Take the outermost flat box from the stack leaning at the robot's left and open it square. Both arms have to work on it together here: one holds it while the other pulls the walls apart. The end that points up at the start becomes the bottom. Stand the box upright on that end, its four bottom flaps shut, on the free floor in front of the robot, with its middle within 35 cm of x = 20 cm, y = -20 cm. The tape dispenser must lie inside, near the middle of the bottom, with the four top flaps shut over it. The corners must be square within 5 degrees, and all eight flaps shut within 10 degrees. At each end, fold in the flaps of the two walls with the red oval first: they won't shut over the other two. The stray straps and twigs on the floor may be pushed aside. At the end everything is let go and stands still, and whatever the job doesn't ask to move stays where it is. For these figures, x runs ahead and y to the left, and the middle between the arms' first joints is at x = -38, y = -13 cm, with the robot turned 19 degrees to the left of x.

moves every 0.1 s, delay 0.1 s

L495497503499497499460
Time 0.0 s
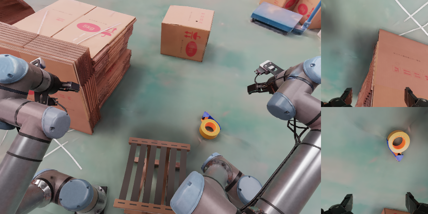C556 R612659376501588547400501499087 L403656371501587550400501499088

L489494505498494498460
L476486512495485496460
L464479517492478494490
L449470524488469491467
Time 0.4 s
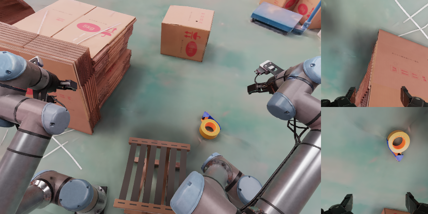C556 R612659376501588547400501499087 L400654372499588548400503494069

L437464530486462489482
L429459534484457488500
L423457536483454487500
L421460540483453487500
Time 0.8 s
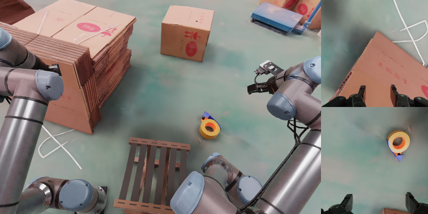C556 R612659376501588547400501499087 L387646379494593538407509464045

L420464543483452487500
L420472549483452487500
L421480554483452487500
L426488555484455488500
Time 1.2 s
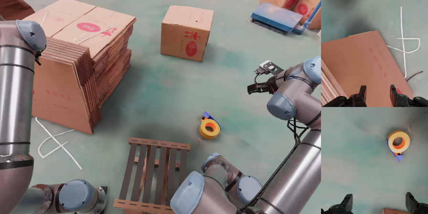C556 R612659376501588547400501499087 L368637389493597521429511430044

L432495555485459488500
L445499545488467491500
L457501536490474493500
L472502524494483495500
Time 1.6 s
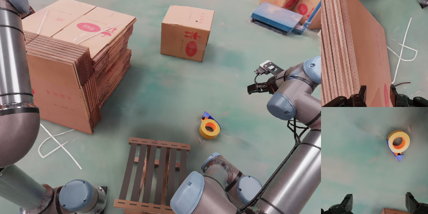C556 R612659376501588547400501499087 L351634401498600508458506409044

L483502514496490497500
L491501508498494498500
L495501504499497499500
L498501502
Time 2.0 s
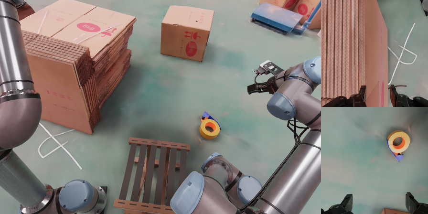C556 R612659376501588547400501499087 L346634405501600504469504405044

hold
hold
hold
hold
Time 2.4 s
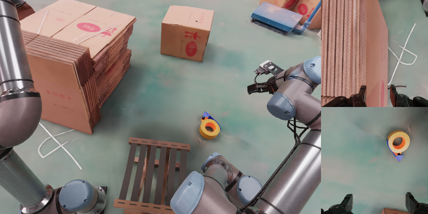C556 R612659376501588547400501499087 L345635406501600503470503405044

hold
L500501500
L500502500
L499503500
L499503500
L499502500
L499502499
L500502500
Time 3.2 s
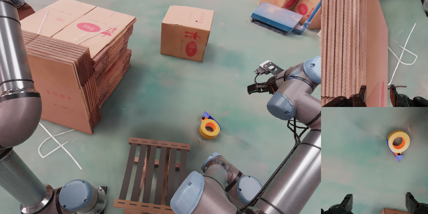C556 R612659376501588547400501499087 L345636406501600503470503405044

L500503499
L500503500
L499503500
L499503500
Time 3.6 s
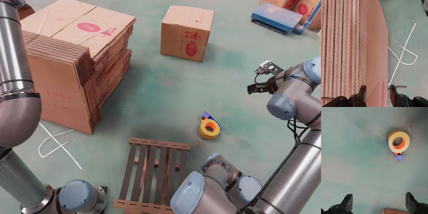C556 R612659376501588547400501499087 L345637406501600503470503405044

L499502500
L500502499
L500502499
L500503499
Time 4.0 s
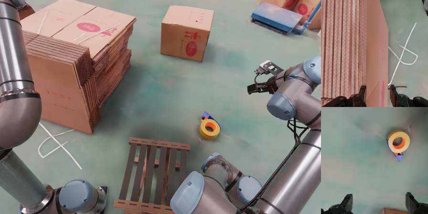C556 R612659376501588547400501499087 L345638406501600503470503405044

L500503499
L500502499
L500502499
L500502499
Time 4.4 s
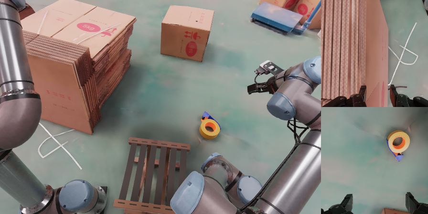C556 R612659376501588547400501499087 L345638406501600503470503405044

L500502499
L500503499
hold
hold
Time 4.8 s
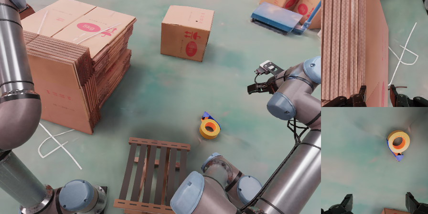C556 R612659376501588547400501499087 L345639406501600503470503405044

L500502499
L500502499
L500503500
hold
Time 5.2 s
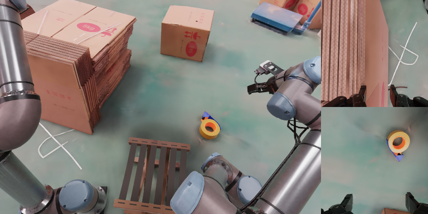C556 R612659376501588547400501499087 L345640406501600503470503405044

L500502500
L500502500
L500500500
hold
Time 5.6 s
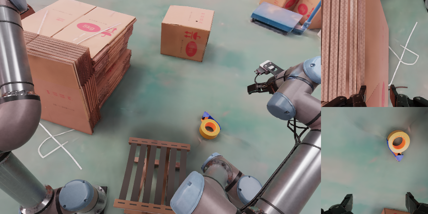C556 R612659376501588547400501499087 L345641406501600504470504405044

L500499500
L500498500
L500497500
L500497501
L500498501
hold
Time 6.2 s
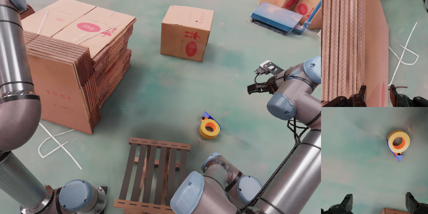C556 R612659376501588547400501499087 L345640406501600503470504405044

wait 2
L500502500
L500505500
L499505497503500499500
L498505494506500498500
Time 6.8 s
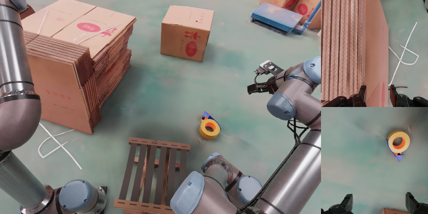C556 R612659376501588547400501499087 L345640406501600503470504405044

L497503487511500496500
L495504482515500495500
L494505478519500493500
L493506476521500493500
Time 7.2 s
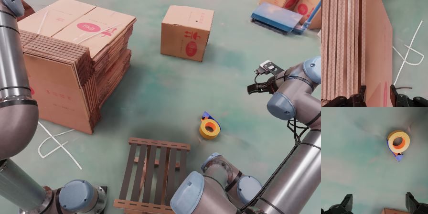C556 R612659376501588547400501499087 L344641404503599512470512405044

L494506481516500494500
L496505486511500496500
L498504492506500498500
L499503495503500499500
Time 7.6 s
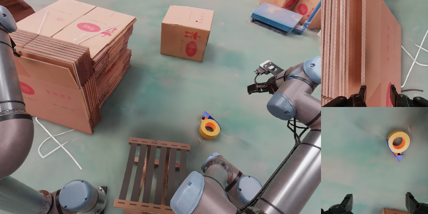C556 R612659376501588547400501499087 L343642400508596526471527408044

L500503497
L500502498
L500502498
L501502498
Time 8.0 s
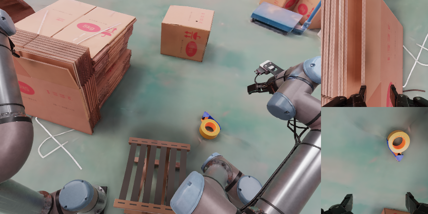C556 R612659376501588547400501499087 L342642399508596528471529409044

L501502498
L501497500
L502491502
L505489509496502493500
L508488517494504488500
L508496516490505483500
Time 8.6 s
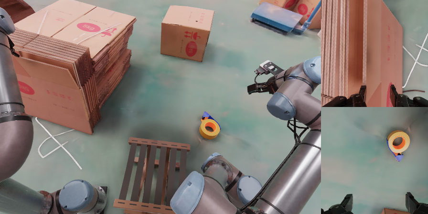C556 R612659376501588547400501499087 L343640400510596527471529409044

L506504511488506481500
L503515503488506478500
L501523496489507477500
L499526492491506479478
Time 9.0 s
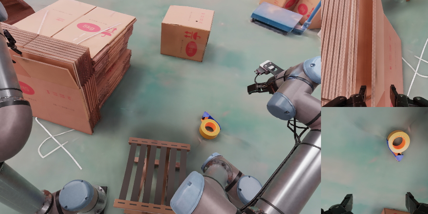C556 R612659376501588547400501499087 L344641403526595518471525408044

L498527490493505482478
L498521491495503487460
L498515492497502492460
L498508495499501495467
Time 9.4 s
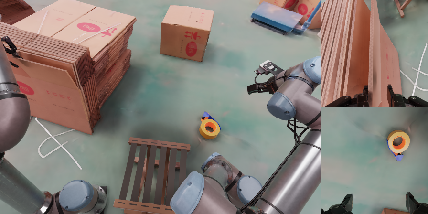C556 R612659376501588547400501499087 L344647401541591511471524407027

L499504497500500498478
L499502498500500499488
L500500499500500499492
L500499499500500500493
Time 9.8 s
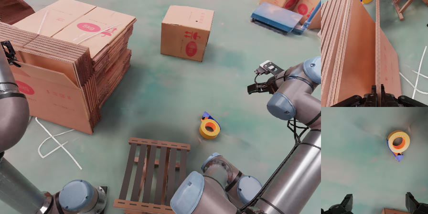C556 R612659376501588547400501499087 L344648400544589510471524407007

L500499499500500500493
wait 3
R498498501500498500460 L499499496
R497496502500497500460 L498498493502500499493
R493491504499493501460 L495497484504500499493
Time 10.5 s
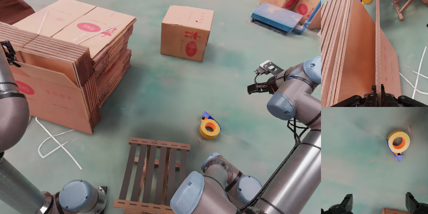C556 R612658376501588547400501499087 L344648400544589510471524407007

R490486506499490501490 L494496477506500498493
R485479508499485502472 L494494465508500497493
R481474510498482502487 L495492456510500496493
R477470512498478503500 L503490446511499496493
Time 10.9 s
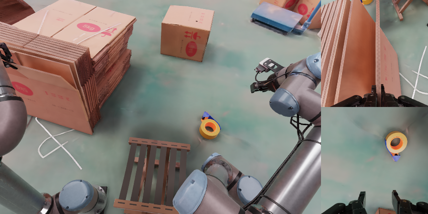C556 R610655377496588547400501491047 L343647395545588514472529409007

R475467513498476503500 L512488438511498496493
R473465514498475503500 L529486433510497497493
R473464514498474503500 L544484429509496497493
R473464515498474503500 L563484430508494498493
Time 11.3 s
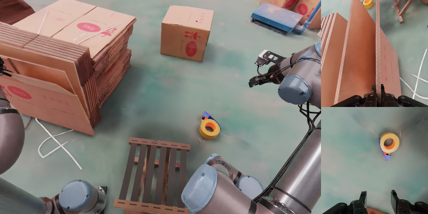C556 R604648380486589543404498472043 L345644380547585522474537411007

R472464515497473503500 L576484432506493498493
R472464515497473503500 L589486438504491499493
R472463514497473503500 L597487443503491499493
R472463514497473503500 L604490451502490500493
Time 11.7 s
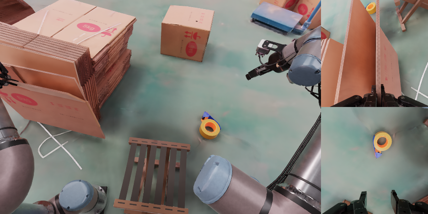C556 R598639383475590537413495452043 L363640365547583529480542412007

R473463514498473503500 L608492456501490500493
R471465514498473503500 L611494464501490500493
R468466513498473503500 L612496469501490500493
R460470512498473504500 L613497477501490499493
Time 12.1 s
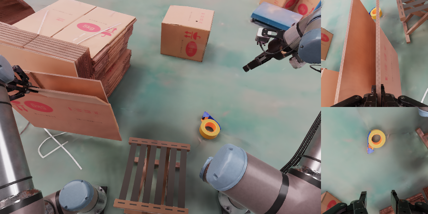C556 R591630386465590528426492433043 L389637355544583534487543411007

R453473511497473504500 L615498483501490499493
R441479509497473504500 L616499488501490499493
R431483508497472503500 L617499492501490499493
R420488506497472503500 L617499497501490498493
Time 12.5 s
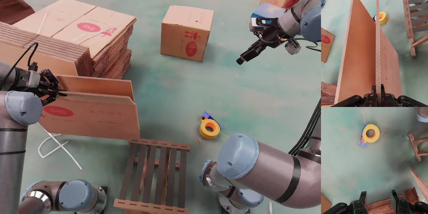C556 R580624389457589517443488419043 L417637351540584537494543410007

R413492504497471503500 L618499502501490498493
R408494503497471503500 L619498509501491498493
R405496503497471503500 L620498515501491498493
R404496503497471504500 L619498523501492498493
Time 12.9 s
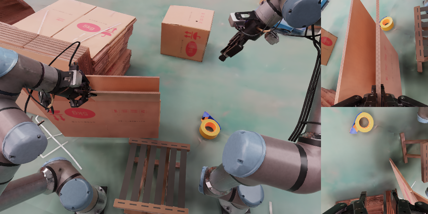C556 R560621389453588503464485408043 L444637353537584540501543410007

R404497502497471504500 L617499530501493499493
R405497502497472504500 L613499535501493499493
R407497502498472503500 L610500538501494499493
R416497502498475503500 L598500536501494499493
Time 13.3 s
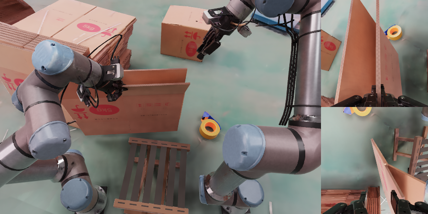C556 R537621390451587490488481402043 L472637361535583543507544410007

R425498501498477503500 L587500534500495499493
R441498501498482502500 L569500527500496500493
R454499501499486502500 L553500521500497500493
R470499500499491501500 L535500514
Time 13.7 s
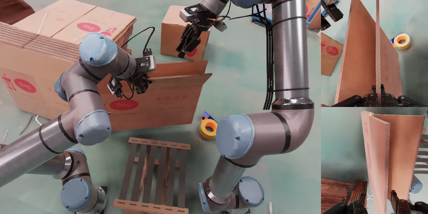C556 R519620390452585479507480402043 L493637369533583545511544411007

R482500500500495501500 L521500508
R490500500 L512500504
R495500500 L506500502
R497500500 L504500501
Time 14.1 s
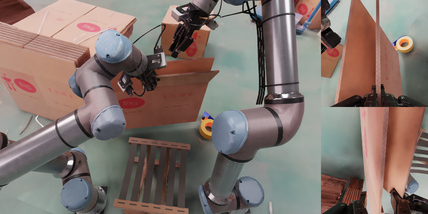C556 R513620389453585476513479403043 L499637372533583545512544411007

L502500500
hold
hold
hold
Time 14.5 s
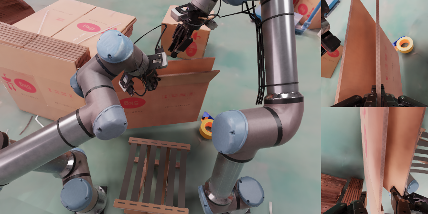C556 R512620389453585476513480403043 L500637372533583545513544411007

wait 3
R482503490
R464506481499500499500
R465517481
R473526484
R484532490
R492536496
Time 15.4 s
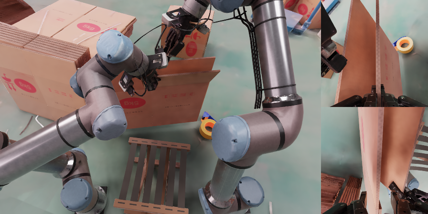C556 R505623386453585475513479403043 L500637372533583545513544411007

R496531502500500500483
R498526506500500500482
R498519510500500500460
R498513513500500500460
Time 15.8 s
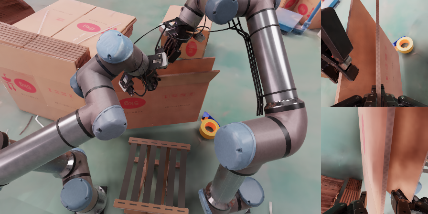C556 R504631386453585475513479403036 L500637372533583545513544411007

R499508510500500500471
R499505508500500500474
R500502505500500500489
R500500502500500500492
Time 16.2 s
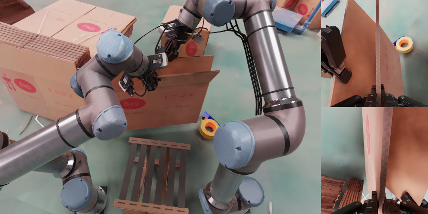C556 R503633388453585475513479403008 L500637372533583545512544411007

R500500501500500500492
R500500500500500500492
hold
hold
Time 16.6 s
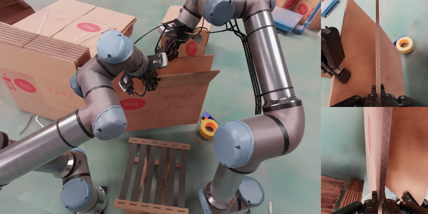C556 R503633389453585475513479403007 L500637372533583545512544411007

R501500502500501500493 L501499500
R502500504500502500493 L503499500
R504500511500506500493 L505500498500498500493
R507500517500509500493 L508500496
R510501526499513500493 L511500493500496500493
R512501532500516501493 L514500490499496500493
R516501539500520501493 L516500488499494501493
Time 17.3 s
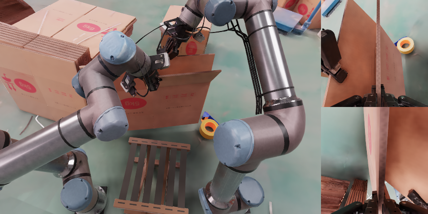C556 R504633393452585478507479402007 L501637372532583546514544411007

R518501545500523501493 L517501487499494501493
R522501550500526501493 L518501486500493501493
R525500553500528501493 L518501485500492501493
R528500556500530501493 L517501484500492501493
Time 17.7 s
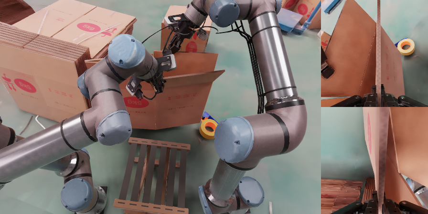C556 R508634403448584487489479403007 L505637369529583548519544412007

R530500558500532501493 L516501484500491501493
R532501559500533501493 L513502484500491501493
R534502560500534501493 L512503485500491501493
R535504559500534501493 L509506486500491501493
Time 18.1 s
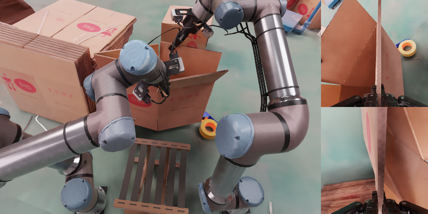C556 R515634417446584501465478409007 L509637366525583550525544414007

R537506558500534500493 L507508487500491501493
R537509555500534500493 L504511489500491501493
R537511553500533501493 L503513491500491501493
R536513549500531501493 L501514493500492501493
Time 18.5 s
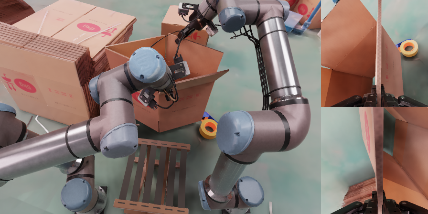C556 R523635431448584516440478423007 L511638363521583552532545416007

R534514545500530501493 L499516495501492501493
R532514540500527501493 L498517497501493501493
R530514536500525500493 L497517498501493501493
R526513531500522500493 L496516499501494501493
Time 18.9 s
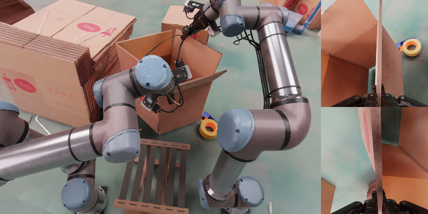C556 R531638443453584529423478440007 L511641362517582554537545419007

R523511526500519500493 L496514499500495500493
R517509520500515500493 L496511500500496500493
R513507515500511500493 L497509500
R508505509500508500493 L498506499
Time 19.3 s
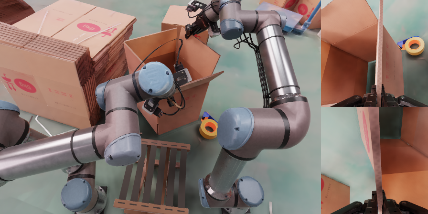C556 R536641449459584536415478453007 L510644362514582555541546421007

R505504506500505500492 L499504499
R503503503 L499503499
R502502502 L499502499
L500502499
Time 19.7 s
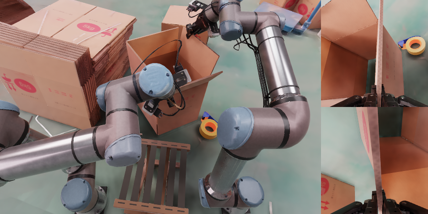C556 R538641451460584538412478457007 L510645362514582555542546422007

hold
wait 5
R499501502501501501492 L497502499500499501493
R498503505501503502492 L495504498501497502493
R498506507501505502492 L494507498501496502493
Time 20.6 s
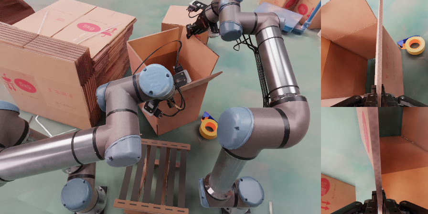C556 R538642452461584538412478458007 L510646362513582555542546421007

R497508508501505502492 L493510498501496502493
R498508506501504502492 L494510499501497502493
R498508504501503501492 L496510499
R498508502 L497508500
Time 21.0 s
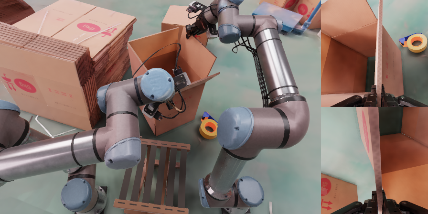C556 R538644453461583541411476462007 L509648361510582556543547423007

R499507501 L498507500
R499504500500500500540 L499505500501499500528
R499502499500500500540 L500503500500499500528
R499501499500500500540 L500502500500499500528
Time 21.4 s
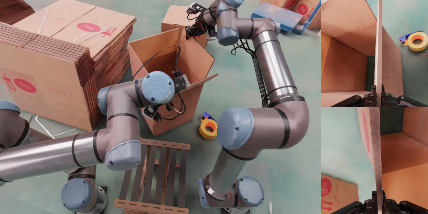C556 R537645454461582542410476463007 L508650361509582556543548423007

R499501499500500500540 L500500501500500500528
R499499499500500500532 L494499498499500499521
R499499499500500500517 L488497495499501499506
R499498496498499501505 L470493488496501496500
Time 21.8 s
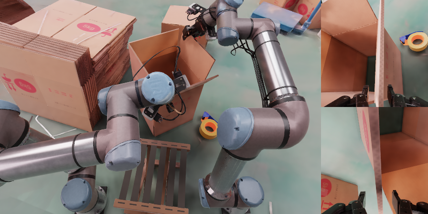C556 R537646454461582541410476463047 L508650361510582556544547423035

R499497494496498502505 L454490482494502494500
R499495489492495504500 L443488492491503490465
R500493485488493505500 L436487504488504488465
R501494482485492507500 L437486532486505485465
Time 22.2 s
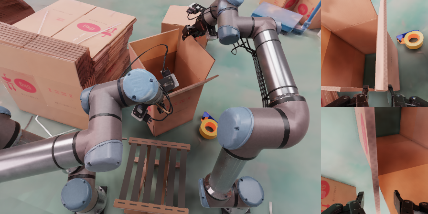C556 R537645452459583538411474462053 L499648358514584552545541421035

R501493480483491508500 L440486556484506483490
R501493478482491508500 L451487576485506483475
R501492477481490508500 L462487589487505484490
R493491476483491508500 L485489590491504488500
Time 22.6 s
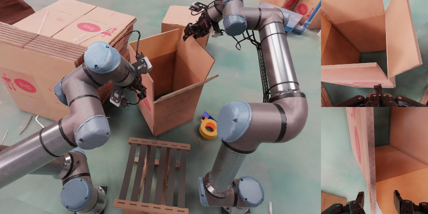C556 R537644448452585523416464460053 L484646368527588539545524414000

R486490474484492507500 L504491588495502491500
R469492471489494505500 L526499575497501495500
R454495469492496504500 L543505563499501497500
R442507467495498502500 L552518550
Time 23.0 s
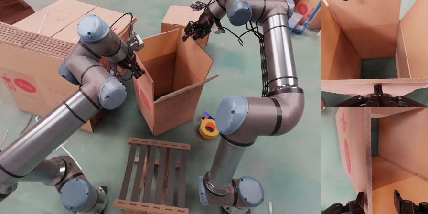C556 R534642441447584509421454460053 L484644388535587534545516412000

R436518467497499501500 L555529541
R440533469 L551541532
R446546473 L545551525
R458555478 L534555518
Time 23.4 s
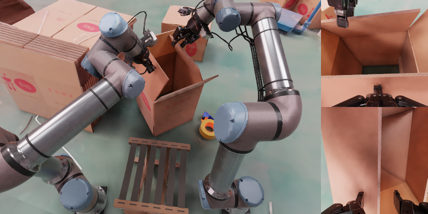C556 R520646433446584505422452460053 L496650399537587533545515412000

R467561483 L525559513
R477558488 L517554509
R484554492 L511548506
R490542495 L507537504
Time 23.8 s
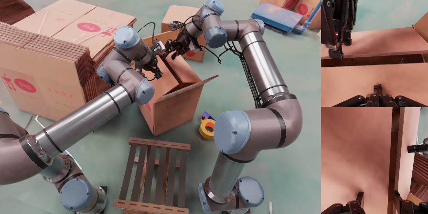C556 R511659429446584505422452460053 L503663403537587533545515412000

R494532496 L504528503
R497520498 L502518502
R498511498 L501511501
R499506499 L501506501
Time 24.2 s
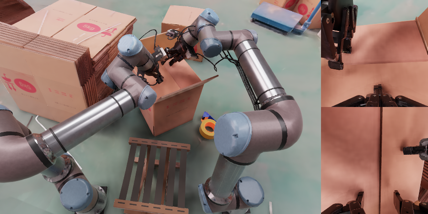C556 R510668428446584505422452460053 L504670404537587533545515412000

R500502499 L500503501
L500502500
hold
hold
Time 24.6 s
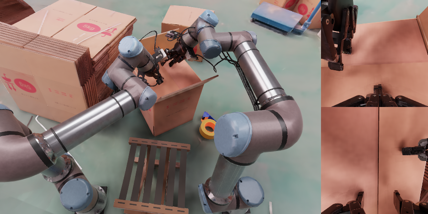C556 R509669428446584505422452460053 L504671404537587533545515412000

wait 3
R501495501 L498491502
R501490501 L496483505
R508475496501500501500 L491463510499500498500
R514461490502501501500 L487446515499500497500
R525446475504502501460 L483430520499500495500
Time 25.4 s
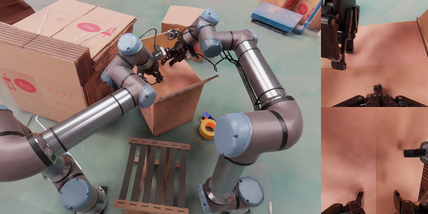C556 R510666427446584505422452460053 L503668405537587533545515412000

R535434461505503502460 L480420523499500495500
R544429446507503502460 L477417528499500494500
R550428434508504502490 L475417531499500494500
R551437422508504502463 L471430543498500494500
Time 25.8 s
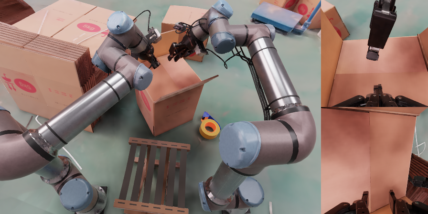C556 R518652419445583509422452460029 L499650410540586532545512412000

R551445412509505503478 L467443554498500494500
R549457403509505503487 L463458566498500494500
R548466397510505503487 L460469575499501494500
R546480396509505503500 L458480581499501494500
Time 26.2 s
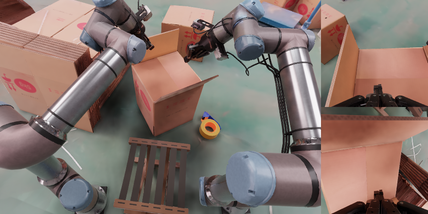C556 R531637400443581518421454459001 L491635422544584531546508411000

R545492396509505502500 L457488584499501495500
R537518413507504502500 L461504578499500496500
R529540429505503501500 L465518570
R515553460503502501500 L476530546
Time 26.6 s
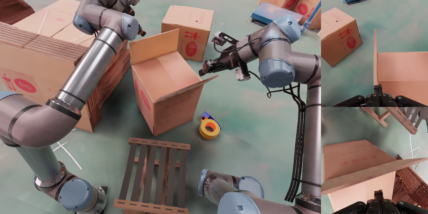C556 R543634375443578526421455459000 L481632441548583530545506411000

R505559485 L486538525
R495541507498499499500 L498533503
R489521523494497498500 L505527487
R482500535489494495500 L512516473
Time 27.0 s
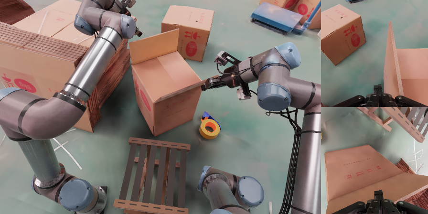C556 R546646369443577527420455459000 L477641449549582529546505411000

R478486545484491492500 L517506463
R473482556485491492500 L521506455
R469485563487493493500 L524506449
R467497569491495496500 L525514447
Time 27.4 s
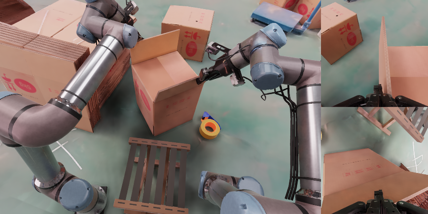C556 R541645379446582515421455459000 L481644441549582529546505411000

R465508572495497498500 L524522447
R466524570497498499500 L522532452
R468537566 L520540457
R472550556 L516546465
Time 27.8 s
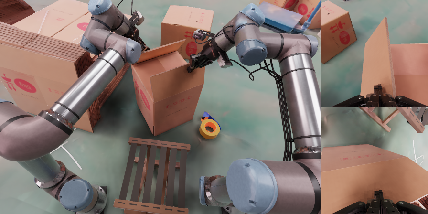C556 R533646395447585509421455459000 L487649429549582529546505411000

R477558547 L513549471
R483559534 L509547478
R487557524 L507544484
R492545516 L504534489
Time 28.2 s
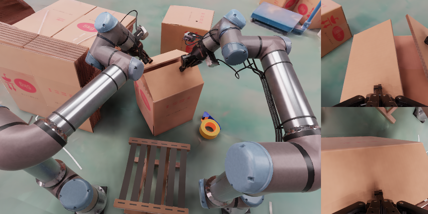C556 R527658407448585508421455459000 L491660422549582529546505411000

R494534510 L503526493
R497522506 L502516495
R498514503 L501509497
R499508502 L501504498
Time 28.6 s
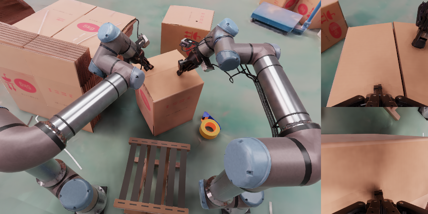C556 R525667410448585508421455459000 L492667420549582529546505411000

R499505501
R499503500
R499502500
hold
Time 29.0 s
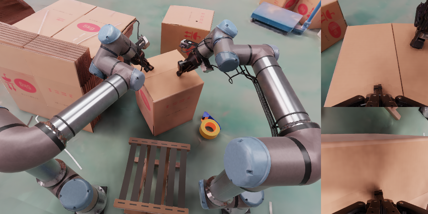C556 R525668410448585508421455459000 L492668419549582530546505411000

hold
hold
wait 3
R505495505497502500540 L496496497501500499500
R509491509493503501540 L493492493501500497500
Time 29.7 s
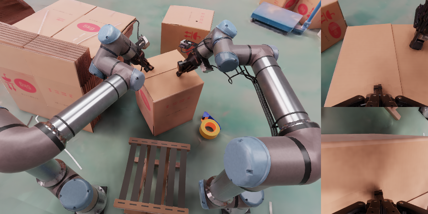C556 R525669410448585508421455459000 L492668419549582530546505411000

R519485521483506503540 L484486484503500493500
R529480531474509505540 L476482475505499489500
R540479542462514507540 L466481463508499484500
R548480551452517509540 L457482453510498479500
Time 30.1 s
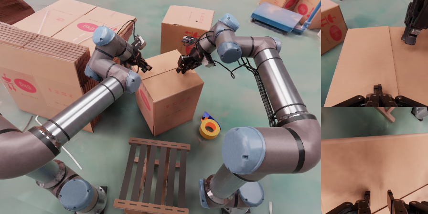C556 R528666415447585500420449468035 L489665416553579532546505411000

R551490552445520510540 L454494450512498474500
R550500551440521511540 L453507449514497471500
R544516542437522511534 L458527456515497468500
R538529534436522511518 L463543463516497467500
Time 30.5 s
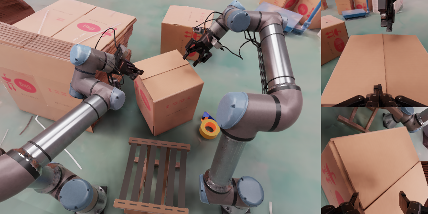C556 R539663427439575473422438506074 L479663405566563540549504413000

R530543524436523511508 L471559473516497467500
R524553517435523511507 L478571480516497467500
R516565511436523511500 L486580486515498469500
R509573507436522511500 L492588491514498471500
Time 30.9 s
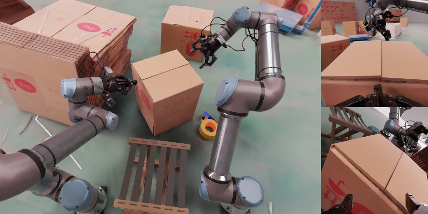C556 R547673434427548451432449552087 L473674399578538549552503415000

R501585503441521510500 L498595494513498473500
R494594499445519510500 L502601495512498476500
R490594497455516508500 L504600496510499480500
R488592495464512506500 L505598496508499484500
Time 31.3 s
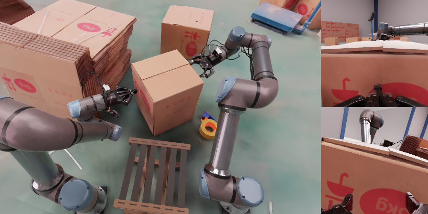C556 R548692435416516449447479582087 L472691399583518553554501416000

R490576495476508504500 L505583495505500489500
R492561496485505502500 L505565496503500493500
R495541497492503501500 L503542497501500496500
R497525498496502501500 L502525498
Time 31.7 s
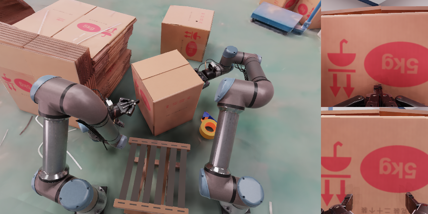C556 R545711434411502454454498589087 L474711398584506554554500416000

R498513499 L501514499
R499507500 L501507500
R500503501 L501504500
L500503500
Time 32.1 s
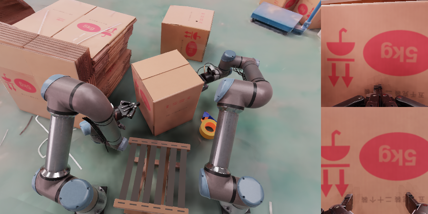C556 R545716433411500455455500589087 L474715398584505554554500416000

hold
hold
hold
hold
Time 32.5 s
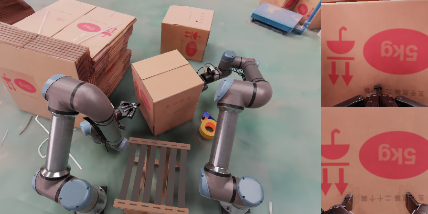C556 R544716434411500455455500589087 L474716398584505554554500416000

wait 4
R495500497 L504499502
R491500495 L509499504
R488500493 L512499505
R486499492 L514498506
R488499493 L512499505
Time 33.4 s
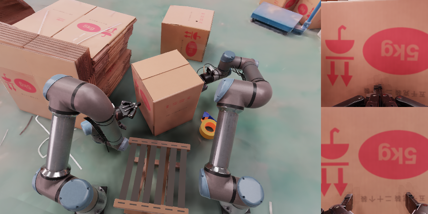C556 R543716433411500455455500589087 L475716399584505554554499416000

R489499495 L510499505
R492499496 L508499504
R494499497 L506499503
R496499498 L504499502
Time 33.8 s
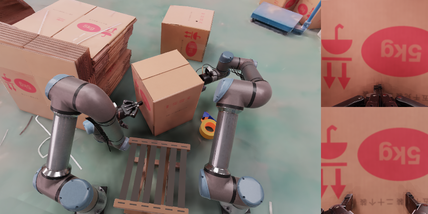C556 R541716432411500455455500589087 L478716400584505554554500416000

R497499498 L503499501
R498499499 L502499500
R498499499
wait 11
R499495499 L500496499
R499491499 L500492499
R499482499503499501500 L500483499504500503500
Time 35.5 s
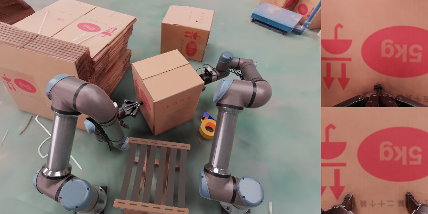C556 R540716431411500455455500589087 L478716400584505554555500416000

R499473499506499503500 L500475499507500505500
R499465499515499507500 L500466499514501509500
R499459499522499510500 L500460499521501513500
R499457499531499514500 L500458499529502518500
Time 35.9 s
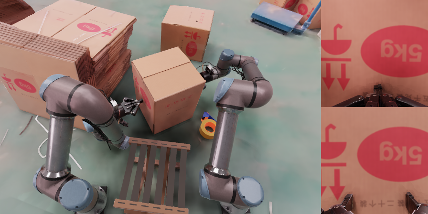C556 R540711431411500455455494589087 L478710400584505555554506416000

R499457499539499518500 L500458499536502522500
R499464499547499522500 L500465499544503527500
R499470499553500525500 L501472499550503531500
R499480499560500529500 L501481499557504535500
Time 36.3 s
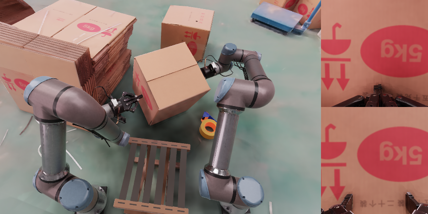C556 R540701432411500455458461582087 L478700400583505555549539422000

R499487499565500531500 L501489499561504537500
R499493499569499533500 L501494499565505540500
R499496499573499534500 L501497499568505542500
R499497499575499535500 L500499499571505543500
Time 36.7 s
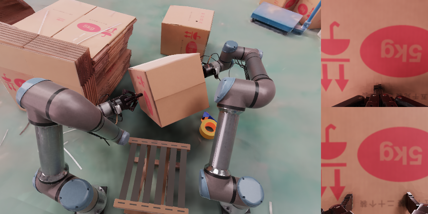C556 R540698432411500455475417549087 L479697400584505555526583451000

R499498499576499536500 L500499499572505544500
R499498499577499536500 L500500499572505544500
R499499499577499536500 L500500499572504544500
R499500499575499535500 L500501499571504543500
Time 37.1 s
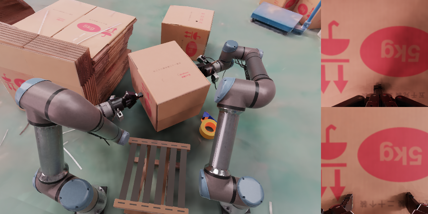C556 R540697432411500455505401489087 L479697400584505554489599507000

R499501499573499535500 L500501500569504542500
R499506499569499533500 L500507499566504540500
R499511499565500531500 L500512500562504538500
R499520499559500528500 L500522499556504535500
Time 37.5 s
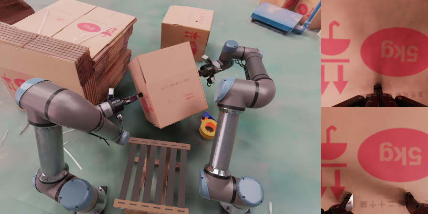C556 R540698432411500455532431436087 L479697400584505555458569558000

R499528499554500526500 L500529500551503532500
R499534499546500522500 L500535500543503527500
R499539499539499519500 L500538500537502523500
R499539499529499514500 L500538499528502517500
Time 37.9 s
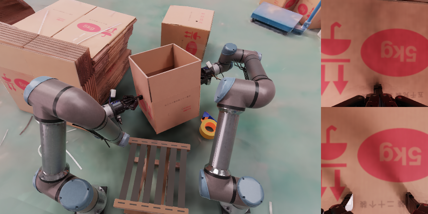C556 R540703431411501455543476413087 L479703400584505555446525580000

R499538499520499510500 L500537500520501512500
R499532499512499506500 L500531499512501508500
R499526499507500504500 L500526500507501504500
R499518499503500502500 L500518500504500502500
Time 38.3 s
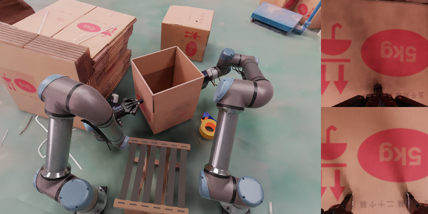C556 R540712432411501455545498411087 L479712400584505555445503584000

R499512499 L500511500
R499507499 L500507500
R499505499 L500504500
R499503499 L500502500
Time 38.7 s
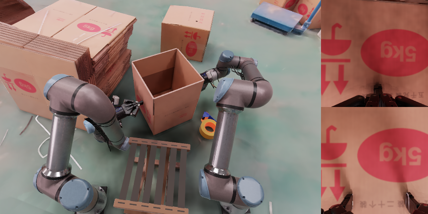C556 R540715431411500455545500411087 L478715400584505555445500584000

R499502499
R499502499
R499502499
R501501500 L498499498
R504499501 L495497497
R509497504 L489488494
R514494506 L483479491
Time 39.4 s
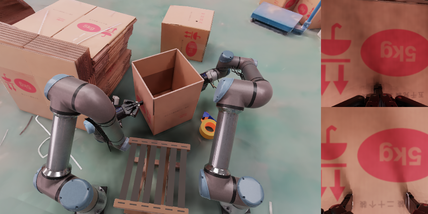C556 R540715431411500455545500411087 L478715400584505555445500584000

R521492507497503498500 L480456491499500502500
R526492507494505496500 L480436490498501504500
R531493504488512493500 L483415491496501509500
R536492501482517489500 L486400492494501514500
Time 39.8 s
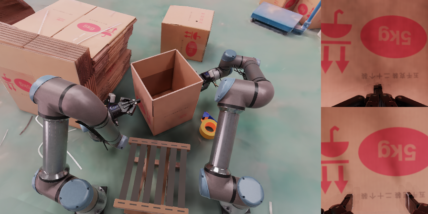C556 R545713433410501457543497410087 L474705398584507554445500584000

R539494497477523486500 L493398495492501520500
R531496497481519489500 L496417495492501519500
R532496494479521488500 L500419497491502523500
R523498495485515491500 L502437496493502519500
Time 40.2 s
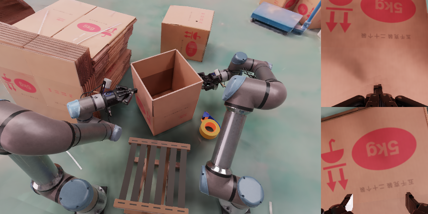C556 R553712433404505471528479406087 L473683398582521553446498584000

R526498493482518489500 L516440500490502525500
R530498490480521488500 L530442504488503530500
R534499487476525486500 L556454511486503534500
R538499484473527484500 L576466515486503537500
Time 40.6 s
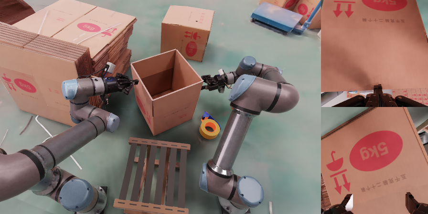C556 R559711432402511484511463408087 L476669399577541549448495585000

R539500480472529483467 L594484516487503534500
R539500478471530483467 L604498515489503531500
R537502475471530483467 L611513515491502524500
R536502472470530483490 L614522514493502520500
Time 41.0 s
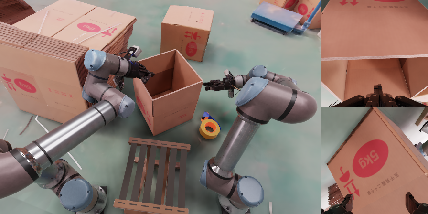C556 R569711427403524503483444419079 L497663404563566541452492587000

R534504470470530482483 L613531518495501514500
R533505468470530482500 L611538522496501511500
R531507466470531482500 L609539530497500507500
R529508464471531482500 L606539536498500504500
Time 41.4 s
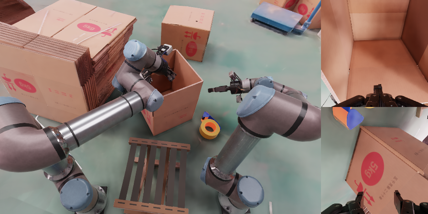C556 R577712421411542518456431442054 L524669409554576536454490588000

R527510462471531482500 L603535541
R525511461471531482500 L600532543
R522512460471531482500 L581526535
R520513458470531482500 L564522527
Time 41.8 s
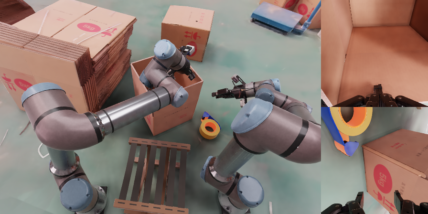C556 R583714412425560527434430473054 L549677419552578535455490589000

R517514457470531482500 L526514504499500502500
R515515456470531482500 L494505485
R512516455471530482500 L462496462497500503500
R510517454471530481500 L439489444496500504500
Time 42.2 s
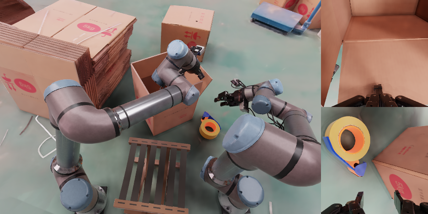C556 R588717402443578526421439508054 L558681422551578535455490589000

R508518453471530481500 L433487429494499506500
R506518453471530481500 L435490419492499507500
R503519452471530481500 L455496414493499507500
R501519452471530481500 L475502413493499507500
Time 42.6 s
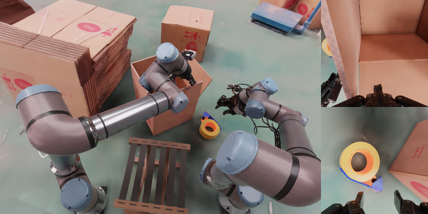C556 R590722390462591517419458541054 L544677406548582531455492589000

R498518453471529482500 L495510419495500505500
R497518453472529483500 L509516425497500503500
R497515461476524485500 L514518440
R497512468481520488500 L515518453
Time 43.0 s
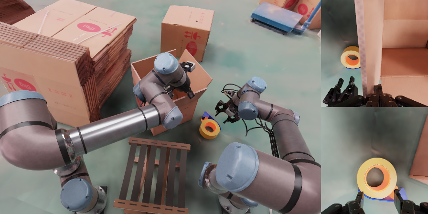C556 R590726379479598502428484567054 L541679386544585528455495589000

R498508479487513491500 L511513469
R499505488492508495500 L507509481
R500502494496504497500 L503505490
R500501497498502499500 L501503495
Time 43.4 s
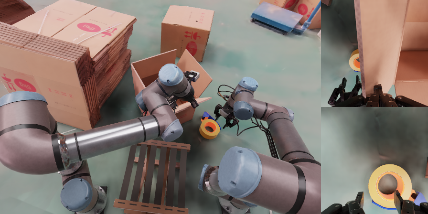C556 R589728373487599491437498577054 L545682377544586527455495589000

L500501498
hold
hold
L499499502
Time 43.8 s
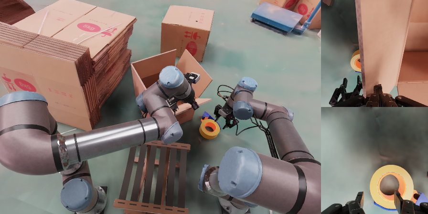C556 R589729372488599490438500578054 L545683376544586527455495589000

L499499502
L500499502
L500499502
hold
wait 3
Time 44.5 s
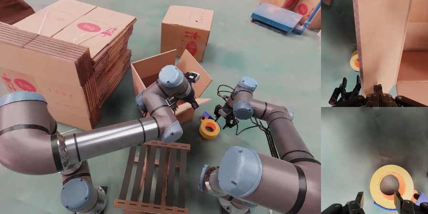C556 R589729372488599490438500578054 L545682377544586527455495589000

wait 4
R500508499500499500500 L495493502
R500517498500497500500 L491485505
R501533496500495500500 L477470508
R501546495500493500500 L464455511
R501554494500492499500 L446453504501500501500
R501558494499492499500 L431456497
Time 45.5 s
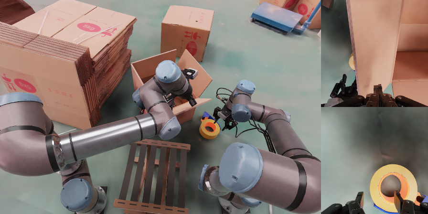C556 R589735372488599490435499576054 L540677378544586527455495589000

R501554494499494499500 L417464486501499503500
R500549495499496500500 L407473478501499503500
R500539497 L401480473501499504500
R500531498 L398484470502499504500
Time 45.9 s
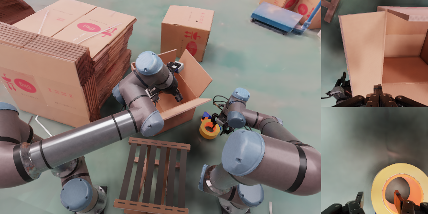C556 R590748371489599489431500572054 L522667375542586528455493589000

R500522498500499500472 L398491477502500503500
R500515498500500500472 L398497484502500503500
R500509499500500500460 L400507499
R500505499500500500460 L401515512
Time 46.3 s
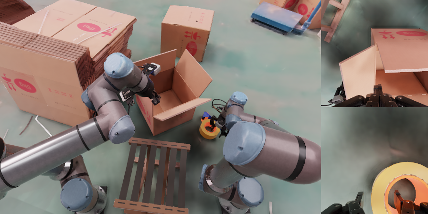C556 R590754371489599489430500572047 L498664369539587530454491589000

R500502499500500500461 L404521522
R500500498499500500471 L407525528
R500500498499500500471 L423522526
R500500498499500500471 L437519522
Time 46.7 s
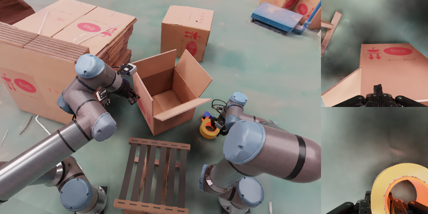C556 R590754371489599490431500572028 L475669373538587530455490589000

L458513515
L474508509
L486504505
L493502502
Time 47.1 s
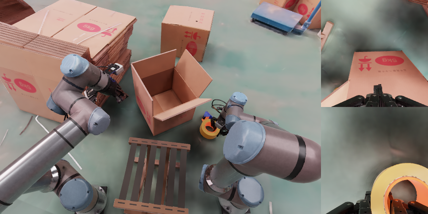C556 R590754371489599489431500572028 L463672377539587530455490588000

L496501501
L498501500
hold
hold
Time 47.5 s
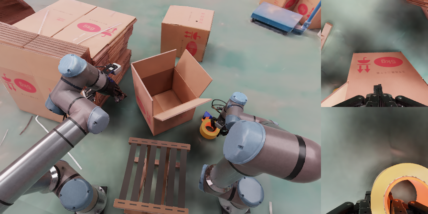C556 R590754371489599489431500572028 L461673377539587530455490589000

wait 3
R500497500
R500493500
R500483500
R500473502
R503456504501501500490
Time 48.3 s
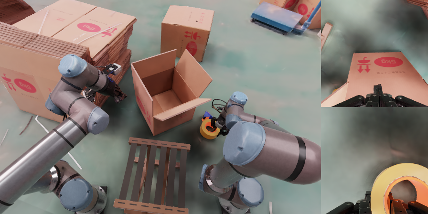C556 R590753370489599488431501572028 L461673377539587530455490588000

R505441507501503500490
R509423511501505500490
R512410515501507500490
R514398517501510500490
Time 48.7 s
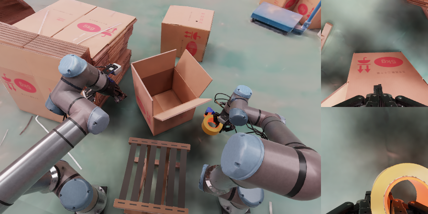C556 R591740372489599489432500573028 L461673377539587530455490588000

R515391519500512500490
R513386516500517500490
R511383514500522500490
R507381509501529500490
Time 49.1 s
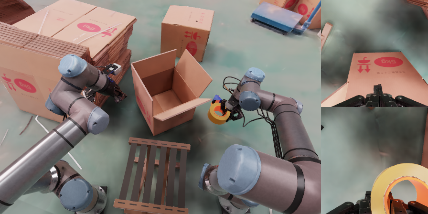C556 R594715376488599490440500580028 L461673377539587530455490589000

R504380506501534500490
R500382504501539500490
R497383503501541500490
R484395507500544500490
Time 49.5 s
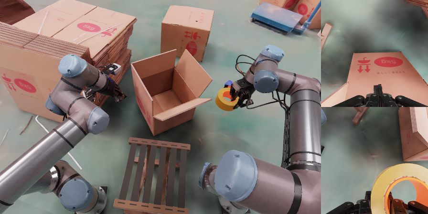C556 R596686379486599494463500593028 L461673377539587530455490589000

R471407512500545500490
R450428522500548500490
R432447531500550500490
R415463538501551500490
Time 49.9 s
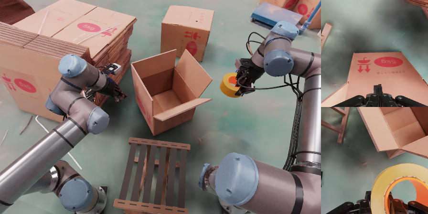C556 R590664381485599500500500600028 L461673377539587530455490589000

R404474543501553500490
R397481547501553500490
R393486548501554500490
R390490549501554501490
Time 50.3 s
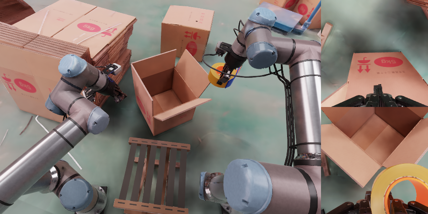C556 R568656390487599506542500591028 L461673377539587530455490589000

R388493550501555501490
R387497550501555501490
R386501550501555500490
R387504550501555500490
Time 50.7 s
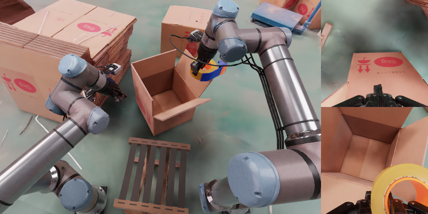C556 R542654402491599511578500563028 L461673377539587530455490589000

R387506550501555500490
R395506546501551500490
R403506542501547500490
R422506533501538500490
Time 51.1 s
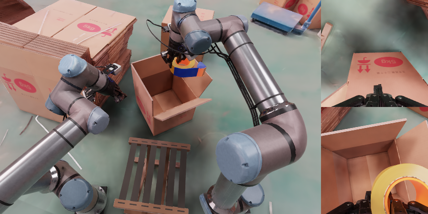C556 R516655413497599515597500522028 L461673377539587530455490589000

R439505526501530500490
R460504517501519500490
R475502510501512500490
R486501506500506500490
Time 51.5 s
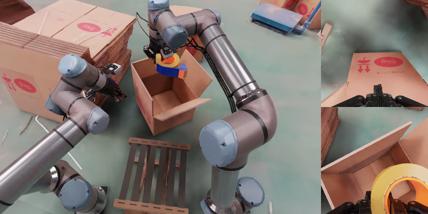C556 R500657419501599515600500495028 L461673377539587530455490589000

R493500503
R496500502
R498500501
hold
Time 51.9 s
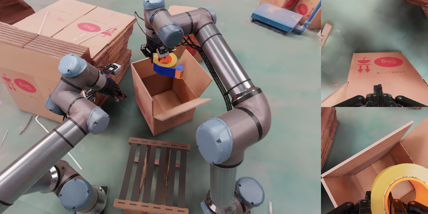C556 R497657420502599515600499492028 L461673377539587530455490589000

hold
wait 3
R501507500
R501515499
R502533498
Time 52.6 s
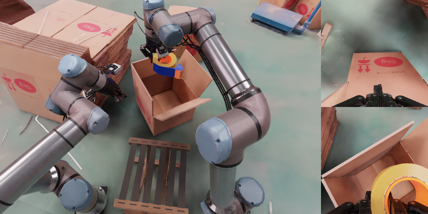C556 R497657420502599515600499491028 L461673377539587530455490589000

R502548497
R502564498
R502576498501501501490
R502584498
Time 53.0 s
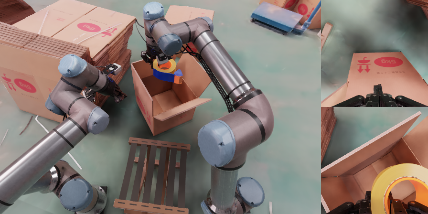C556 R497668420502599515600499492028 L461673377539587530455490589000

R502588498
R502591498
R501592498
R501592499
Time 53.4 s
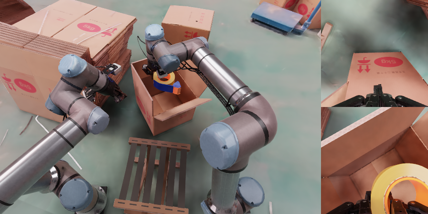C556 R497689420501599516600500491028 L461673377539587530455490589000

R501594499
R501595499
R501595499
R501592499
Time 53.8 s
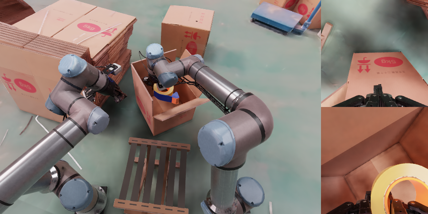C556 R497711420501599516600500491028 L461673377539587530455490589000

R501589499
R501577499
R501567499
R501554499
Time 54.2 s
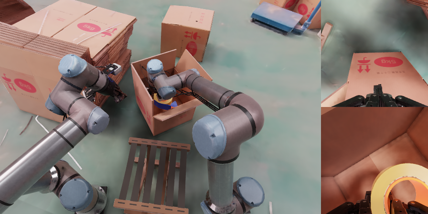C556 R498732420501599516600500491028 L461673377539587530455490589000

R501545499
R501538499
R501534500
R501527500
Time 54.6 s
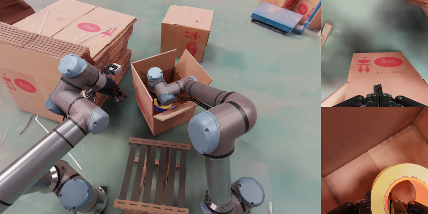C556 R498744420501599516600500491028 L461673377539587530455490588000

R501522500
R501516499
R500511499
R500507499500500500514
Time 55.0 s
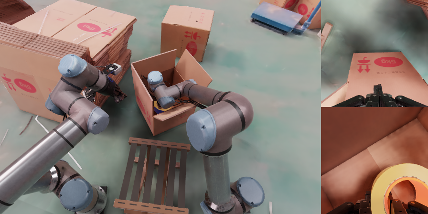C556 R498749420501599516600500491028 L461673377539587530455490588000

R500504500500500500511
R500502500500500500520
R500501500499500500520
R501501499499500500515
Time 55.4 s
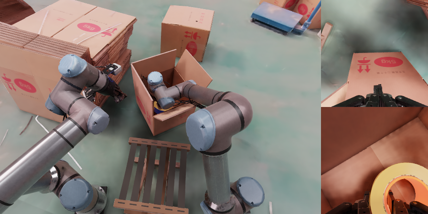C556 R498750420501599516600500491036 L461673377539587530455490588000

R501501499499500500508
hold
hold
hold
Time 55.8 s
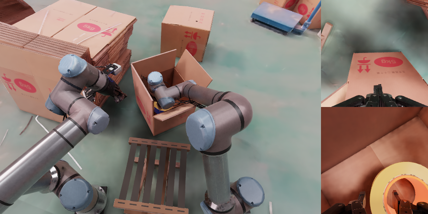C556 R498750420501599515600500491048 L461673377539587530455490588000

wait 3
R499494500
R499489500
R499475500
R499461500
R500441500
R500425500
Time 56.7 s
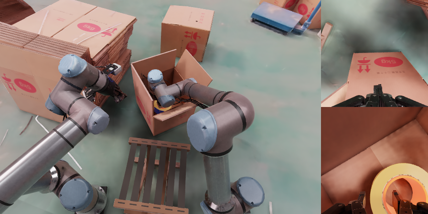C556 R498746420501599515600500491048 L461673377539587530455490588000

R500408499501500500460
R500395499501500500460
R500387499501500500460
R501382499
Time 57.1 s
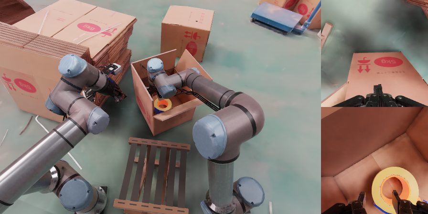C556 R498726420501599515600500491040 L461673377539587530455490588000

R504379500500497503468
R508379502499495505483
R518384507498491510492
R528389511497488514492
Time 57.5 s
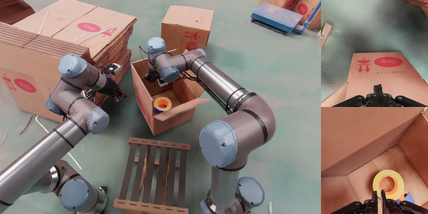C556 R498697421499599515600502493004 L461673377539587530455490588000

R546404520496483519500
R561416527495480524500
R576433535495476528500
R586446540494475530500
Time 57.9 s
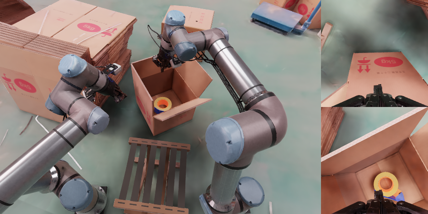C556 R508674425483598509599516505000 L461673377539587530455490588000

R594462545495474531500
R599475548495475531500
R603489550495477529500 L502501502
R604499550496479527500 L504501504
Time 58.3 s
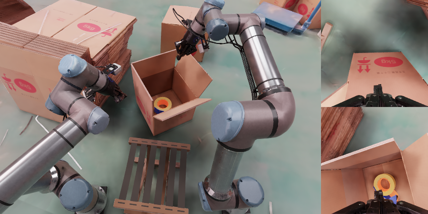C556 R529664437459591497588541524000 L461673377539587530455490588000

R594518544497484521500 L510502510
R582535538498488515500 L514503514
R554551524499493510500 L519504519
R528561512499496506500 L522505522
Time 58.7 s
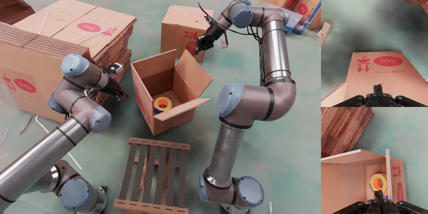C556 R552667448444582486575557534000 L463673379538587530455490589000

R500549499500498502500 L525505524500501500500
R478535489501499499500 L526505525
R460512481503500494500 L533504526
R446494474505500491500 L539503527
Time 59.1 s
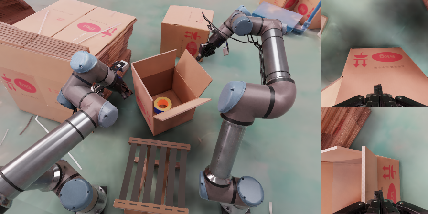C556 R555679450442580485572559536000 L468675385538587530455490589000

R437489470506500489500 L550503529
R429488466506500489500 L560504532
R426500465505500492500 L568512533
R425512464503501495500 L572520534
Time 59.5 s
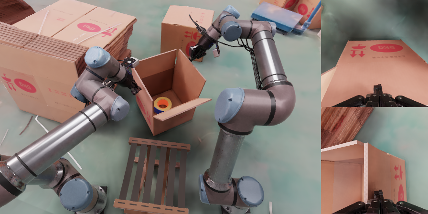C556 R541678443449585488577552538000 L479676392539588529455490589000

R432530467502501497500 L568535531
R438545470 L562548528
R452556476 L549557522
R463563481 L538563517
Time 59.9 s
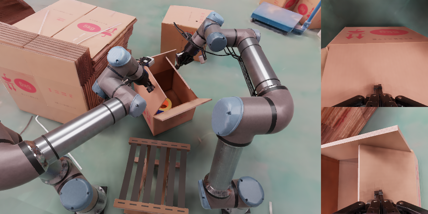C556 R524683435451587491579548539000 L495683400539587529455490589000

R475559486 L525560511
R483554490 L517555507
R489542493 L510543504
R493533495 L506532502
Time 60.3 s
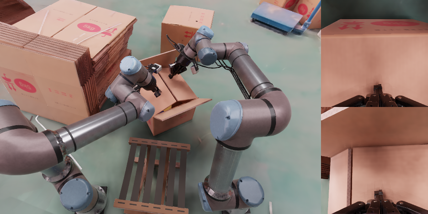C556 R517697431451587491579548539000 L502697404539587530455490589000

R496522497 L503521501
R497513498 L502512500
R498507498 L501507500
R499504499 L501504500
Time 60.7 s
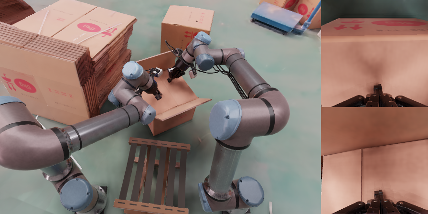C556 R516703431452587491579548539000 L504703404539587530455490589000

R499503499 L501502500
R499502499
R499502499
hold
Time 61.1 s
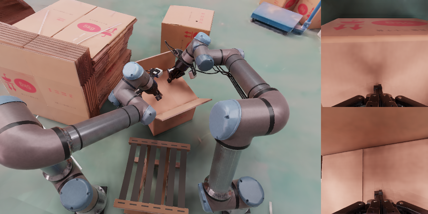C556 R516704430452587491579548539000 L504704404539587529455490589000

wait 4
R501494500 L498493502
R502489501 L496485504499500500500
R506475495501500501500 L491467509497500500500
R510462491503501501500 L487450514497500499500
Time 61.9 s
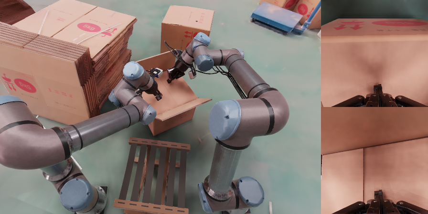C556 R516704430452587491579548539000 L504703405538588529455490589000

R517447474507503503500 L484435518496500499500
R521436459511505504500 L481425520495500500500
R527432442514507505500 L480420523495500500500
R530429431516509506500 L479418525495500500500
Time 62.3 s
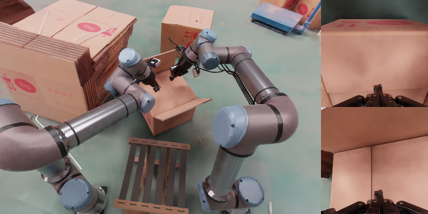C556 R519693425450586496579548539000 L500690408539589526455493589000

R534437421518510507500 L477427534495500500500
R537445413518510507500 L477438543494500500500
R539457406519510507500 L476454557494500500500
R541466402519510507500 L475466567493500500500
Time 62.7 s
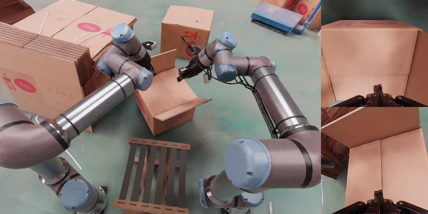C556 R528677407445583511579547540000 L495672416539590522455497590000

R542475399519510507500 L474476576494500500500
R543482398518510507500 L474482580494500500500
R540499404516509506500 L472492581495500500500
R537514411514508505500 L471499581495500500500
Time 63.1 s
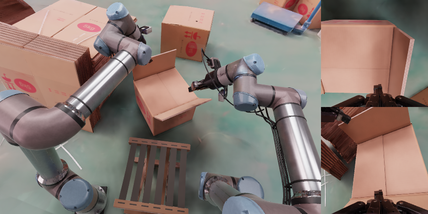C556 R540669383442576528579546540000 L489665433539591517456502590000

R526538435511506504500 L473515568497500500500
R516558457508504503500 L477527555
R505559483505503502500 L486534531
R498553501503501501500 L495537511
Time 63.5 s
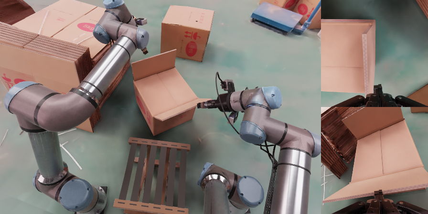C556 R547676366441571538580545540000 L482668450539591514456505589000

R492527515498499499500 L502528494
R488504524494496497500 L507521482
R484484533485492493500 L512510472
R481470540478488489500 L515503465
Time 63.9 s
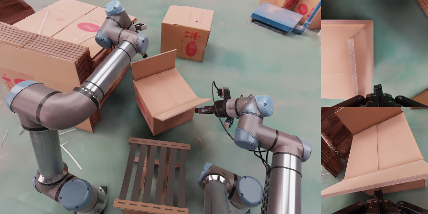C556 R546685368441572537580545540000 L482675450539591514456505589000

R477467549477487488500 L519502459
R474469555477487489500 L521503454
R470480562483490491500 L522510452
R468489567489493494500 L522516451
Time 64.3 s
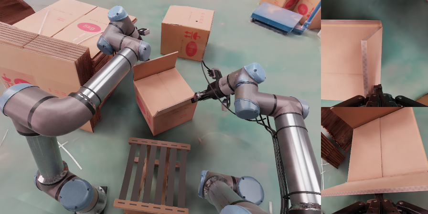C556 R541678378445582518580545540000 L487677441539591514455505589000

R467504569494496496500 L520524455
R467515569497498498500 L519531458
R469529564 L516538464
R471541559 L514543469
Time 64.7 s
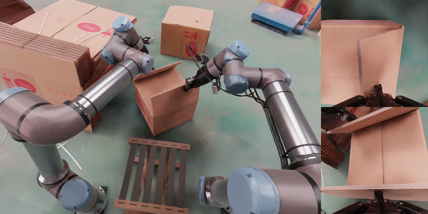C556 R533677394448585509580545540000 L492682430539591514456505589000

R476550548 L510545475
R481556539 L508545480
R486554528 L505541485
R490552520 L504537489
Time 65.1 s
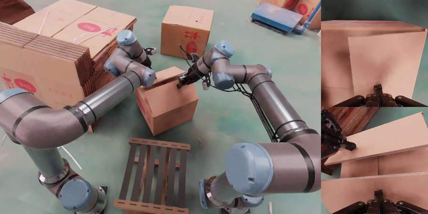C556 R527688406448585509580545540000 L496693424539591514456505589000

R494540513 L503528493
R496530508 L502522495
R498519504 L501515497
R499511502 L500509498
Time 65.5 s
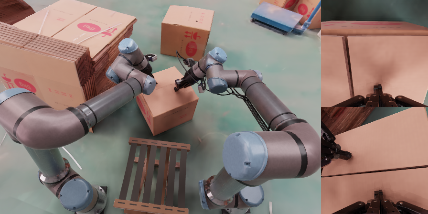C556 R525699410448585509580545540000 L496700422539591514456505589000

R499506501 L500505499
R500503501 L500503500
hold
hold
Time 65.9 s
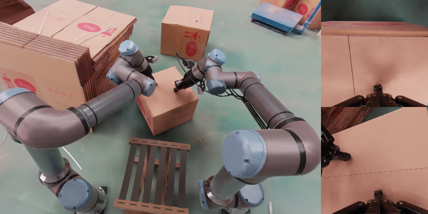C556 R524701411448585509580545540000 L496702422539591514456505589000

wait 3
R500493500 L500493500
R500488500 L500488500
R504474501 L496473498
R508460504 L492460496
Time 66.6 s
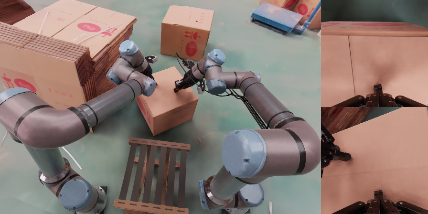C556 R524701411448585508580545540000 L496702422538591514455505589000

R523447511500500500540 L477446489500500499540
R538438518500500500540 L462437483500500499540
R552433524500500500540 L447432476500500499540
R563431529500500500540 L436430471500500500540
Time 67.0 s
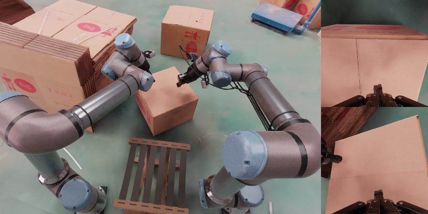C556 R529690413448585508580545540008 L492691419539591514456506589005

R558440526501500500540 L441440472500500500540
R551451523500500500540 L448450476501500500540
R535467515500500500540 L464465483501500500540
R522479509500500501540 L477478489501500500540
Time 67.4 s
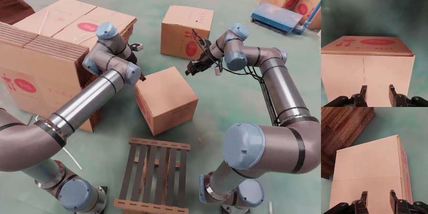C556 R543675420448585508580545540047 L478677413538591514455506589043

R512488505500500501534 L488487494500500499540
R506494503500500500518 L494492497500500499528
R503496502500500500508 L497495498500500499513
R501498501500500500507 L498496499500500500507
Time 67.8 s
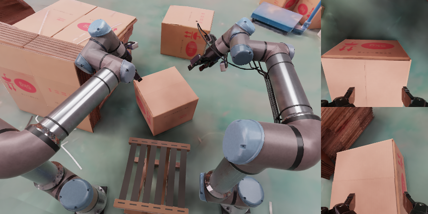C556 R547672422448585508580545540083 L474673411539591514456505589082

L499497499
L500498500
hold
hold
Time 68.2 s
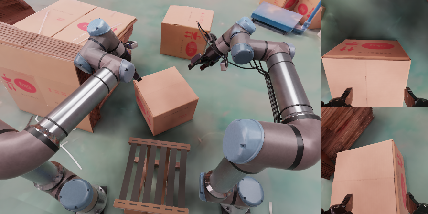C556 R547671422448585508580545540087 L474672410539591514456506589087

hold
hold
hold
hold
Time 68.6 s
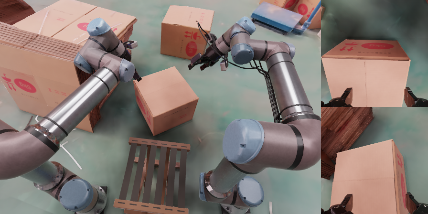C556 R547671422448585508580545540087 L474672411539591514455505589087

hold
hold
hold
hold
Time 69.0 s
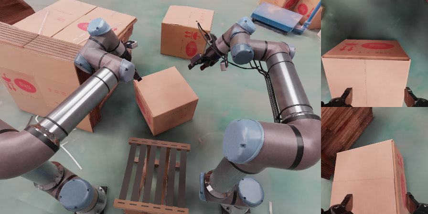C556 R547671422448585508580545540087 L474672411539591514456505589087

hold
hold
hold
hold
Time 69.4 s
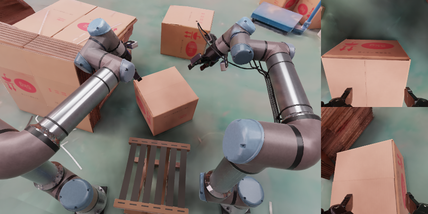C556 R547671422448585508580545540087 L474672411539591514455505589087

done
